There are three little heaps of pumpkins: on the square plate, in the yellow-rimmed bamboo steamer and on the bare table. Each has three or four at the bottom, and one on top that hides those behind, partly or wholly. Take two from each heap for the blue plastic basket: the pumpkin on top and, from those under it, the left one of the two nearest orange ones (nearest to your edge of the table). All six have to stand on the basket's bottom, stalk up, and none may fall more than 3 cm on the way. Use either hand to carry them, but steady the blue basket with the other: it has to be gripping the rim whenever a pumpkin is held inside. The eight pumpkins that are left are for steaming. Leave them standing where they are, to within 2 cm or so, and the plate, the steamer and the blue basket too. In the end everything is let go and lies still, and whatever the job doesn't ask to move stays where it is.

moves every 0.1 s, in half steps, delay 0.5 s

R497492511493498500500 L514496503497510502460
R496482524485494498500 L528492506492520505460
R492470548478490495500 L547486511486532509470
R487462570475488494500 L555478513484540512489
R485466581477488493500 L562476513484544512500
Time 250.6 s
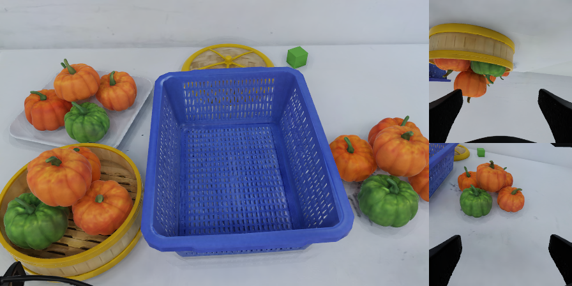C547 R585596290497544590598485510100 L433595288488541590402508484100

R483470586478486491500 L565478513486544511500
R483478586480488491500 L567480512485544510500
R482484587480488491500 L567480512485544510500
R480488585480488491500 L566482511486544511500
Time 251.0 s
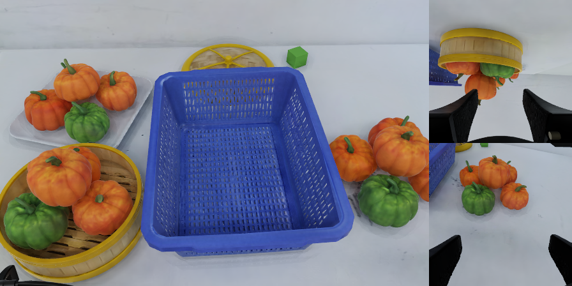C547 R584595294495554584598487515100 L437595289497545589400503495058

R478490585480488491500 L566482511486546511500
R478496582481490493500 L567484510485546510500
R477502580479490492500 L569484509486548509500
R479506575480492494500 L569486509486548509500
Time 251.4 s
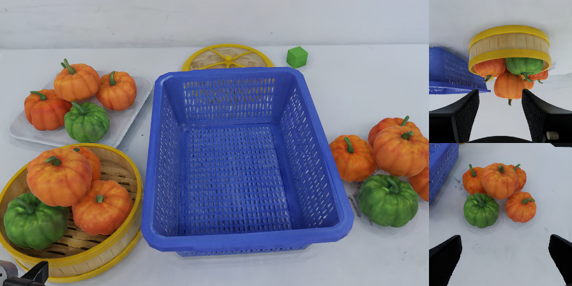C547 R580590309491568573596487524100 L449591291518554582403496524056

R480504569481492493500 L569486509488548507500
R482504558484492493500 L567488510488548507500
R486506549487492494500 L569490511488548507500
R489508540490494495500 L570492510488548507500
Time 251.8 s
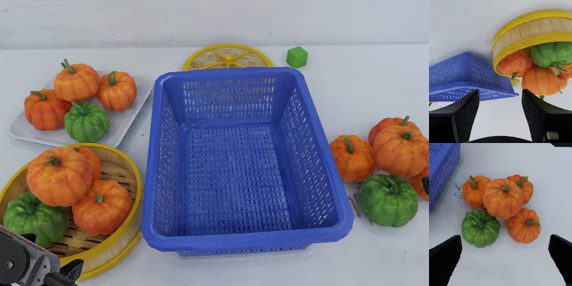C547 R577589321490575566594486530100 L458589292531561572411491545056

R491506534491494496500 L570494510487548506500
R491506527492494495500 L567496510489548505500
R492506524492494495500 L567498510489550505500
R491506520495496496500 L565498509490548504500
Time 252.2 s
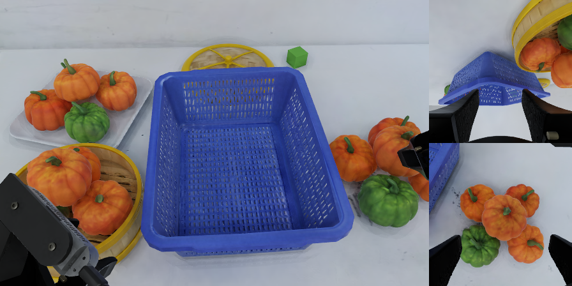C547 R574590333489581558593487535100 L468587294545568558427490568056

R495506518495496496500 L562500508491546501500
R493506516495496496500 L552502508492538498500
R495506515495496496500 L546502506493534497500
R495504515495498496500 L540502503493528497500
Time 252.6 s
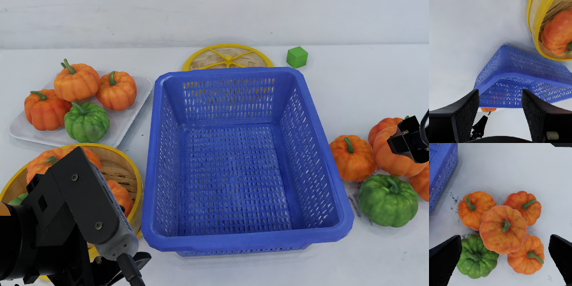C547 R572590339489583554592488537100 L480587297555574538451491587056

R495504515495498496500 L536502501493524497500
R497504511 L531502500493520497500
R499504506 L526500500495518496500
R499504503 L526500500495518496500
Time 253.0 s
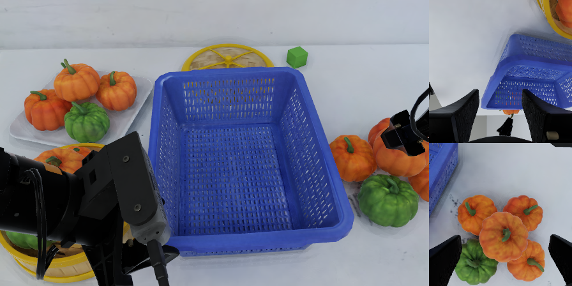C547 R571591342489584552591488539100 L487588299560577523472494596056

R501504502 L526500500495516496500
R501504502 L525500498495516496500
R501504502 L523502500495514496500
L518500498495510496500
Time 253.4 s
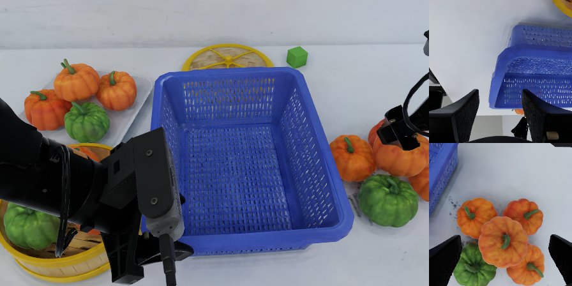C547 R571591343490585551591488539100 L491589300562577514483496598056

L514498496496506498500
L511496495496504498500
L510496496496504498500
L510498496
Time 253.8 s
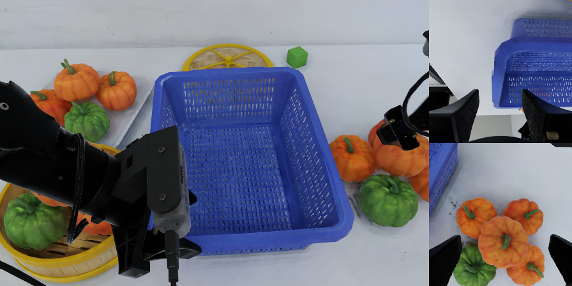C547 R571591343490586551591487539100 L494589301563577509490497599056

L508498495
L507500496
L503498498
hold
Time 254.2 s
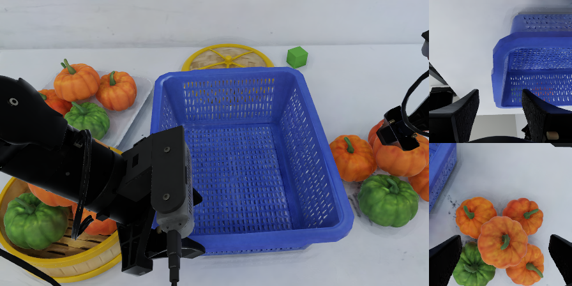C547 R571591344490586550591487540100 L495589301564577508493496600056

hold
hold
hold
hold
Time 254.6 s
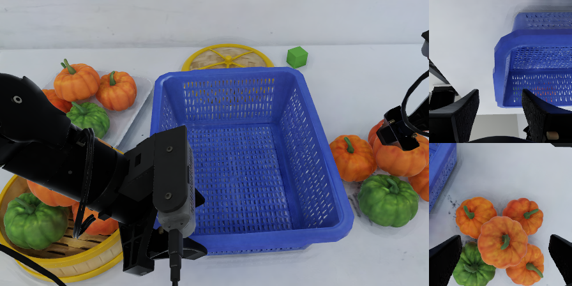C547 R571591344490586550591487540100 L496589301564577506494498600056

R499520503 L499522503
R500540504 L499544503
R501558506 L497556502
R506568506 L495560503
R506560506 L495548503503498501484
R508550505 L495538503501498502484
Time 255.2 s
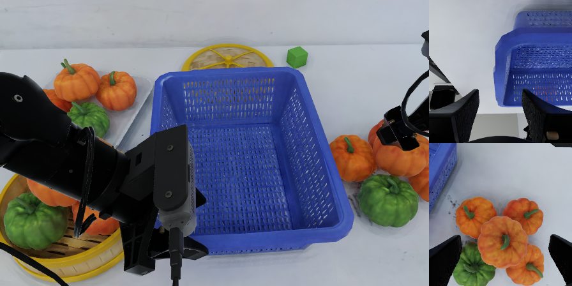C547 R571592344490586550591487540100 L496589301564576505494498600056

R508536505 L494524501501496502460
R509528504 L494514501501496502466
R508516502504502502460 L491510501498496501481
R506508501503502501460 L493508500499498503491
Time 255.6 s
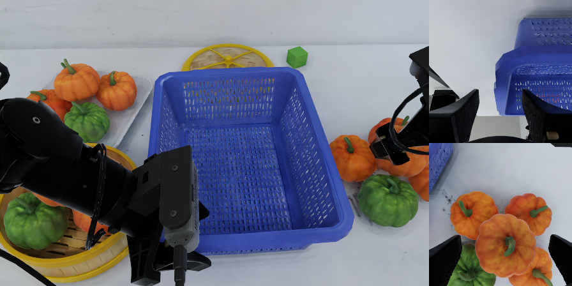C547 R571600344490586549590487541100 L497597300565576504495499600052

R504504500501502502475 L493508500499498503492
R504504500501502502483 L493508500498498501492
R504490500501502502484 L493508500
R504478500501502502484 L494508499
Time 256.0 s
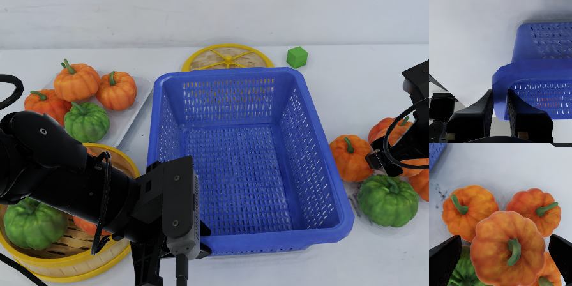C547 R571606345490586550590486541086 L497599301565576505496498600017

R502468499 L494508499
R500460500 L494508499
R499458503 L494508499
R499462503 L494508499
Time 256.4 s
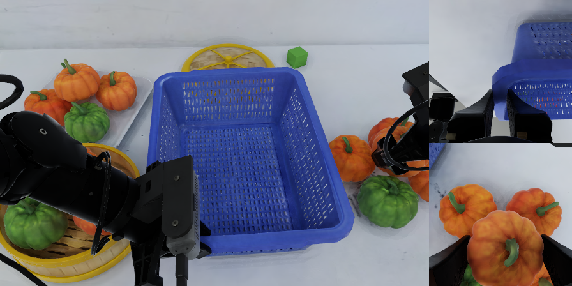C547 R571606345490586550590486542077 L497599301565576505495498600016

R501466502 L494508499
R500468500 L494508499
R500468500 L494506499
R498468501 L494508499
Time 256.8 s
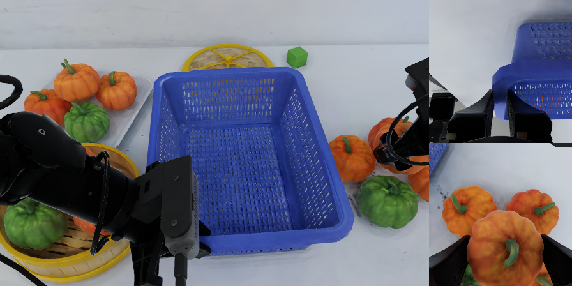C547 R571604345489586549590487541077 L497599301566575505495498600016

R498474501 L494508499
R498480501 L494506499
R500484500 L494506499
R499486498 L494506499
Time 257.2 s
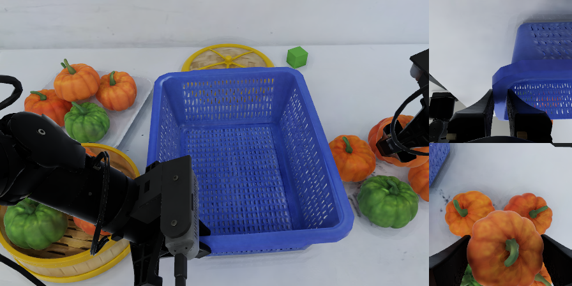C547 R572600345490586549591488540077 L497599301566575505495498600016

R500488500 L494506499
R500492500 L494506499
L494506499
L494506499
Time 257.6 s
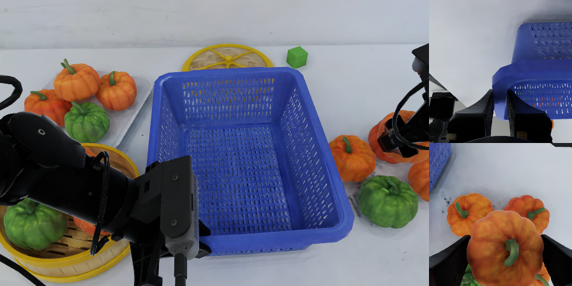C547 R571598345490586549591488540077 L497599301566575505495498600016

L494506499
L494506499
R478488509500494500490 L494506499
R457474518501490502490 L496506498
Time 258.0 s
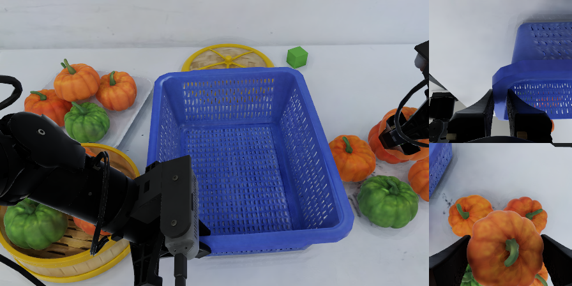C547 R571597345490586550591487540077 L497599301566575505495498600016

R438466522501488502490 L496506498
R432470524499488503490 L496506498
R428476521497490502490 L496506498
R428478521497490502490 L496506498
R427482520496490500490 L496506498
R427484520497490499490 L496506498
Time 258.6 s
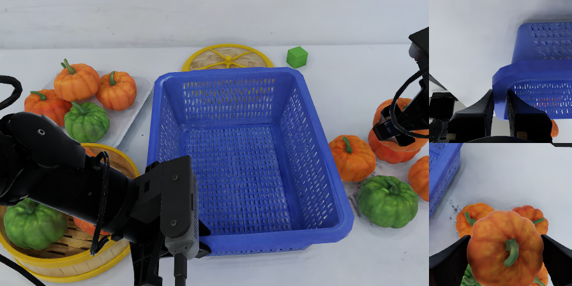C547 R567592347487585552589487543077 L497599301566575505495498600016

R426490521497490499490 L496506498
R424494522498490501490 L496506498
R421502521497488499490 L496506498
R421508521497488499490 L496506498
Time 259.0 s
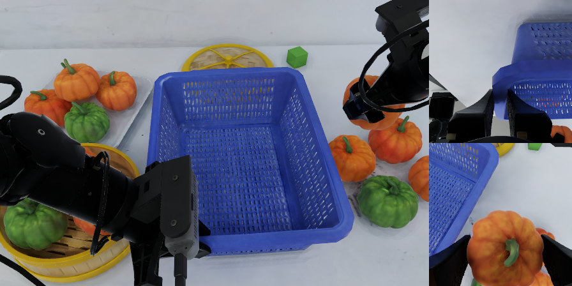C547 R555585351482584552586488549077 L497599301566575505495498600016

R421518521496490498490 L496506498
R421524521496490498490 L496506498
R424534522496492498490 L496506498
R426540521496492498490 L496506498
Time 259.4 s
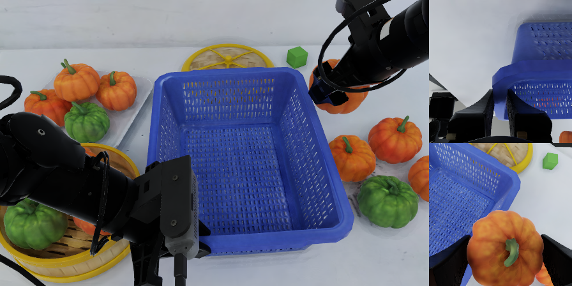C547 R540581355478583551583488555077 L497599301566575505495498600016

R426544521496492498490 L496506498
R427548520496492498490 L496506498
R427548520496492498490 L496506498
R427548520498492497490 L496506498
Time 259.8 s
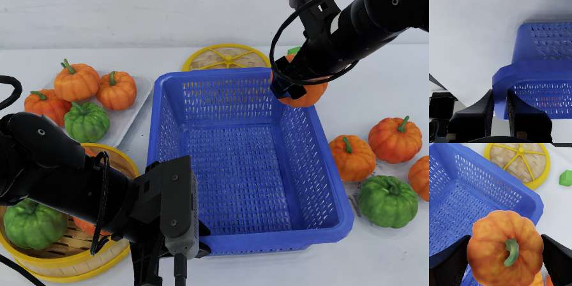C547 R526583359475584549579488560077 L497599301566575505495498600016

R428546517499490498490 L496506498
R427546515502490499490 L496506498
R428550512502490499490 L496506498
R429554511502492499490 L496506498
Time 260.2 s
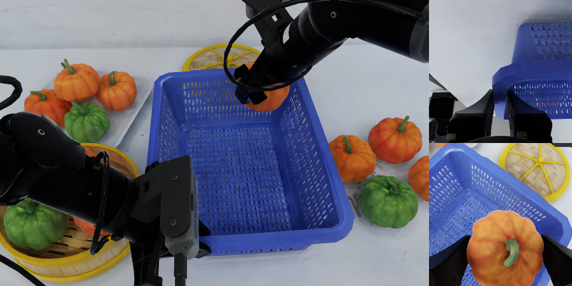C547 R515588362473584547576489564077 L497599301566575505495498600016

R446568508 L496506498
R464580506500496500490 L496506498
R481578507 L496506498
R493572507 L496506498
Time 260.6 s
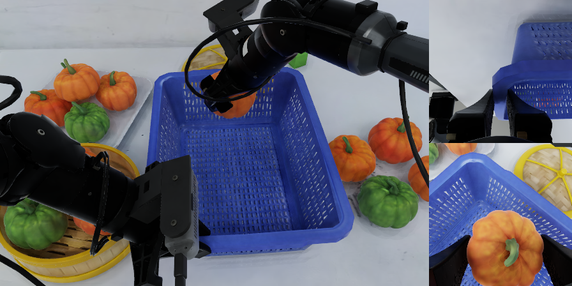C547 R502595365471584546572488568077 L497599301566575505495498600016

R498558504 L496506498
R500544504 L496506498
R500530504501500502514 L496506498
R502520503501500502511 L496506498
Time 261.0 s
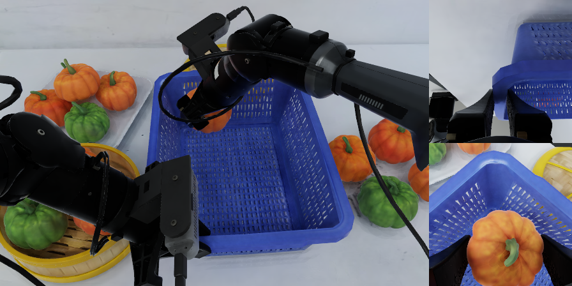C547 R495605366470584545570487570077 L497599301566575505495498600016

R503516505500502500507 L496506498
R505514504 L496506498
R503494501 L496506498
R501474497 L496506498
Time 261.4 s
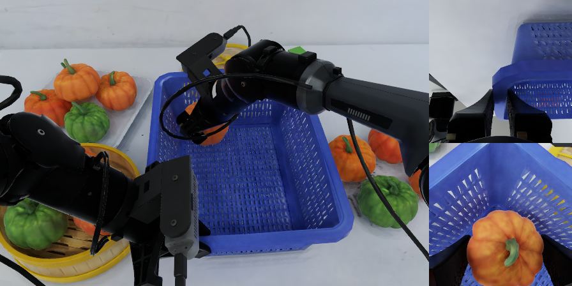C547 R494611366469584545570488570078 L497599301566575505495498600016

R522444493497498495500 L496506498
R540420489496496493500 L496506498
R563426487495494489513 L496506498
R577444487494492490513 L496506498
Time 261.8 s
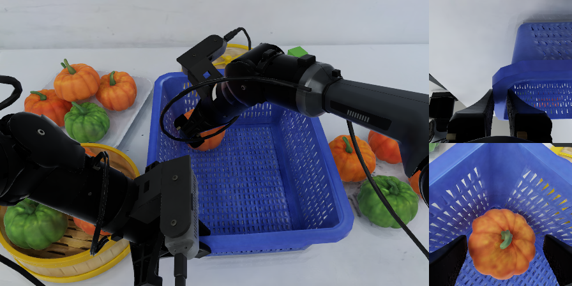C547 R494611366469583546570488570087 L497599301566575505495498600016

R586466486491492489507 L496506498
R587484481488492489500 L496506498
R585488477488490489500 L496506498
R584486476489490490500 L496506498
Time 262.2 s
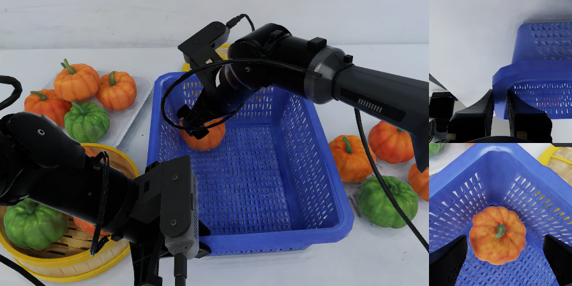C547 R498601364472585544568486571093 L497599301566575505495498600016

R583482474489490490500 L496506498
R582482472490490492500 L496506498
R583484471490490492500 L496506498
R583486471491490494500 L496506498
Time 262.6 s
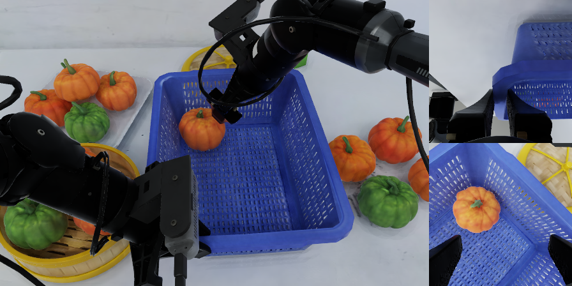C547 R513595363475588540565484574099 L497599301566575505495498600016

R582490469493490493500 L496506498
R582492469493490493500 L496506498
R582498469493492493500 L496506498
R582504469491492494500 L496506498
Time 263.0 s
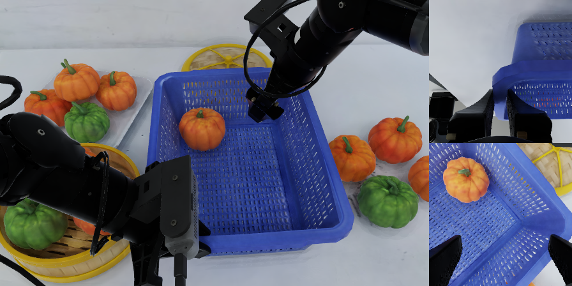C547 R524592360477590536561484578099 L497599301566575505495498600016

R576516471491492494500 L496506498
R570524472491492494500 L496506498
R552534474492492495500 L496506498
R538538478493492497500 L496506498
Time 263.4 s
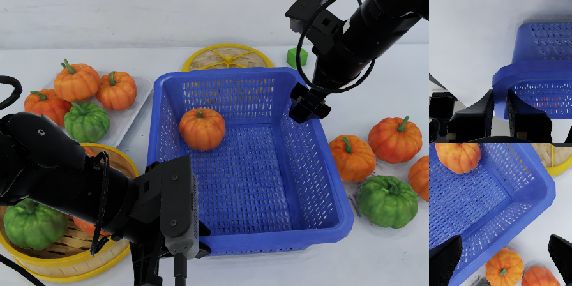C547 R538589357480592533557483581099 L497599301566575505495498600016

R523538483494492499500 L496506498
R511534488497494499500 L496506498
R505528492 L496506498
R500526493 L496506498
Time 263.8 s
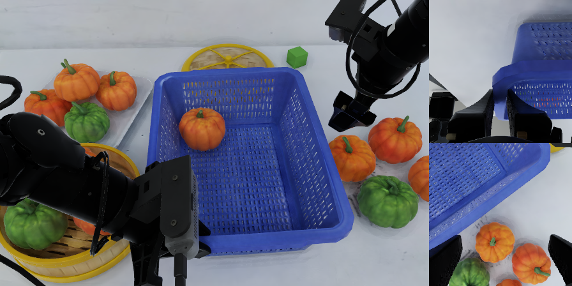C547 R551590353483594529553484583099 L497599301566575505495498600016

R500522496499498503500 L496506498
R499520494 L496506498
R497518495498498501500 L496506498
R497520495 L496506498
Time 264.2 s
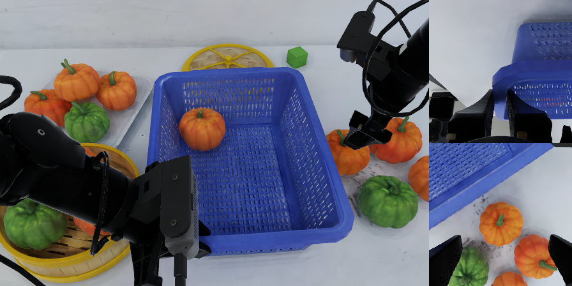C547 R555597350484595525549485586099 L497599301566575505495498600016

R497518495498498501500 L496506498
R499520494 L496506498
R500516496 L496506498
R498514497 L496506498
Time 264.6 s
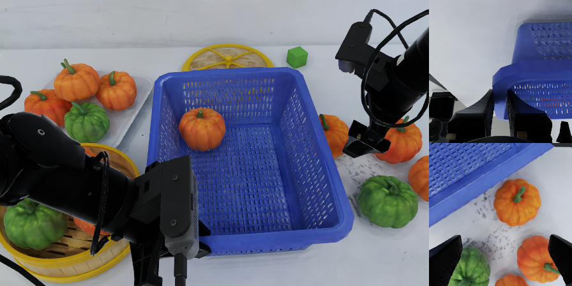C547 R555599349484595525548485586099 L497599301566575505495498600016

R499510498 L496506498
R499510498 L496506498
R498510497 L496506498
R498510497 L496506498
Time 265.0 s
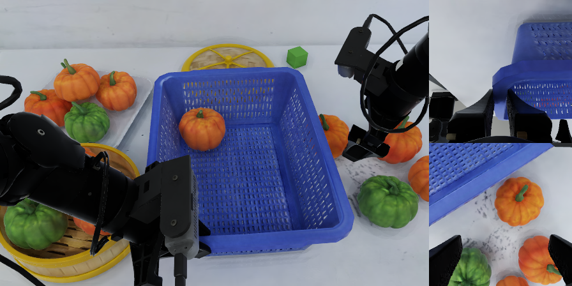C547 R556601348484595525548485587099 L497599301566575505495498600016

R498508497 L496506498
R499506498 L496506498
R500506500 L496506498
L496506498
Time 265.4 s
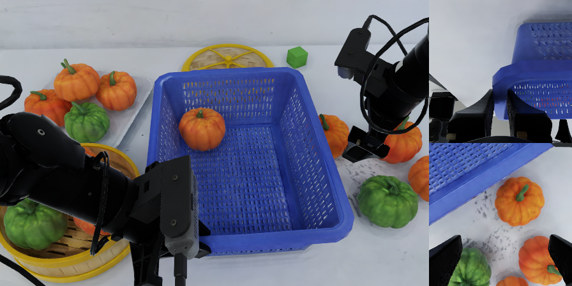C547 R556601349484595525548485587099 L497599301566575505495498600016

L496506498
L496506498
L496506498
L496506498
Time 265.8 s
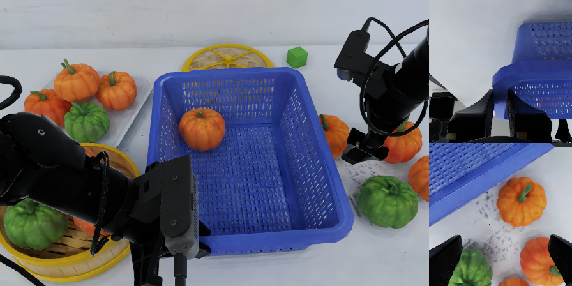C547 R555602348483595525547486587099 L497599301566575505495498600016

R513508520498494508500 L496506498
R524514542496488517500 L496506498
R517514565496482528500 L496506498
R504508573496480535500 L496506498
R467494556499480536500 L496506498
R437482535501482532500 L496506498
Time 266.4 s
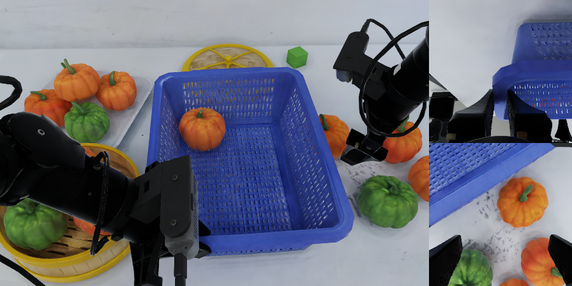C547 R555603349482595524547487587099 L497599301566575505495498600016

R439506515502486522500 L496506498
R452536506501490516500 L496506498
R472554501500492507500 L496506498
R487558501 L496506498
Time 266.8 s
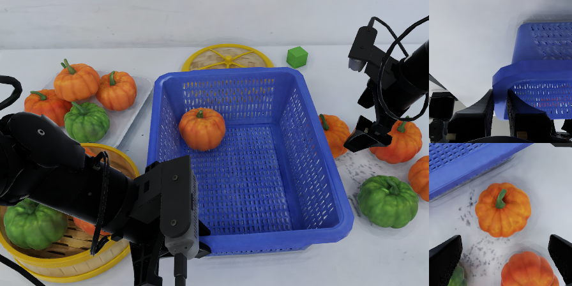C547 R558606361464591521542496591099 L497599301566575505495498600016

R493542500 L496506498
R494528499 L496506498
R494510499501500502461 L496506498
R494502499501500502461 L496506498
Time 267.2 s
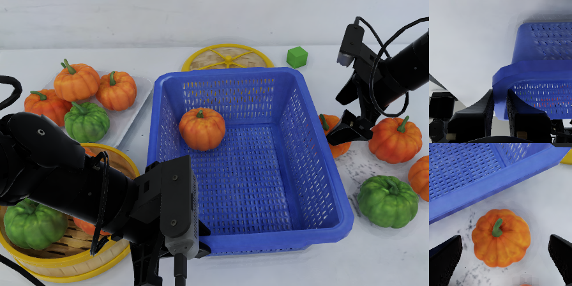C547 R550609363454587519537499593099 L497599301566575505495498600016

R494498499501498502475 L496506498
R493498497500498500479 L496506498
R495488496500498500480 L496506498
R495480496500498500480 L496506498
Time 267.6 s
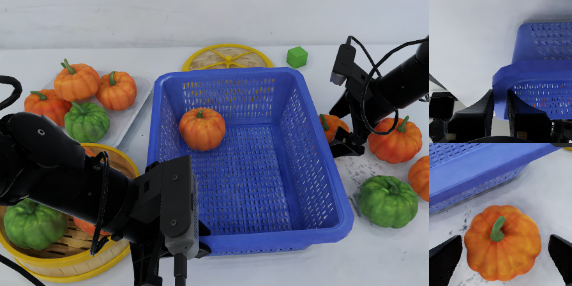C547 R550617363454587518536500593092 L497599301566575505495498600016

R495456496 L496506498
R496432498 L496506498
R510402494502502499490 L496506498
R527386490502506496490 L496506498
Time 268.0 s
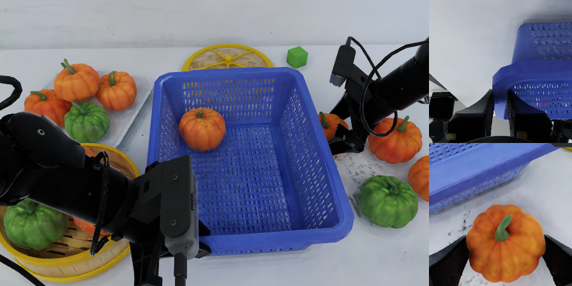C547 R550617363454587519536499593081 L497599301566575505495498600016

R529386482504508495490 L496506498
R524392478504510495490 L496506498
R516426485502508496490 L496506498
R511458491 L496506498
R507480496 L496506498
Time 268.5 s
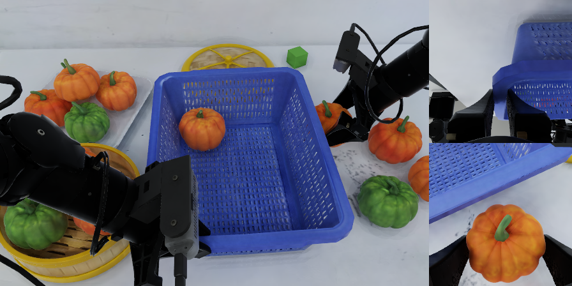C547 R550609363454586519537499593081 L497599301566575505495498600016

R507486496 L496506498
R505484497 L496506498
R505486497 L496506498
R503486498 L496506498
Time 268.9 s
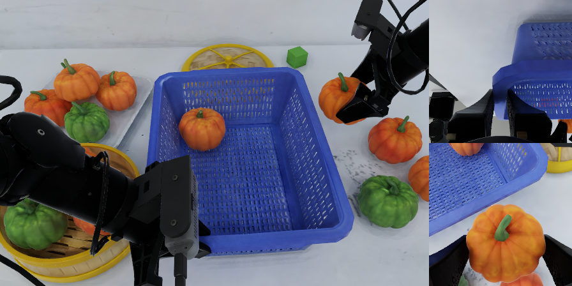C547 R552595361456587523541497591081 L497599301566575505495498600016

R503488498 L496506498
R503494501 L496506498
L496506498
L496506498
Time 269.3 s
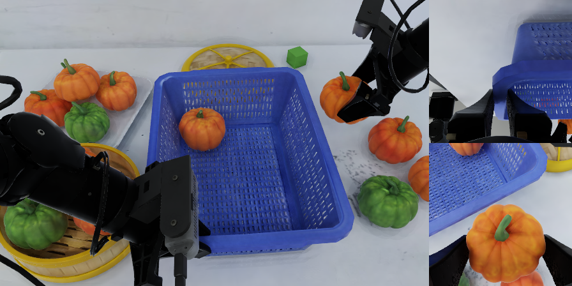C547 R553594360456587522542497591081 L497599301566575505495498600016

L496506498
L496506498
R484480493502502499490 L496506498
R470458486503506501490 L496506498
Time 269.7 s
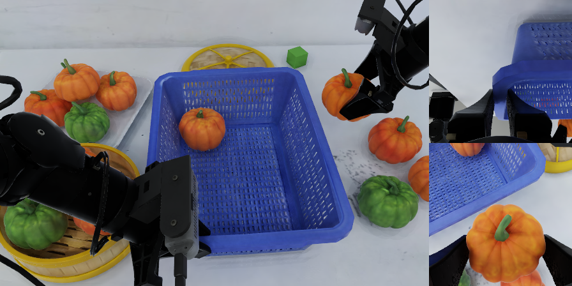C547 R553593360457587523541497591081 L497599301566575505495498600016

R448450481503508501490 L496506498
R427452475503506501490 L496506498
R417472474501504502490 L496506498
R414488476498504501490 L496506498
R413500482501506502490 L496506498
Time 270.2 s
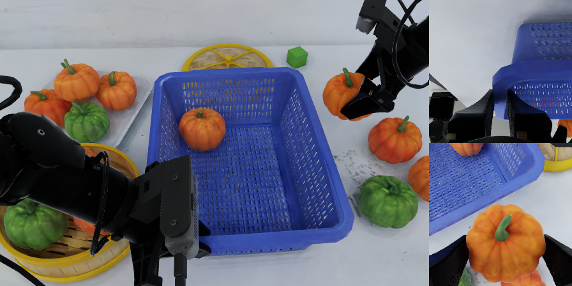C547 R552591360458587524543496590081 L497599301566575505495498600016

R412508484501508502490 L496506498
R413518486501508502490 L496506498
R418530486500508500490 L496506498
R419544485497506499490 L496506498
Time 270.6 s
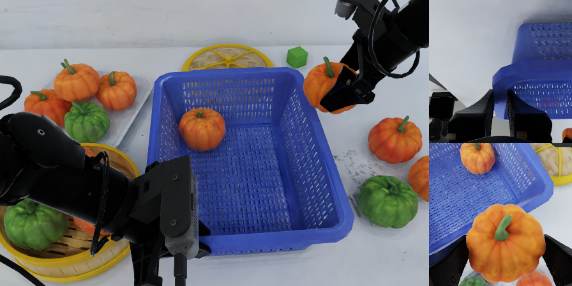C547 R540584355458587524545497589081 L497599301566575505495498600016

R421554483497506499490 L496506498
R423558482497506499490 L496506498
R422558481497506499490 L496506498
R422556481498506501490 L496506498
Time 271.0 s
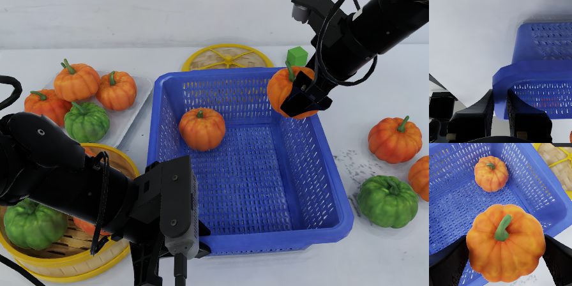C547 R526584352458587527549496587081 L497599301566575505495498600016

R421554479498506501490 L496506498
R421554476499506503490 L496506498
R422554473 L496506498
R437568478 L496506498
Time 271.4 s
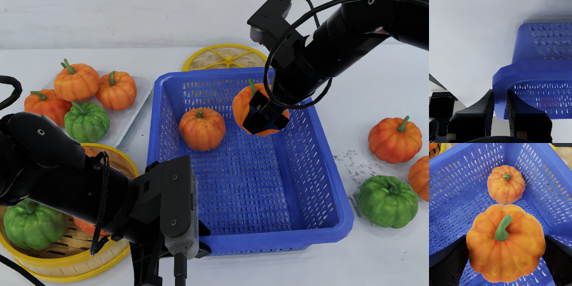C547 R514591348459587527551498586081 L497599301566575505495498600016

R452582483501502502490 L496506498
R473586491 L496506498
R486582497 L496506498
R490562499 L496506498
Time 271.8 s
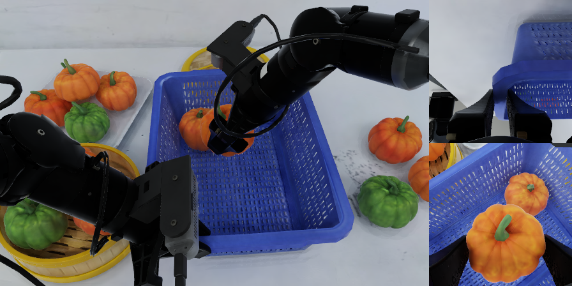C547 R501598344459587527554499584081 L497599301566575505495498600016

R492546498 L496506498
R492530498501498502514 L496506498
R492518498501498502511 L496506498
R493514497501500502507 L496506498
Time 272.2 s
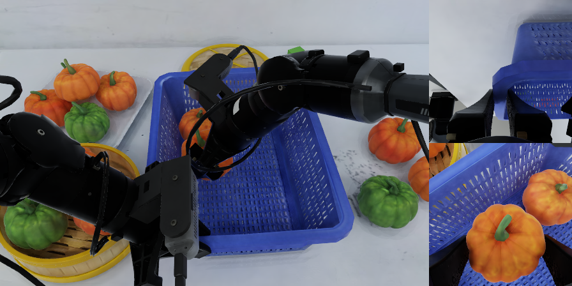C547 R497610342460587528555499583081 L497599301566575505495498600016

R495514496 L496506498
R495494496 L496506498499500503525
R494474494 L496504498499500503525
R509452487499508498500 L498502497499500503516
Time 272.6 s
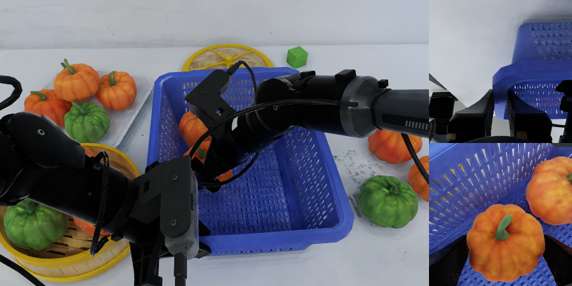C547 R496614343460587528555499583091 L497599301566575505495498600016

R517438482499514498500 L503494501
R522438482499516498500 L506492501
R521454484499514498500 L505490504
R523474481498514497464 L504484502
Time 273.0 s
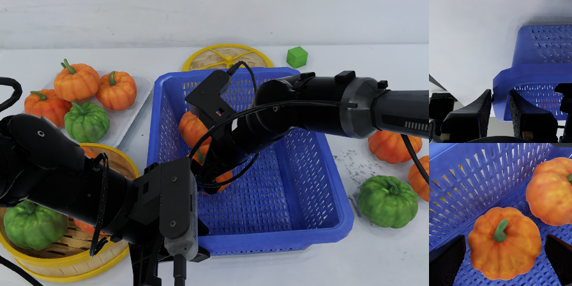C547 R496614343459587528556499583091 L495601300564576505494498600038

R525488480498512497464 L504478502
R522494479498512497479 L504476502
R520496483499510498500 L504474500
R516496485501510497500 L503474498
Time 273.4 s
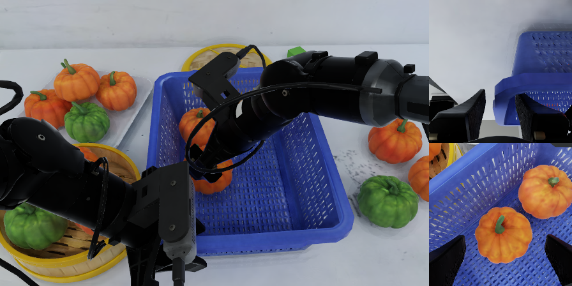C547 R499604341461587531562500578091 L495601300564577505494499600039

R515496486502508499500 L505474497
R513494487502508499500 L505476497
R512492490502508499500 L505476497
R506494494 L505480497
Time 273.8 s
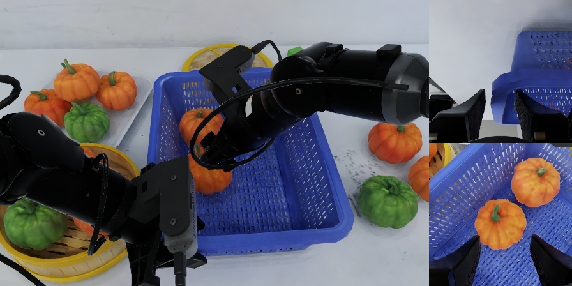C547 R502601339465588533568500573056 L495600301563577505493499600039

R501496494 L505482497
R500498496 L505486497
R500500496 L505486497
R500500496 L505486497
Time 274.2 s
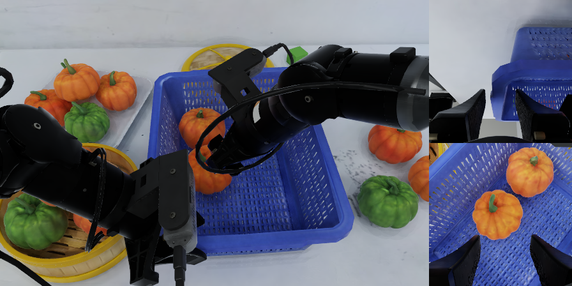C547 R506600337468588535572499569056 L495598301563577505493499600039

R498500497 L505486497
R498498497 L503490498
L502494499
hold
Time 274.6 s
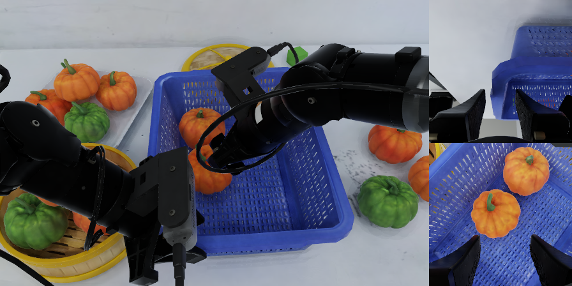C547 R506600337468588535574499568056 L495597301563577505493500600039

hold
hold
hold
R522490486501514502500 L490478504492488498500
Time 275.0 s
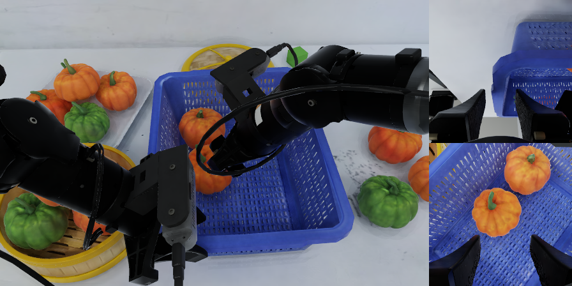C547 R506600336469588535573498568056 L495596301564577505494499600039

R546480471501528502500 L484456508483474496500
R562474463502538503500 L477460512476462496500
R566470463503542505500 L473474517475458497500
R571474463503542505500 L473486517472458496500
R572476460503542505500 L471490518473458495500
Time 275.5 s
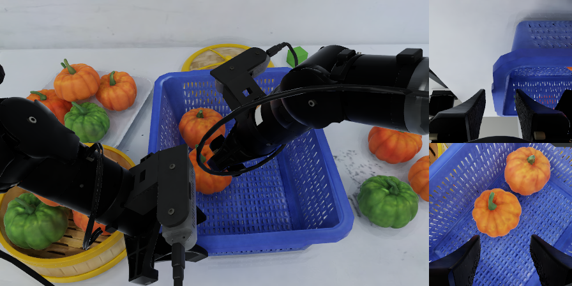C547 R507600336469588536574498567056 L496595301564576505493499600039

R570482461502542503500 L473490517473456495500
R571488463503542501500 L473492517473456495500
R564494467502536499500 L472492515473456495500
R559498470502532499500 L470492516473458495500
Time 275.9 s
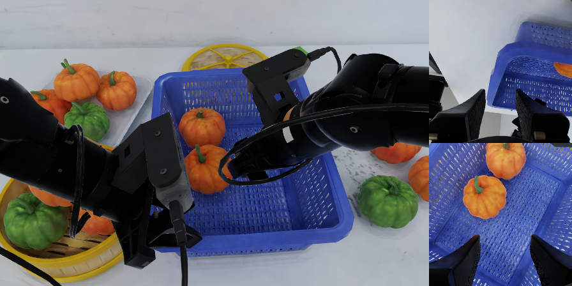C547 R516595330475587543585499552056 L493589302565576508476510596039

R551500475502526499500 L470492516473458495540
R544502480502522499500 L470494516475458494540
R537504484501518497500 L470494516475456494540
R534504486501516497500 L468494517475456494527
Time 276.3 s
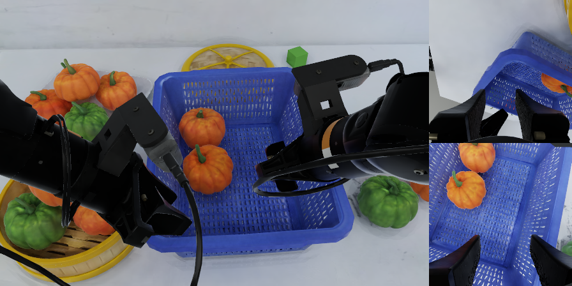C547 R528591322484584551596501529056 L488588305564576513452527583039

R530504488501514497500 L468496517475456494514
R527504490500514496500 L468496517475456494500
R525506491500512496500 L468494517475458494500
R526506493501512494500 L468494517475458494500
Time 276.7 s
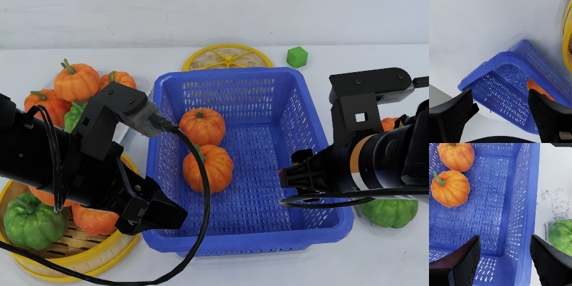C547 R534590319488583555598502518056 L484586307563576517435539565086

R526504493502510496500 L467496516475456494500
R525504494501510497500 L467496516475456494500
R518504496500508496500 L467496516475456494500
R515504498499506494500 L467496516477456493500
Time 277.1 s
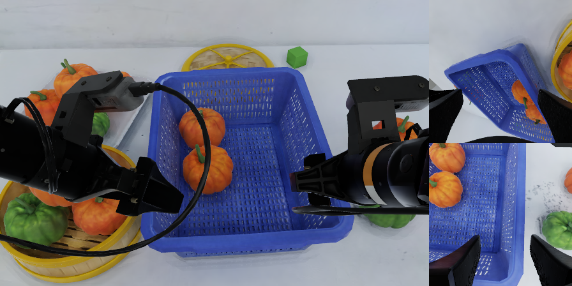C547 R536590317490582556599503513056 L480586309561577520425548545099

R513504499499504494500 L467496516477456493500
R512504500499504494500 L467498516477458493500
R512504500 L467498516475458494500
R512502500 L466498517475456494500
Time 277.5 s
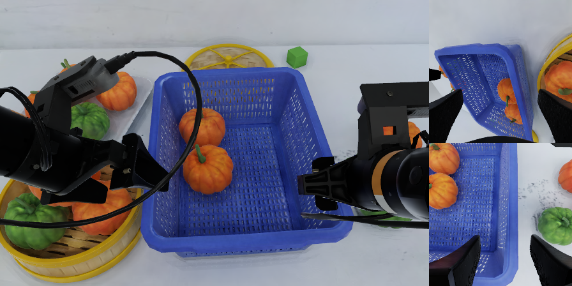C547 R538590316492582557600504508056 L475585311558578523418556516099

R507502500 L466500517475456494500
R504502500 L465502515475456494500
L465504515475456494500
L465504515475456494500
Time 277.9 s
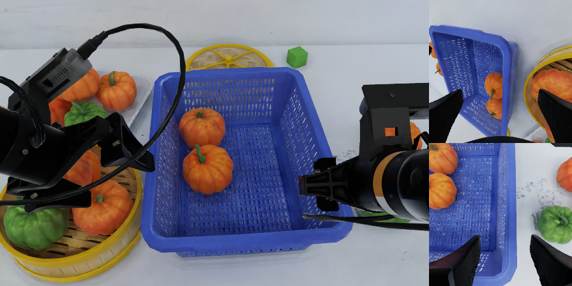C547 R539590316493582557600503507056 L470584313555579526420559489099

L465506515475456494500
L466508517475456494500
L465510515474456493500
L465510515474456493500
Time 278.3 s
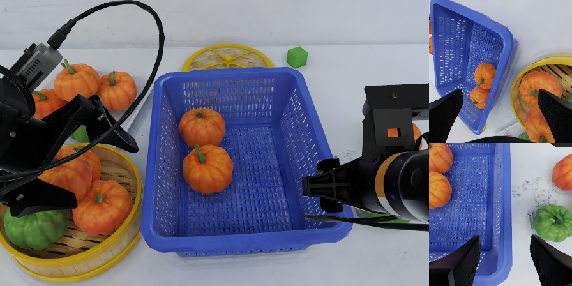C547 R540590315495582557600501506056 L466583314552581528427559465099

L466510514474456493500
L466508514474456493500
L465510515474456493500
L465510515475456494500
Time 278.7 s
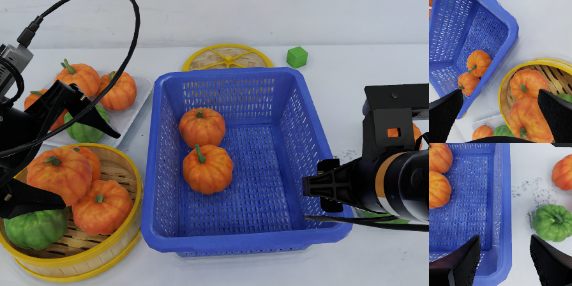C547 R540590315496582557600501506056 L461582316548583530440555442099

L468510513475458494500
L469510510478462495500
L472510508481466496500
L475512509483470496500
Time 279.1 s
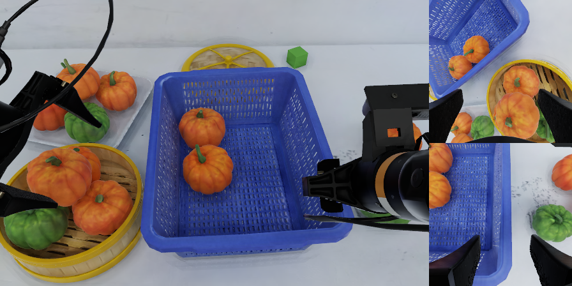C547 R540590315496582557600501506056 L456582318544585530461548421099

L476510510483472496500
L476510510485472498500
L475510509485474498500
L476512508485474498500
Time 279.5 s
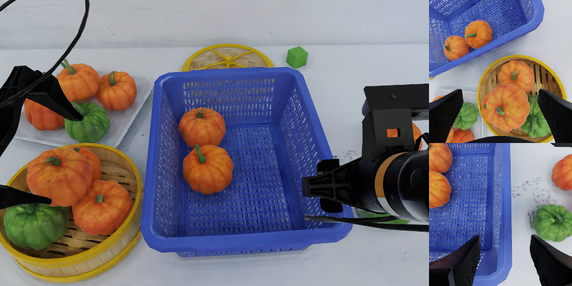C547 R540590315496582557600501506056 L452582319540587529481539410099

L483512506489482497500
L487512506493490500500
L490510504496494500500
L490510504
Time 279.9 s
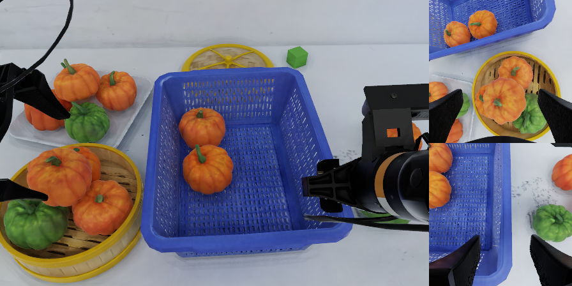C547 R540590316496582557600501506056 L450582320538588528493533406099

L492510503
L493510504
L495508503
L497506502
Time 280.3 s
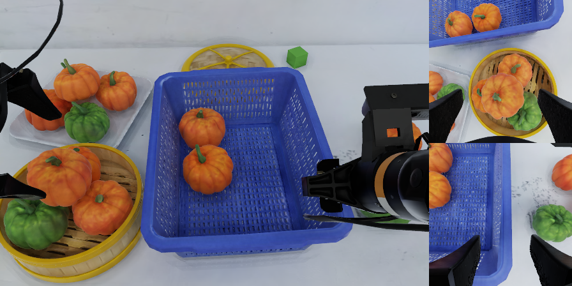C547 R540590316496582557600501506056 L448582321536589527501529404099

L497504502
hold
hold
hold
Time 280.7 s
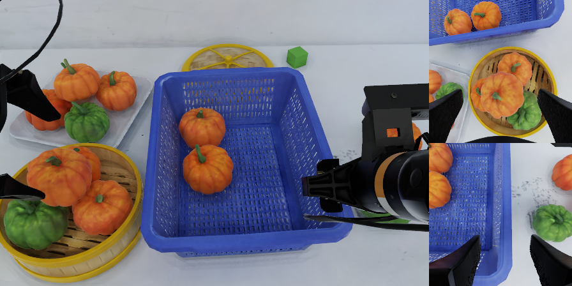C547 R540590316496582557600501506056 L448582321536589527502528404099

hold
R501520502 L500518504
R505542504 L500538512
R506556501 L499556517
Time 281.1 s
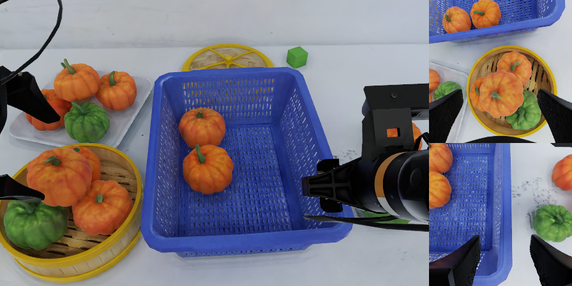C547 R540590316496582557600501506056 L447583321536590526502527404099

R503560501 L501564521501502497500
R503546501500500500484 L503558519
R500534500500500500484 L503548517
R502520499498500501460 L503536512
R502512499498500501466 L503528508
R503508498498500501481 L503516505503500501461
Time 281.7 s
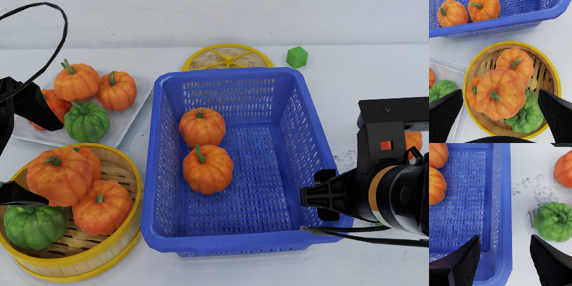C547 R541596316497582557600500506056 L447589322535590525502526403099

R503508498498498501491 L504508502502500499461
R505508497499498498492 L504504502502500499475
R505508497499498498492 L503502501502500499485
R505508497 L503490501502500499486
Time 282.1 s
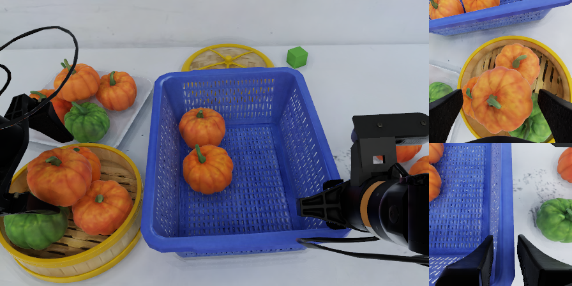C547 R540600316497582558600500506017 L447597325536590525502526403099

R505508497 L503480501502500499486
R505508497 L504468500
R505508497 L506460501
R505508497 L504460500
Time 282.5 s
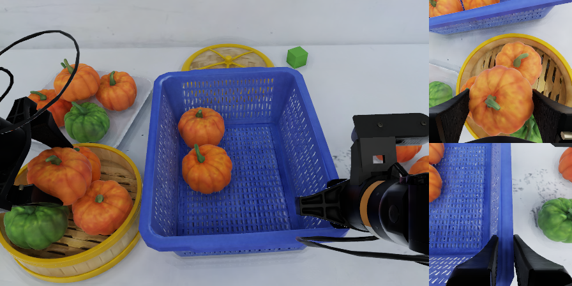C547 R540600316496582558600501505016 L447598325536590525502526403075

R505508497 L504464500
R505506497 L506466499
R505506497 L505468497
R505508497 L507468496
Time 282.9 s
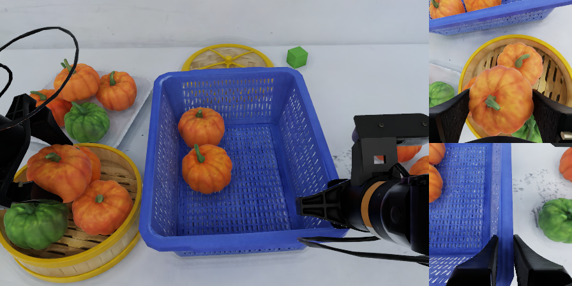C547 R540600316495581558600502506015 L447596325536590525502526404075

R505508497 L506468499503504501490
R505506497 L506474499
R505506497 L506480499
R505506497 L505484497
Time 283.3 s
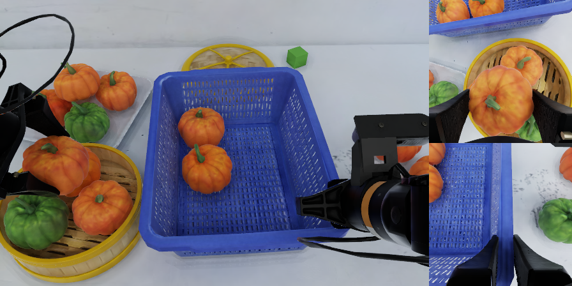C547 R540600316495581558600502506015 L447592326537590525503526403075

R505506497 L503486498
R505506497 L503486498
R505506497 L503486498
R505506497 L503488498
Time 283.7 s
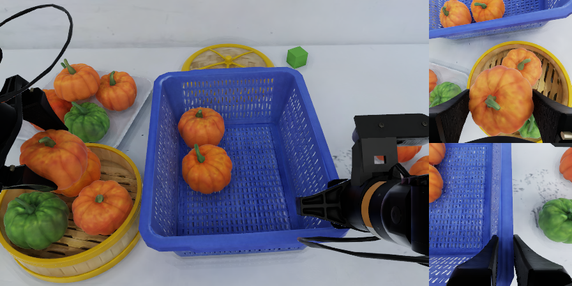C547 R540600316495581558600502506015 L447590326537590525502526403075

R505506497 L502492499
R505506497
R503506498
R503506498
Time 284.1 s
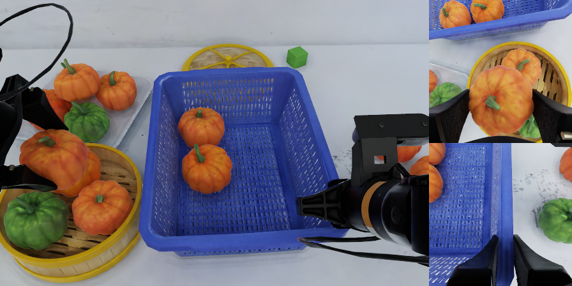C547 R540600316495581558600502506015 L447589325537590525502526404075

R503506498
R503506498 L525492503500508500490
R503506498 L550482504502516499490
R503506498 L569478504502524499490
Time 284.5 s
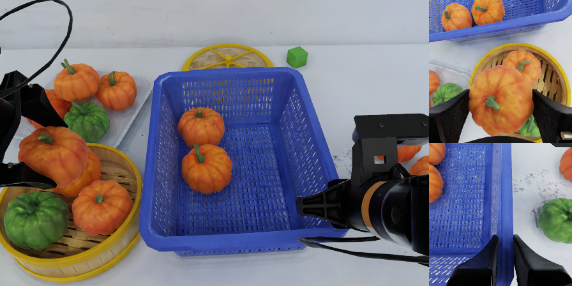C547 R540600316495581558600502506015 L447588325537589526501527404075

R503506498 L578482503502528499490
R503506498 L581488501499528498490
R503506498 L582496498499528498490
R503506498 L581502497497528499490
R503506498 L581506497497528499490
R503506498 L582510498497528499490
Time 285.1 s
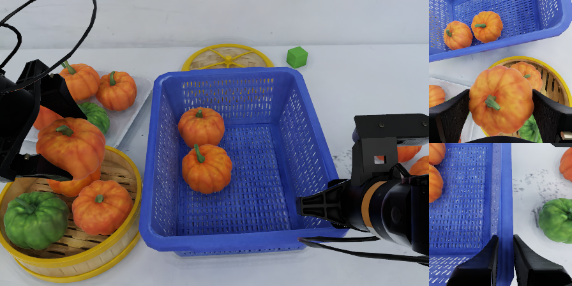C547 R540600316495581558600502506015 L458583326540589524490530405075

R503506498 L583514497497528499490
R503506498 L583520497497528499490
R503506498 L582526498498528501490
R503506498 L580532499498528501490
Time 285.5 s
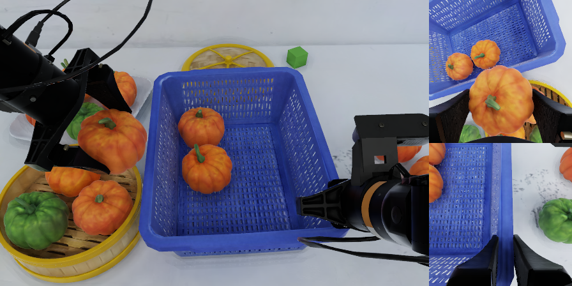C547 R540600316495581558600502506015 L470581326544588518476531408075

R503506498 L577538499498528501490
R503506498 L576544497499528503490
R503506498 L575546500499528503490
R503506498 L577546502501528502490
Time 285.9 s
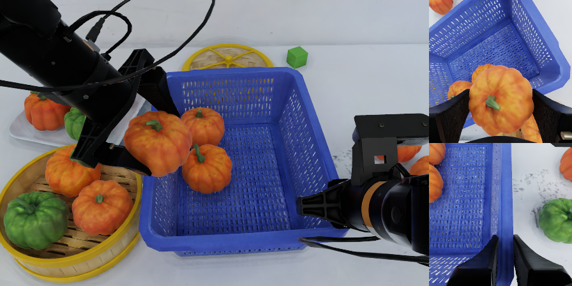C547 R540600316495581558600502506015 L486582325547588510460531414075

R503506498 L575546500503528501490
R503506498 L576546497506526501490
R503506498 L575546495506526501490
R502506496 L574550494506526499490
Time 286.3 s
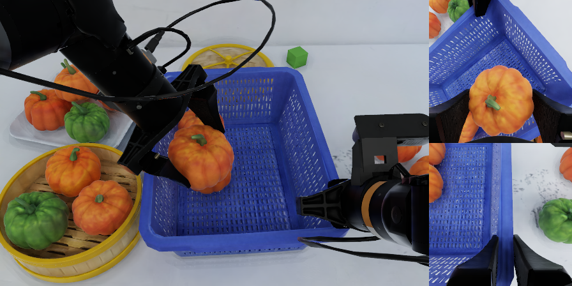C547 R540600316495581558600502506015 L499588323547588500446529421075

R502506496 L571554493506524499490
R503506498 L554568496504518500490
R502506496 L539580499503512498490
R502506496 L521578503502506499490
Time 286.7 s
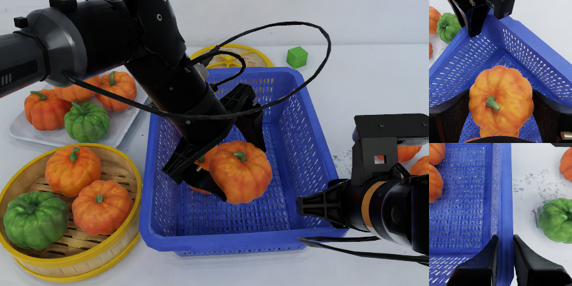C547 R540600316495581558600502506015 L511594321546589494434529431075

R502506496 L509574504
R502506496 L504560500
R502506496 L503546501
R502506496 L502530499499500498514
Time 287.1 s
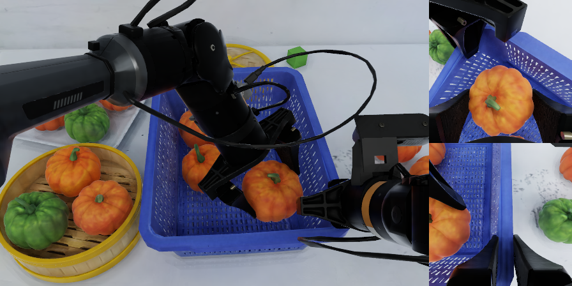C547 R540600316495581558600502506015 L520603320544589491426531440075

R502506496 L502522499499500498511
R502506496 L501518497497498499506
R502506496 L499518498
R502506496 L494498494
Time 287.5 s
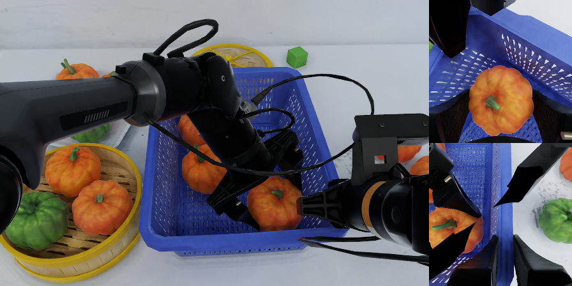C547 R540600316495581558600502506015 L521610320544589491426531441075

R502506496 L488480489
R502506496 L469446491502502503500
R502506496 L448416497510504505500
R502506496 L433418509516508511515
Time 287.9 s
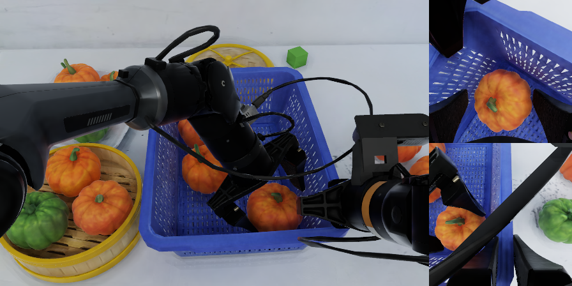C547 R540600316495581558600502506015 L521611320545589491426532441085

R502506496 L427432522520508513515
R502506496 L424446526522510517508
R502506496 L423450527522510517500
R502506496 L420454527523512518500
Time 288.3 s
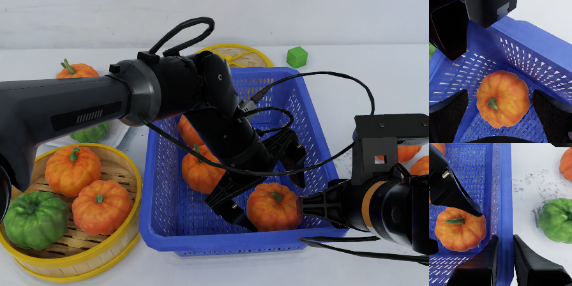C547 R540600316495581558600502506015 L519604319545589492425533443085

R502506496 L417456526524512520500
R502506496 L413462524521512522500
R502506496 L411470523520512525500
R502506496 L408482522518512524500
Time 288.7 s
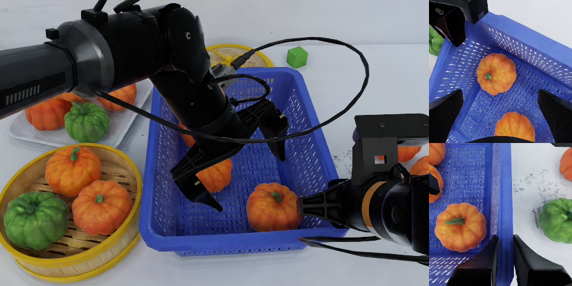C547 R540600316495581558600502506015 L508594322538593501420533450099

R502506496 L406490524516512525500
R502506496 L404504520513512528500
R502506496 L405512517511512529500
R502506496 L405516517508512528500
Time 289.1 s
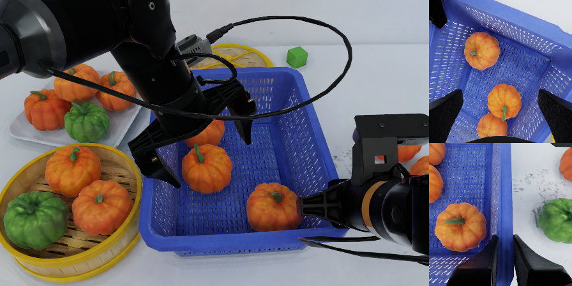C547 R540600316495581558600502506015 L495588326527596509413528459099

R502506496 L404516520508512528500
R502506496 L406516524508512528500
R502506496 L407516525510512527500
R502506496 L413516526510512524500
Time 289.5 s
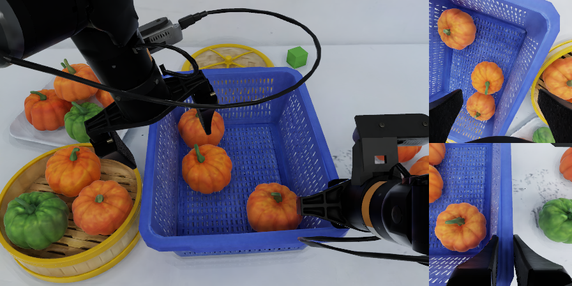C547 R540600316495581558600502506015 L481587329515598515408520467099

R502506496 L419516525509510522500
R502506496 L431514522507510519500
R502506496 L439512519506510517500
R502506496 L449512516505508516500
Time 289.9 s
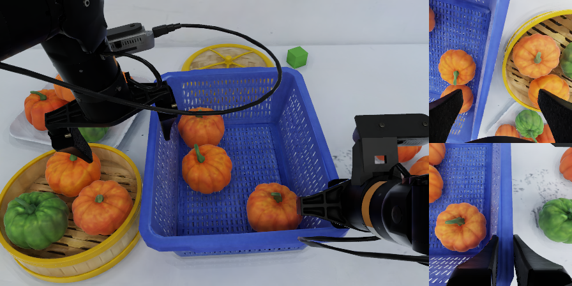C547 R540600316495581558600502506015 L466590332502598518404507474099

R502506496 L456512513504506514500
R502506496 L464512511503506512500
R502506496 L468512509502506511500
R502506496 L472512508503504508500
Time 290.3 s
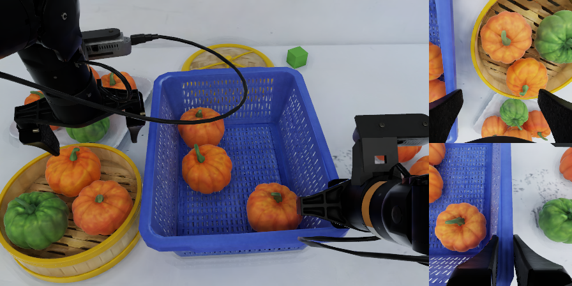C547 R540600316495581558600502506015 L455592336493597522402498479099

R502506496 L474512507501504506500
R502506496 L475512506501504506500
R502506496 L475512506500504507500
R502506496 L477512505500504507500
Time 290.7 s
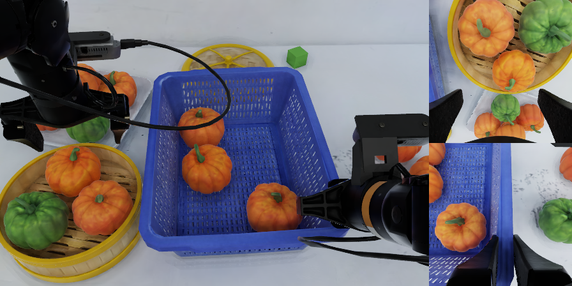C547 R540600316495581558600502506015 L450593337488596524402492482099

R502506496 L480512506500504507500
R502506496 L484512505
R502506496 L488510503
R502506496 L489510502
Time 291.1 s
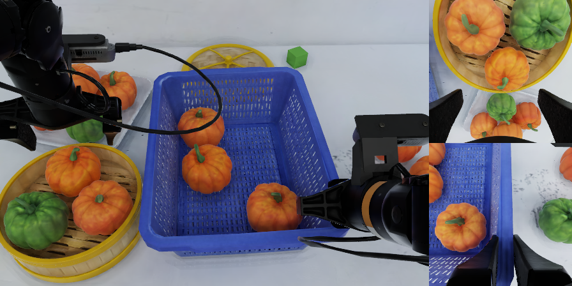C547 R540600316495581558600502506015 L447594338487596524402491483099

R502506496 L492510503
R502506496 L492510503
R502506496 L492510503
R502506496 L494510501
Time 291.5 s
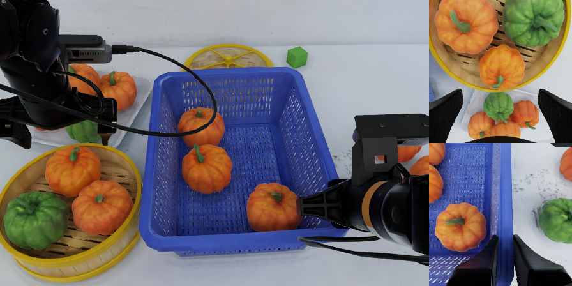C547 R540600316495581558600502506015 L446594338485596525402488485099

R502506496 L496508500
R502506496 L497504499
R502506496
R502506496
R502506496
R502506496 L498520501
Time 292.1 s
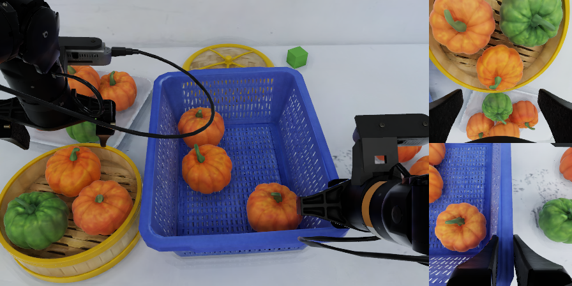C547 R540600316495581558600503506015 L445595339484595525402487485099

R502506496 L498540501
R502506496 L496556500
R502506496 L496562500
R502506496 L494556501
R502506496 L494548501
R502506496 L497534502
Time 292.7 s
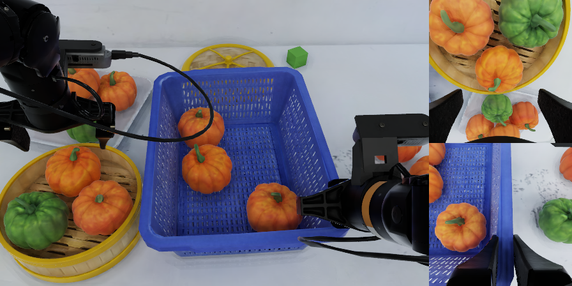C547 R540600316495581558600503506015 L444598339484596525402487486099

R502506496 L498524501
R502506496 L498512501502496499461
R502506496 L498504501502496499461
R502506496 L500500500501496497475
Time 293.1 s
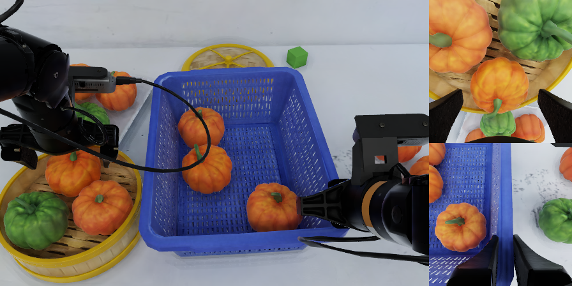C547 R540600316495581558600503506015 L443608338484596524402486487099

R502506496 L500500500501498497482
R502506496 L500486500502498499483
R502506496 L500472500500498500483
R502506496 L508442497
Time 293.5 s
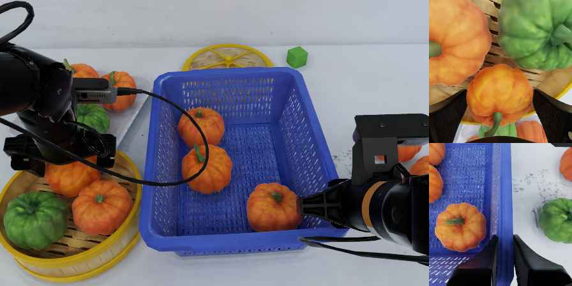C547 R540600316495581558600503506015 L443611338484596525402487487082

R502506496 L515410498501498497490
R502506496 L514422500
R502506496 L513450499
R502506496 L511474498
R502506496 L511482498
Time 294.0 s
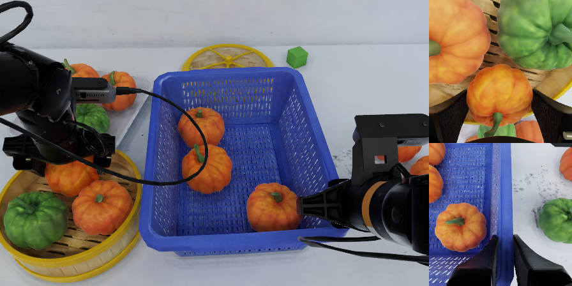C547 R540600316495581558600503506015 L443610338483596524402486486078

R502506496 L509482499
R502506496 L510482501
R502506496 L508484502
R502506496 L506490501
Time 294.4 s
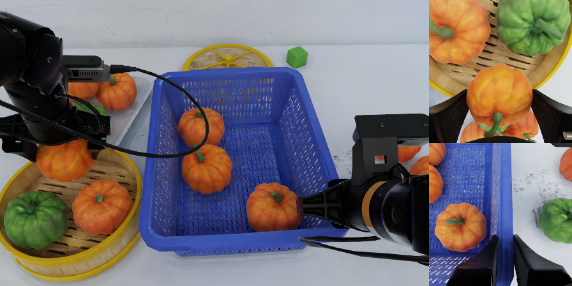C547 R540600316495581558600503506015 L443602338483596524402486484078

R502506496 L502496499
R502506496
R502506496
R502506496
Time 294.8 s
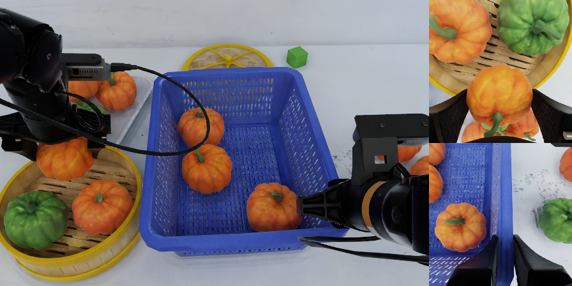C547 R540600316495581558600503506015 L444600338484596524402487484078

R502506496
R502506496 L521484499502502499490
R502506496 L540468496505502497490
R502506496 L558454494507502496490
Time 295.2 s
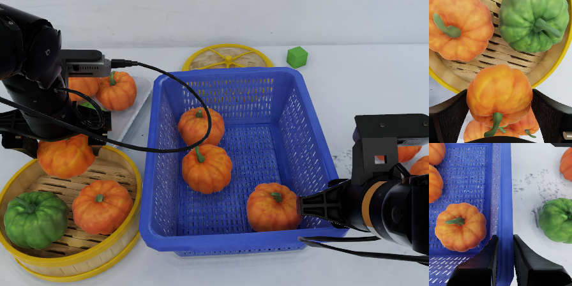C547 R540600316495581558600503506015 L444599338484596525402488485078

R502506496 L566450492508498495490
R502506496 L568452488507498496490
R502506496 L569454485506498494490
R502506496 L569460482504498495490
R502506496 L568464481504498495490
R502506496 L570472480504498495490
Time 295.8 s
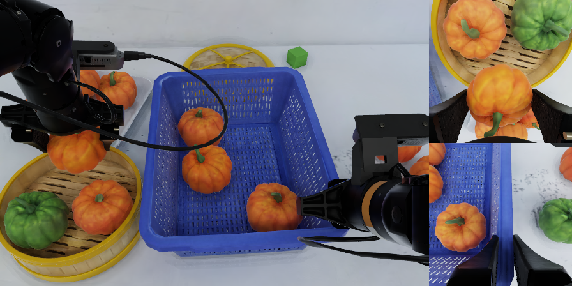C547 R540600316495581558600503506015 L452593337486595528401490487078

R502506496 L572476479504498495490
R502506496 L573484480504498495490
R502506496 L574490482505498497490
R502506496 L574504482503498498490
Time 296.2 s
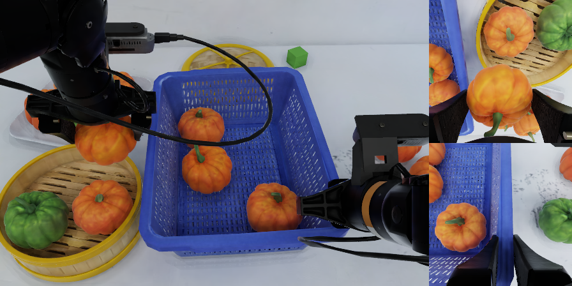C547 R540600316495581558600503506015 L465587334490595530401493488078

R502506496 L574516482502498499490
R502506496 L570534480497498502490
R502506496 L565544480495498503490
R502506496 L554558478493496507490
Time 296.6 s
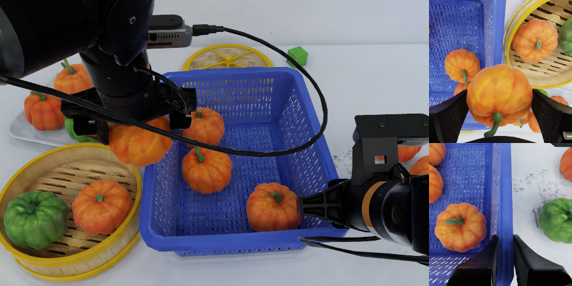C547 R540600316495581558600503506015 L478583330494595532401498489078

R502506496 L544568477491494508490
R502506496 L528578477490492511490
R502506496 L517588478491492513490
R502506496 L507596484493492511490
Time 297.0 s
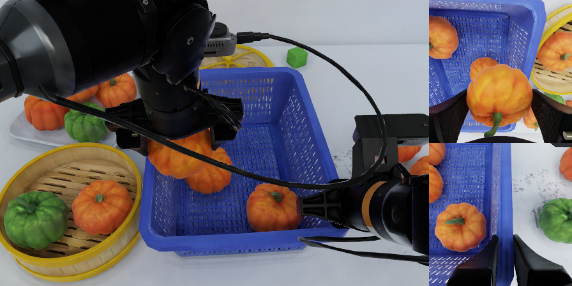C547 R540600316495581558600503506015 L490585326496595532401499490078

R502506496 L503598493496494509490
R502506496 L500590500499498506490
R502506496 L499580503
R502506496 L499562506
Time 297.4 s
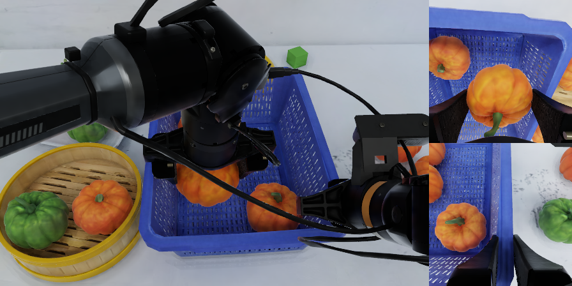C547 R540600316495581558600503506015 L497596320491596526401494487078

R502506496 L498548504
R502506496 L496532505501498502514
R502506496 L495522503501498502511
R502506496 L495518503499498503507
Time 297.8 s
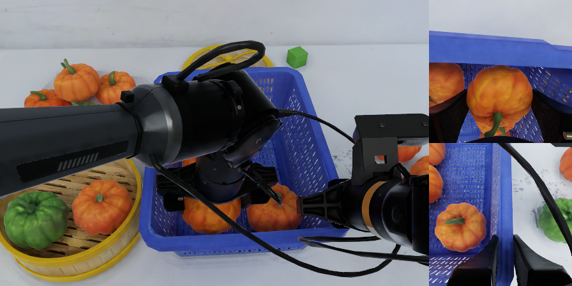C547 R540600316495581558600503506015 L498609319488596523401491485078

R502506496 L492516503
R502506496 L495496503
R502506496 L497478502
R502506496 L499442517501502502500
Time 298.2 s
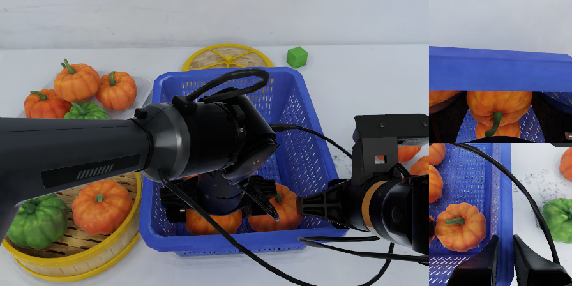C547 R540600316495581558600503506015 L498613319489596524401492485088

R502506496 L500412531504506500500
R502506496 L498410546507510496512
R502506496 L493420556507512493512
R502506496 L483436563506512494506
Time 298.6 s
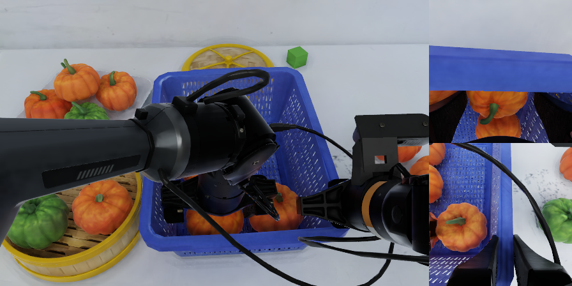C547 R540600316495581558600503506015 L499612319489596524401492485088

R502506496 L477444564506512494500
R502506496 L466454566505512497500
R502506496 L459462566504512500500
R502506496 L451474564503510501500
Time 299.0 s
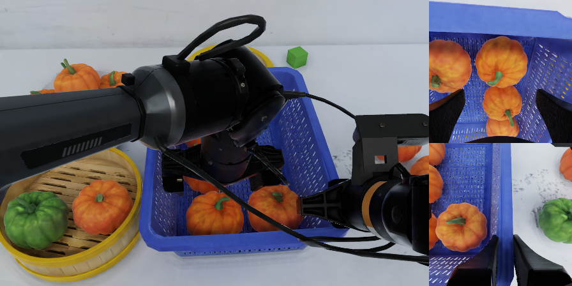C547 R540600316495581558600503506015 L500599326492596528401495489099

R502506496 L447486562501510502500
R502506496 L443496559499508503500
R502506496 L439498557498508501500
R502506496 L436500557498508501500
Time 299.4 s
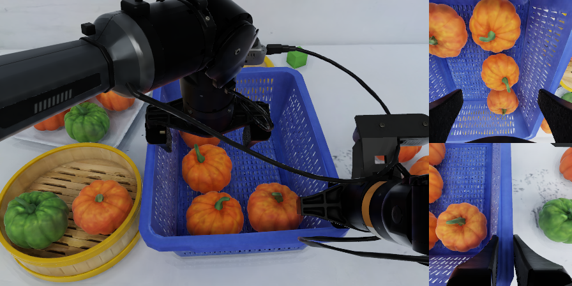C547 R540600316495581558600503506015 L495590337496595532400498496099

R502506496 L436500557500508500500
R502506496 L436500557501508502500
R502506496 L438500555503508501500
R502506496 L438500555504510500500
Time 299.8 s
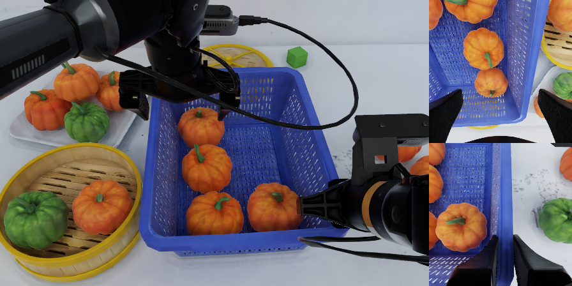C547 R540600316495581558600503506015 L487587346497594534400497500099

R502506496 L438500555503510498500
R502506496 L437498558508510497500
R502506496 L436498559508510497500
R502506496 L435500558510510496500
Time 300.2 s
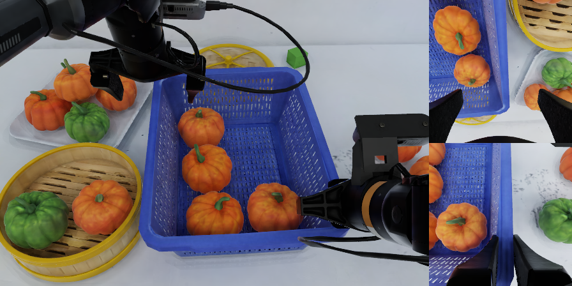C547 R540600316495581558600503506015 L474586357498594534400497504099

R502506496 L435500558510510496500
R502506496 L435502558511510495500
R502506496 L435504558512512497500
R502506496 L438506555512512497500
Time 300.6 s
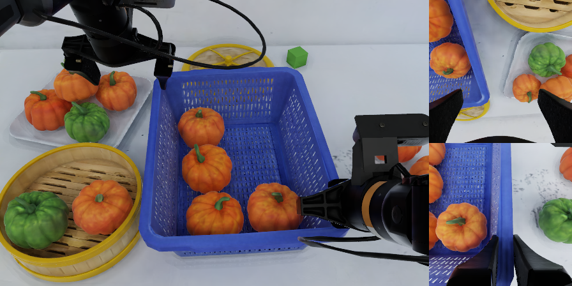C547 R540600316495581558600503506015 L463586365500593536400497509099

R502506496 L440506554512510497500
R502506496 L447506547512510497500
R502506496 L455506540511508498500
R502506496 L463506535510506496500
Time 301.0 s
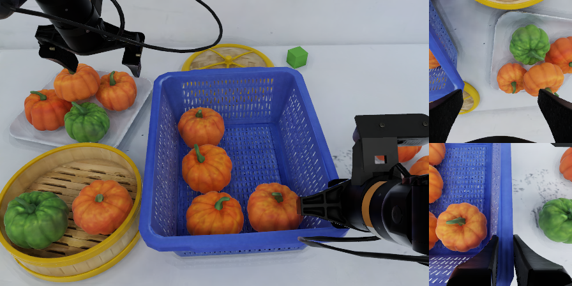C547 R540600316495581558600503506015 L454586372504592540401498513099

R502506496 L470504531508506497500
R502506496 L474504526508504497500
R502506496 L479504523508504497500
R502506496 L481504519506502499500
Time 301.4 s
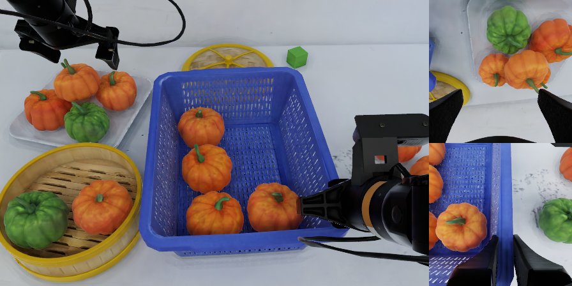C547 R540600316495581558600503506015 L443588380508589544402499519099

R502506496 L481502519506502499500
R502506496 L483502518506502499500
R502506496 L483502518506502499500
R502506496 L483502518506502499500
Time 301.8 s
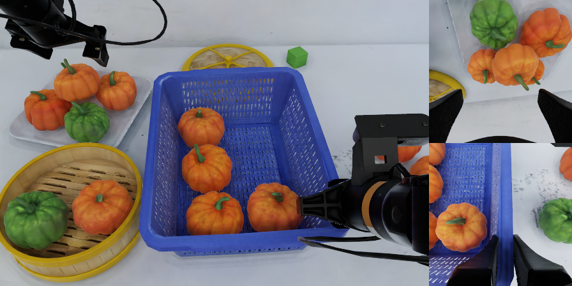C547 R540600316495581558600503506015 L439589383510588546402499522099

R502506496 L483502518506502499500
R502506496 L488502515
R502506496 L493500511
R502506496 L496500509
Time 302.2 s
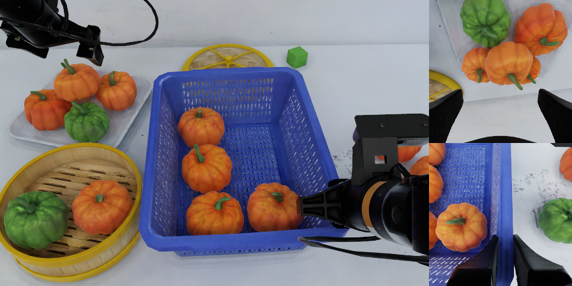C547 R540600316495581558600503506015 L436589385511587547403499523099

R502506496 L496498509
R502506496 L496498509
R502506496 L496500509
R502506496 L497500507
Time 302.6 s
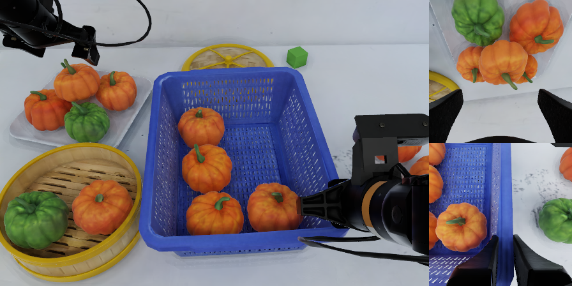C547 R540600316495581558600503506015 L435590386511587548403499524099

R502506496 L498500504
R502506496
R502506496
R502506496
R502506496 L499522503
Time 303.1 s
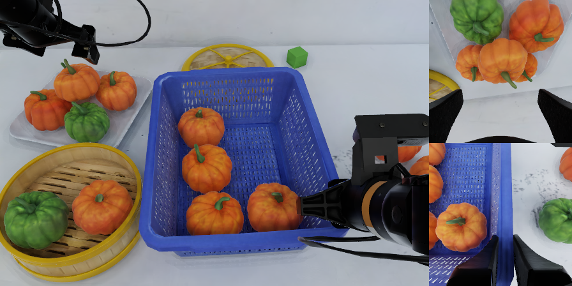C547 R540600316495581558600503506015 L434590387512586549403499524099

R502506496 L499544503
R502506496 L501564502
R502506496 L501574497
R502506496 L501564497
R502506496 L501556497
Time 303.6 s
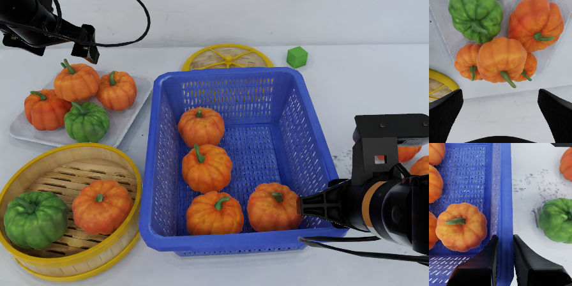C547 R540600316495581558600503506015 L434590387512586550403499524099

R502506496 L501540497
R502506496 L501532497
R502506496 L500520496497500499461
R502506496 L501512494497500499461
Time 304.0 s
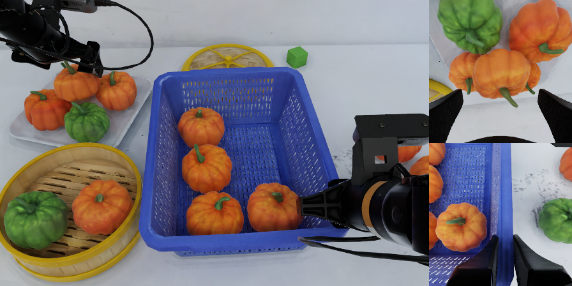C547 R540600316495581558600503506015 L434600388512586550403499524099

R502506496 L501510494497500499475
R502506496 L501508494497500499486
R502506496 L501496494497500499487
R502506496 L500484493496500500487
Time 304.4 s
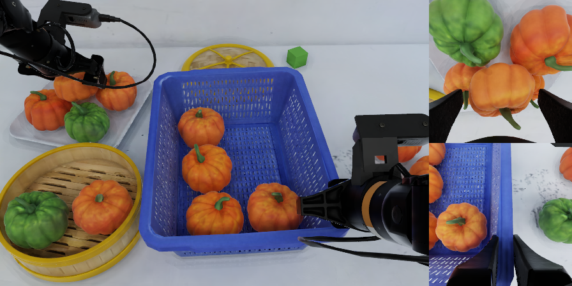C547 R540600316495581558600503506015 L434605388512585551403499524085

R502506496 L505454492
R502506496 L509428492
R502506496 L506444491
R502506496 L504468491
R502506496 L505486492
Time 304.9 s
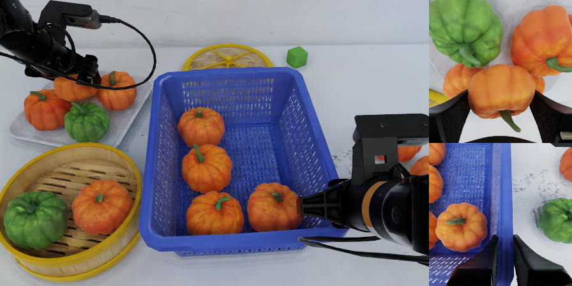C547 R540600316495581558600503506015 L434604388512586550403499524075

R502506496 L503486493
R502506496 L504486495
R502506496 L504486495
R502506496 L505486497
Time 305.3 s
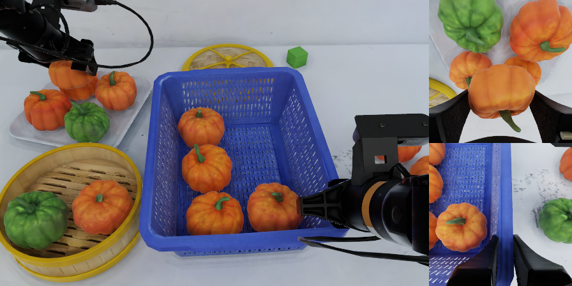C547 R540600316495581558600503506015 L434597388512586549403500524075

R502506496 L503488498
R502506496 L502492499
R502506496 L500496500
R502506496
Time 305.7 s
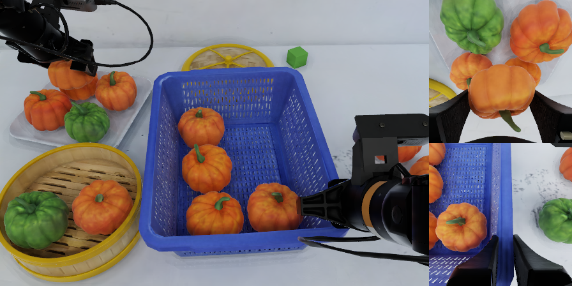C547 R540600316495581558600503506015 L434597387512587549403500524075

R502506496
R502506496
R502506496 L525490494500504500490
R502506496 L547480489500508500490
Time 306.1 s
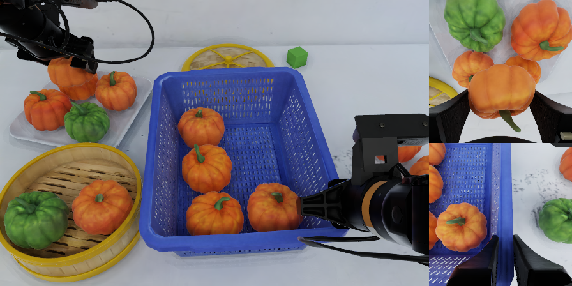C547 R540600316495581558600503506015 L435595387512586549403499524075

R502506496 L567474482500512500490
R502506496 L578474477498512501490
R502506496 L578480474498512501490
R502506496 L576484474497510502490
R502506496 L575486472497510502490
R502506496 L575486472497510502490
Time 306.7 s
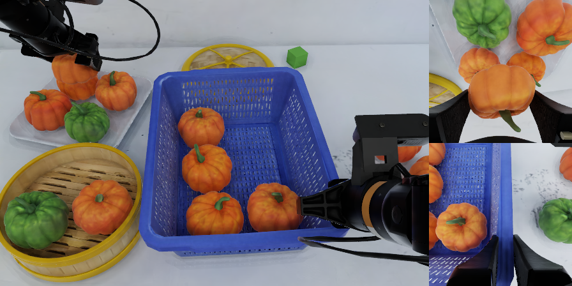C547 R540600316495581558600503506015 L439593387513586549404499526075

R502506496 L576490471498512501490
R502506496 L576492471498512501490
R502506496 L577498473498512501490
R502506496 L577500473498512501490
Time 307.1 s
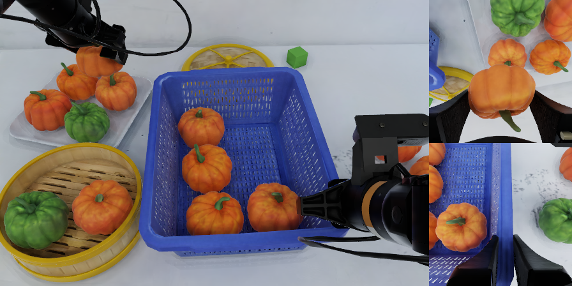C547 R540600316495581558600503506015 L454587383516586549406498534075

R502506496 L577506473498512501490
R502506496 L578510474498512501490
R502506496 L579516476498512501490
R502506496 L578520477499510503490
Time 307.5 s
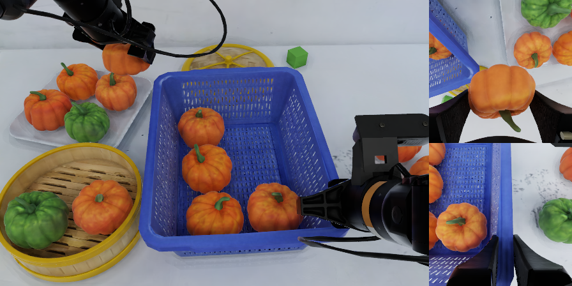C547 R540600316495581558600503506015 L467583379519586548409497541075

R502506496 L577526480499510503490
R502506496 L576532483499512503490
R502506496 L576538485499512503490
R502506496 L577548487498512501490
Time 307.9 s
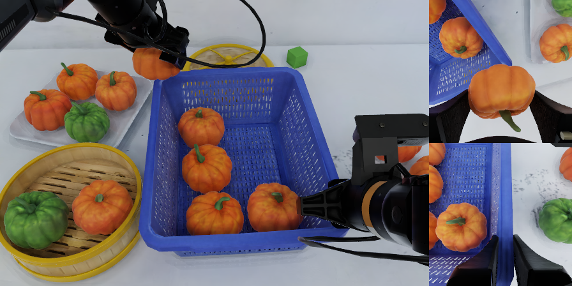C547 R540600316495581558600503506015 L479583375521586546412497547074

R502506496 L576554490499510503490
R502506496 L576556493501510502490
R502506496 L573560496501510502490
R502506496 L573560499504510502490
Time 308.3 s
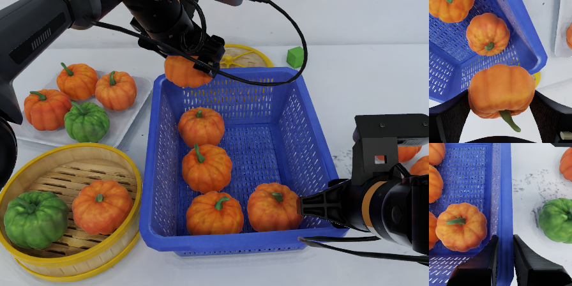C547 R540600316495581558600503506015 L494584370524586545416496554074

R502506496 L569566501504510502490
R502506496 L567568505506510501490
R502506496 L546576506504508500490
R502506496 L529584508
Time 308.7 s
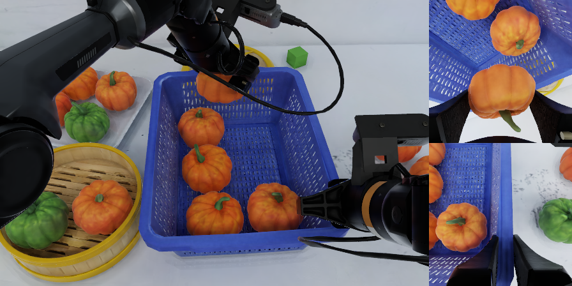C547 R540600316495581558600503506015 L505590368526586544419495558074

R502506496 L513582506
R502506496 L505580504
R502506496 L501564502
R502506496 L501550502
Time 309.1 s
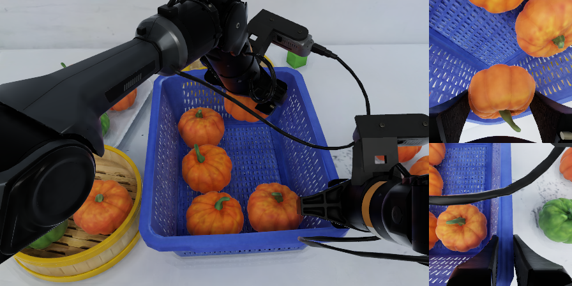C547 R540600316495581558600503506015 L517601367528586543423493563074

R502506496 L501534502501500502514
R502506496 L500526500499500503511
R502506496 L500522500498500501506
R502506496 L499522498
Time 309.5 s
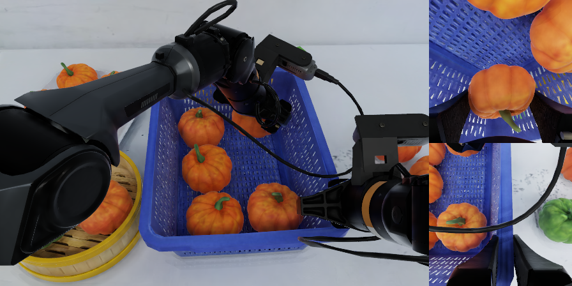C547 R540600316495581558600503506015 L519609367529585544423493564074

R502506496 L501502497
R502506496 L502482496
R502506496 L483448496497494502500
R502506496 L466420498496488500500
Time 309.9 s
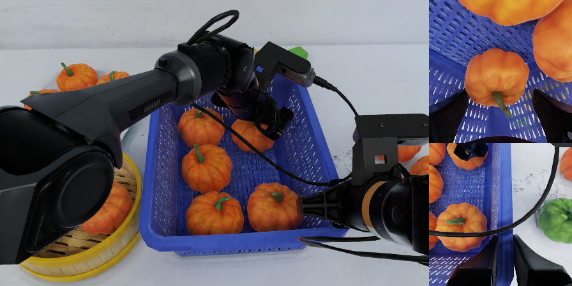C547 R540600316495581558600503506015 L519611368529585545423492564085

R502506496 L444418502494480499516
R502506496 L427430508494476499516
R502506496 L415448511493474500508
R502506496 L409462510493472500500
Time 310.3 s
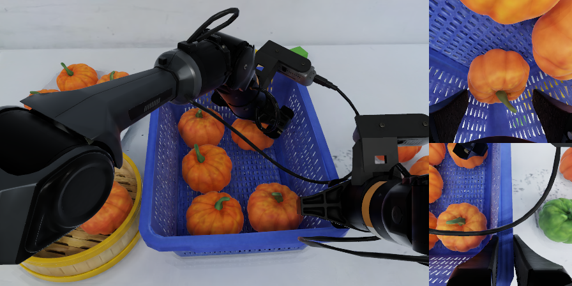C547 R540600316495581558600503506015 L518610367528585544423492564085

R502506496 L409466510494472501500
R502506496 L409468510494472501500
R502506496 L408478508493472500500
R502506496 L407484509493472500500
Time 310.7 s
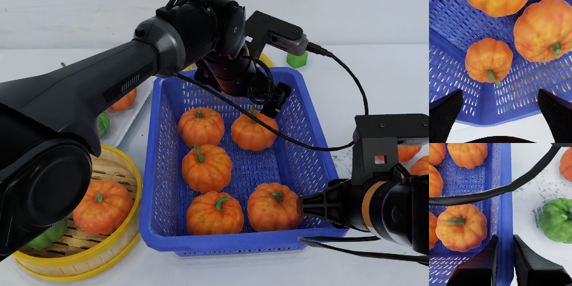C547 R540600316495581558600503506015 L512598367525586544418495556099

R502506496 L406488512493470500500
R502506496 L405492510493470500500
R502506496 L403496511494470501500
R502506496 L403496511494472501500
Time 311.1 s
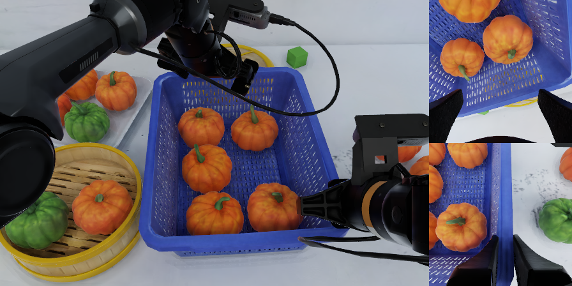C547 R540600316495581558600503506015 L496591370517587545409496541099

R502506496 L405502510493472500500
R502506496 L405504510493472500500
R502506496 L406506512494472499500
R502506496 L407506514494472499500
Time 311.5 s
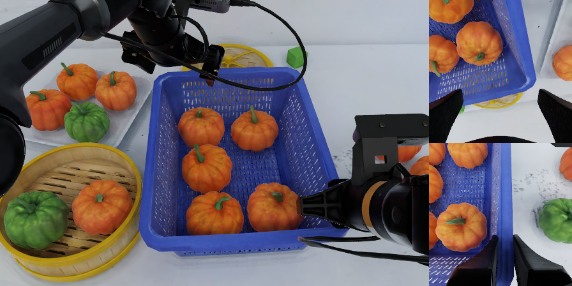C547 R540600316495581558600503506015 L484589372511588545404498528099

R502506496 L407508514497472499500
R502506496 L407514514496472500500
R502506496 L409522513494472499500
R502506496 L408528511493472500500
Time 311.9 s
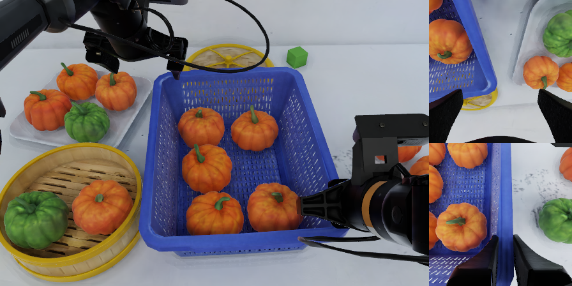C547 R540600316495581558600503506015 L467590374504590544401499511099

R502506496 L409530510493472500500
R502506496 L409532510494472499500
R502506496 L408532508494472499500
R502506496 L411532509494474499500
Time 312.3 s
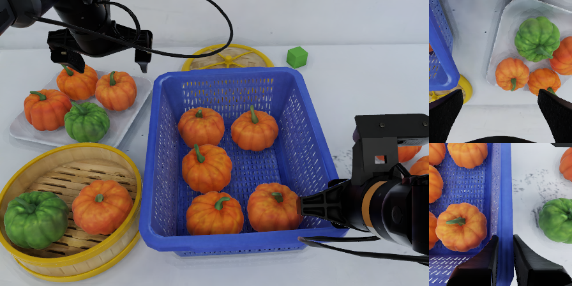C547 R540600316495581558600503506015 L453590377498590543400499496099

R502506496 L420530508496476500500
R502506496 L431528503496480500500
R502506496 L442524501497482499500
R502506496 L452522502497486499500
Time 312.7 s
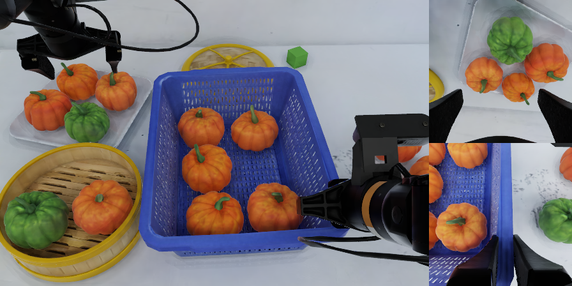C547 R540600316495581558600503506015 L439593379492591540402500480099

R502506496 L460518504497488499500
R502506496 L471514502497492499500
R502506496 L476514499497494499500
R502506496 L477514498497494499500
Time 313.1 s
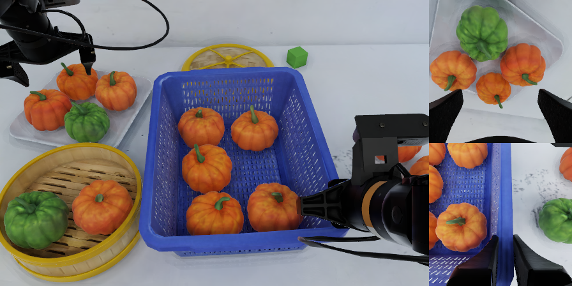C547 R540600316495581558600503506015 L427596380488592538405500469099

R502506496 L476516499497494499500
R502506496 L476516499497494499500
R502506496 L476516499497494499500
R502506496 L477516500497494499500
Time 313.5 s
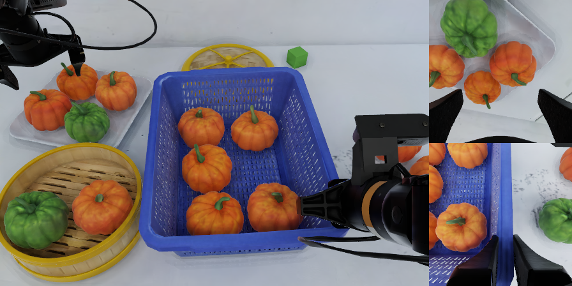C547 R540600316495581558600503506015 L423597380486592538406501465099

R502506496 L482512502
R502506496 L487512499
R502506496 L491512496
R502506496 L492512498
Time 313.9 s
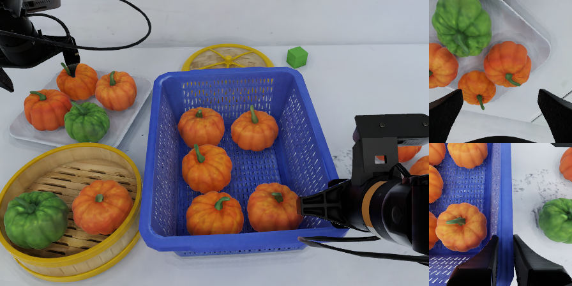C547 R540600316495581558600503506015 L421598380485592537407501462099

R502506496 L492512498
R502506496 L491510496
R502506496 L493508497
R502506496 L496506498
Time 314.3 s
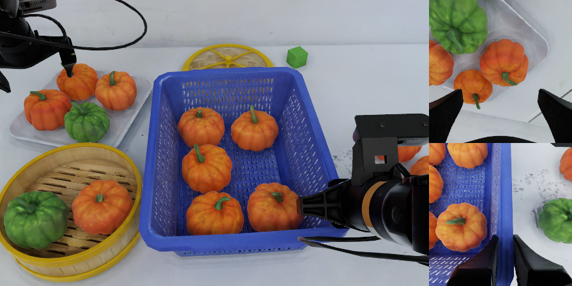C547 R540600316495581558600503506015 L420599380485592537408501461099

R502506496 L499504498
R502506496
R502506496
R502506496
R502506496 L500520500
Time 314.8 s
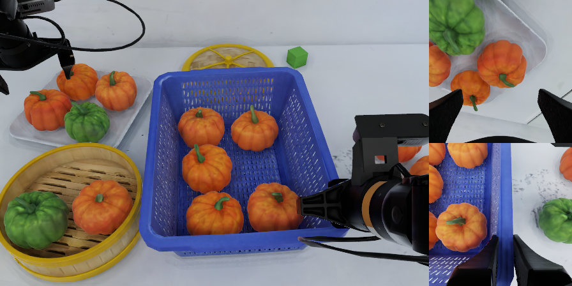C547 R540600316495581558600503506015 L419600380485592536408500461099

R502506496 L499540503
R502506496 L499558503
R502506496 L499566506
R502506496 L498562504
R502506496 L498554504
R502506496 L498538504
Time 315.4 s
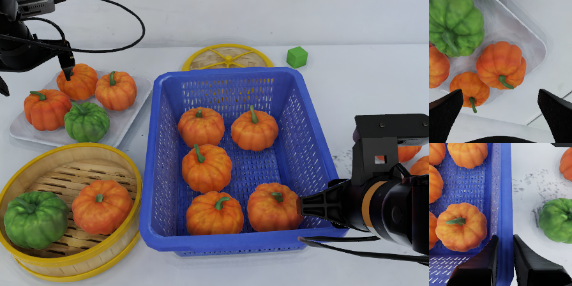C547 R540600316495581558600503506015 L418601380485592535408500460099

R502506496 L498528504
R502506496 L499516503501500502461
R502506496 L499508503501500502461
R502506496 L499504503501500502475
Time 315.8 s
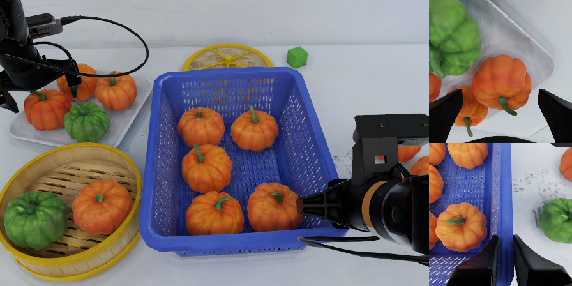C547 R540600316495581558600503506015 L419611380485593535408500460099

R502506496 L499502503501500502480
R502506496 L501494502501502502480
R502506496 L501486502501502502480
R502506496 L501468502
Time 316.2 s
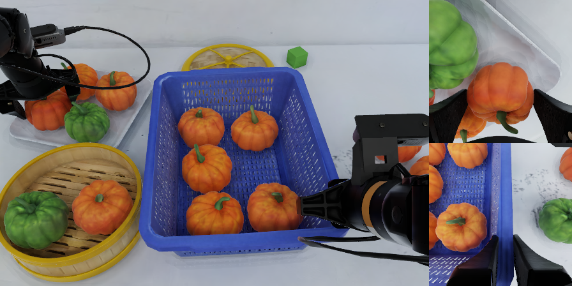C547 R540600316495581558600503506015 L418615380485593535408500460081

R502506496 L500448500
R502506496 L511428498503504501490
R502506496 L522416498503508501490
R502506496 L521432499503508501490
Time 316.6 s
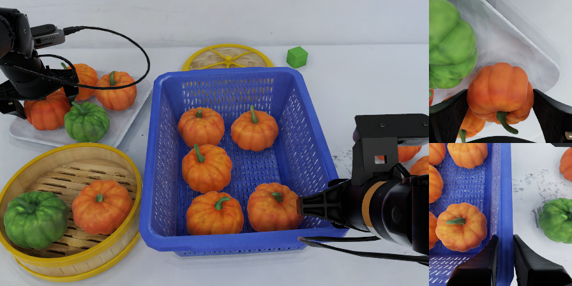C547 R540600316495581558600503506015 L418615380485592535409500459081

R502506496 L519452500504508500490
R502506496 L516472499504506500490
R502506496 L512480500
R502506496 L512484500
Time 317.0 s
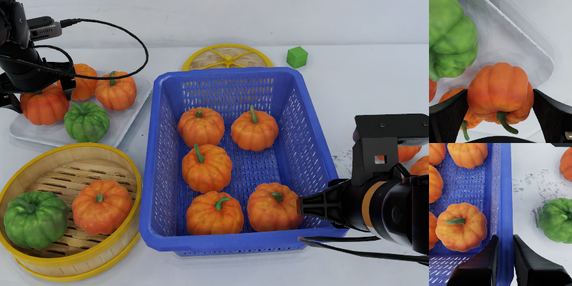C547 R540600316495581558600503506015 L418610380484593534409499459081

R502506496 L513484501
R502506496 L510486501
R502506496 L508490502
R502506496 L503496501
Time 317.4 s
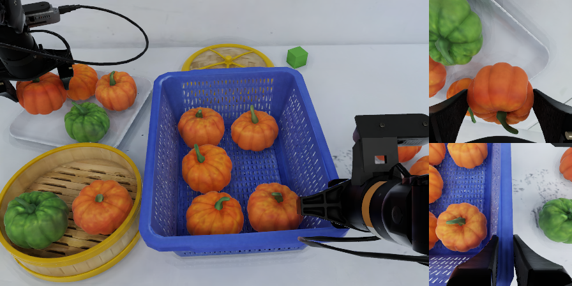C547 R540600316495581558600503506015 L419604380484592535408499461081

R502506496
R502506496
R502506496
R502506496
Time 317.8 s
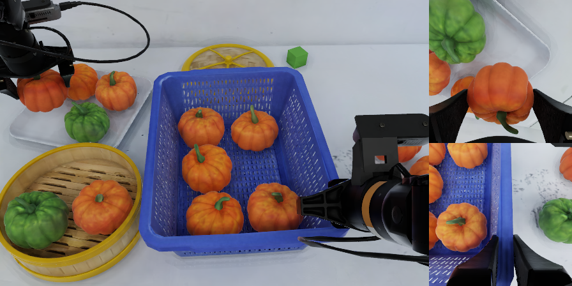C547 R540600316495581558600503506015 L420602380485592537407500462081

R502506496 L517480497500506500490
R502506496 L533462493503512501490
R502506496 L552448489503518501490
R502506496 L562444482501520502490
R502506496 L569454478498522501490
R502506496 L571464474497522502490
R502506496 L576474474496524500490
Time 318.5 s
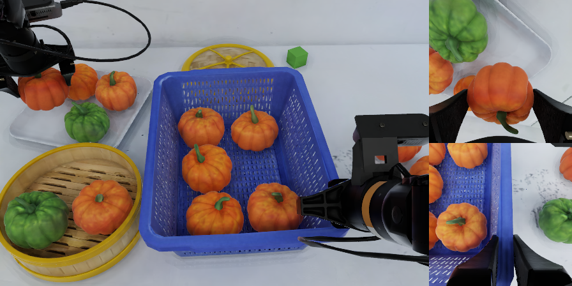C547 R540600316495581558600503506015 L422600380486591538406500465081

R502506496 L577480473496524500490
R502506496 L579484472494524499490
R502506496 L578488470494522499490
R502506496 L580490469494522499490
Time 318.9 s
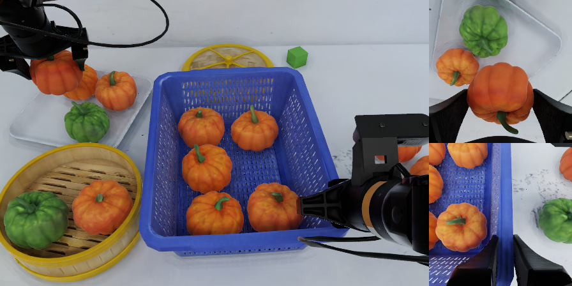C547 R540600316495581558600503506015 L431591379490590542403500475081

R502506496 L580490469494522499490
R502506496 L580492469496524500490
R502506496 L577490468496524500490
R502506496 L577492468496524500490
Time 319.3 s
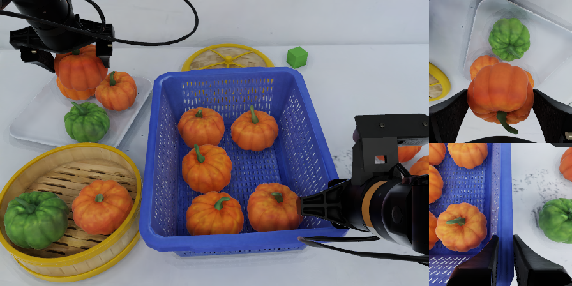C547 R540600316495581558600503506015 L446586375496590543400500491081

R502506496 L579494467497522499490
R502506496 L579498467497522499490
R502506496 L579502467497524499490
R502506496 L580506469497524499490
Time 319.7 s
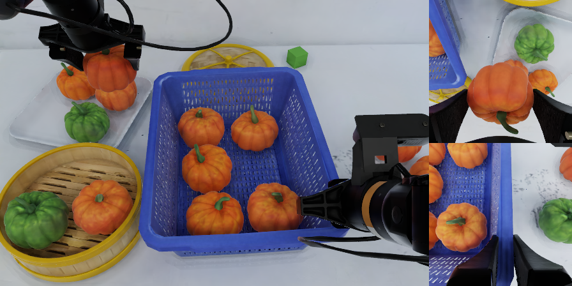C547 R540600316495581558600503506015 L460584371503590543400501505081

R502506496 L579510472498524501490
R502506496 L579514472500524500490
R502506496 L577518473500524500490
R502506496 L576524471497524499490
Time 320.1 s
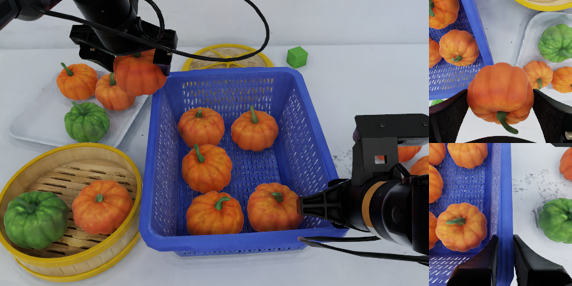C547 R540600316495581558600503506015 L472583366508591541401501516081

R502506496 L575528472497524499490
R502506496 L573534470498524501490
R502506496 L573542470497522502490
R502506496 L572550469495522503490
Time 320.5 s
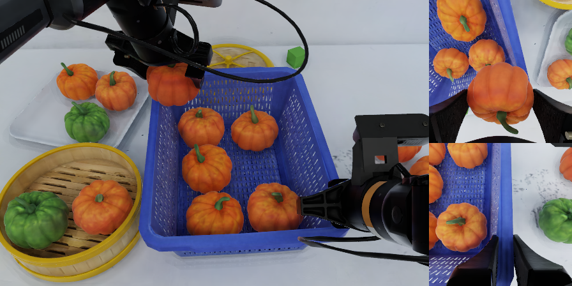C547 R540600316495581558600503506015 L487585361514591539405501532081

R502506496 L572554469495522503490
R502506496 L569556466495522503490
R502506496 L566558466495522503490
R502506496 L565560464495522503490
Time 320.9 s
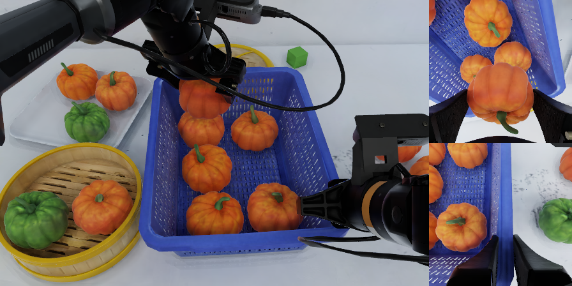C547 R540600316495581558600503506015 L499587356520591537411502545081

R502506496 L562564463495520503490
R502506496 L546578471495516503490
R502506496 L530588481495510503490
R502506496 L515586493497504502490
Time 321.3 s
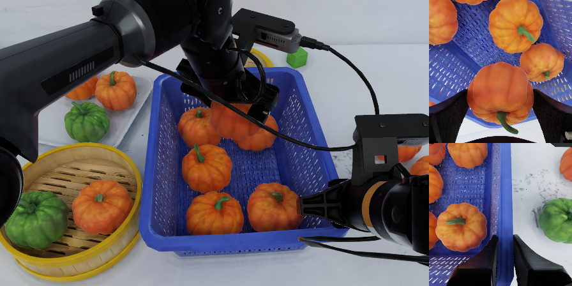C547 R540600316495581558600503506015 L509593351523591534416501554081

R502506496 L506578499
R502506496 L503558501
R502506496 L503544501
R502506496 L502530499498500501514
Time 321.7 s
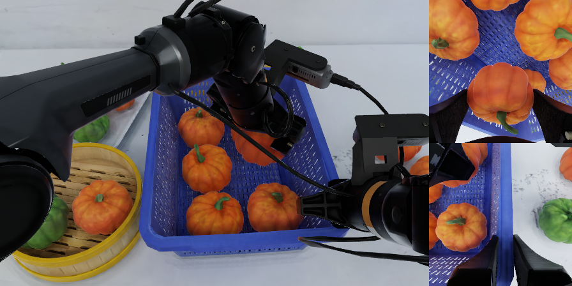C547 R540600316495581558600503506015 L519603345526592529423502564081

R502506496 L502520499497500502511
R502506496 L499518498497500502507
R502506496 L499518498
R502506496498498497526 L499496498
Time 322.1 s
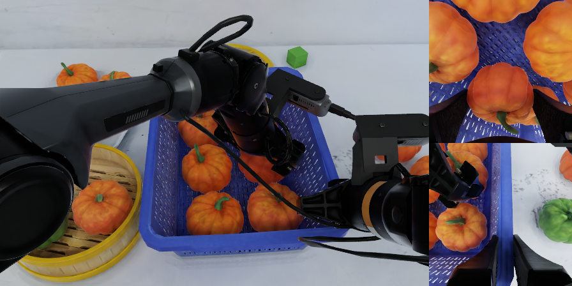C547 R540600316495581558600503506015 L519611344526592529423502564081

R502506496498498497526 L499476498
R502502499499500498516 L493448497
R497496502 L490426495
R497496502 L486414492
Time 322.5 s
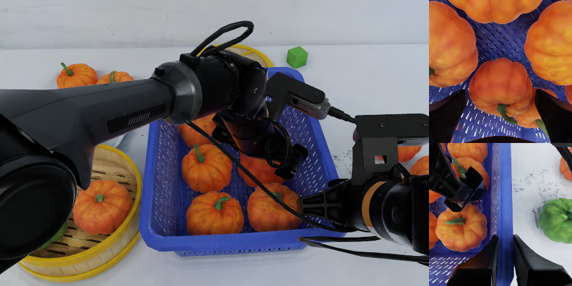C547 R540600316495581558600503506015 L519612345527592529423502564091

R498484501 L478410491499500498509
R498474501 L471410488501500497509
R498464501 L464412487501500497505
R498464504 L471432492
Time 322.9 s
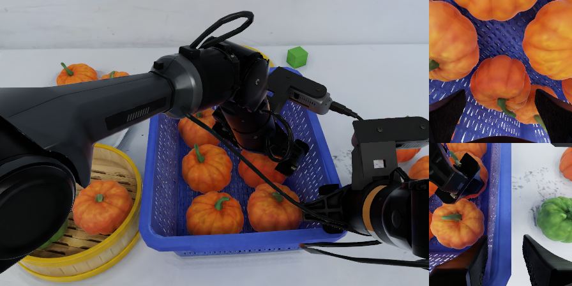C547 R541601316496582557600500508039 L519608344526593528423502564091

R497434499505500504540 L465416489501498497500
R497404495509500504540 L454394484501498497500
R498402489510500505540 L464416485
R500420488509500504527 L478450491
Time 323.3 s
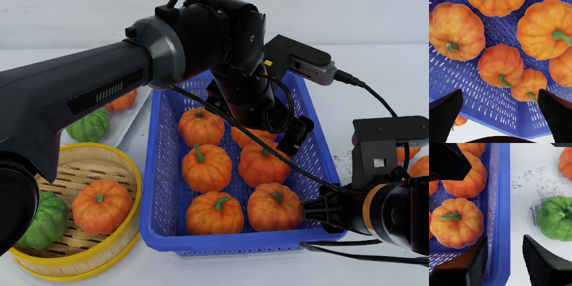C547 R541600315497583556600499507039 L516593342527592528424502565099

R500442488507500503514 L488484496
R496452490507500503500 L492498498
R497458492508500505500 L493496500
R497462495506500506500 L493496500
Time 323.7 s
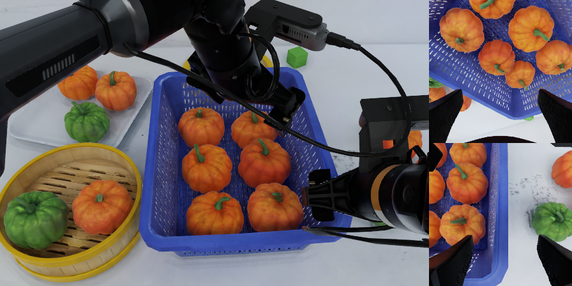C547 R541592315497582558600499506079 L512581341528591529424503565099

R498462497506500506500 L494496501
R498462497508500505500 L497496502
R498464497508500505500
R498466497506500506500
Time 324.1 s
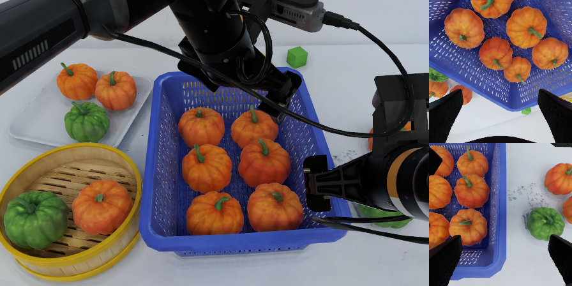C547 R541584313498580560600498507099 L510577340529591530424503565099

R498470501506500506500
R498474501505500504500
R498478501505500504500
R497478502505500504500
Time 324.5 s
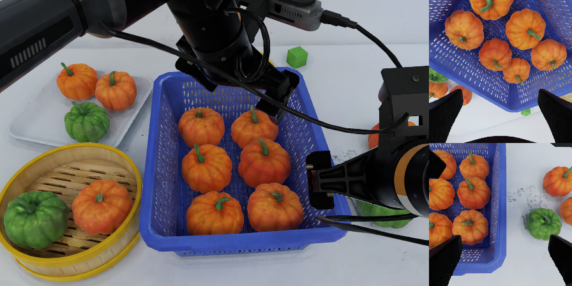C547 R541581312497579561600498507099 L510576340528591529423503564099

R497480502505500504500
R498480504505500504500
R499484503
R499488503
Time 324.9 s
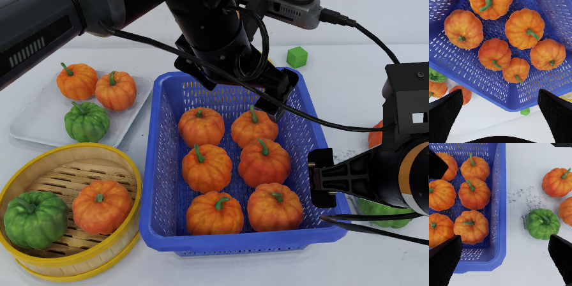C547 R541580312497579562600498506099 L509576340528591529423503564099

R501494502
hold
hold
hold
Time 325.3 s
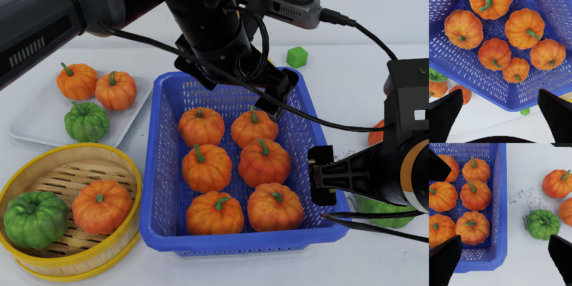C547 R541578312496578562600500506099 L509576340528591529423503564099

hold
hold
hold
hold
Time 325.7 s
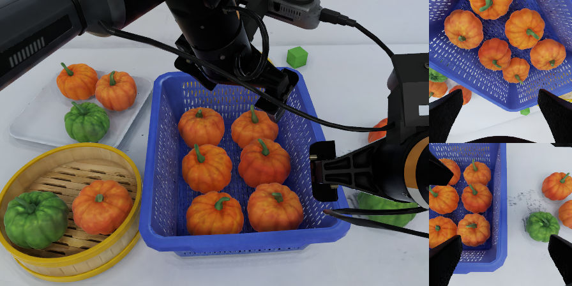C547 R541577312496577563600500507099 L509576340528591529423503564099

hold
hold
hold
hold
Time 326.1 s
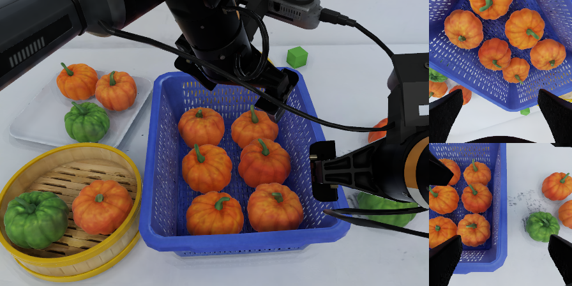C547 R541577312496577563600500507099 L509576340528591529423503564099

hold
hold
hold
hold
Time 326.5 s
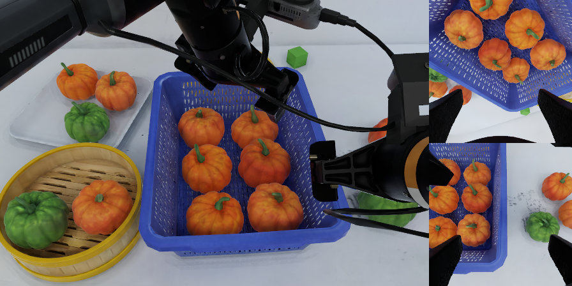C547 R541577312496577563600500507099 L509576340528591529423503564099

done
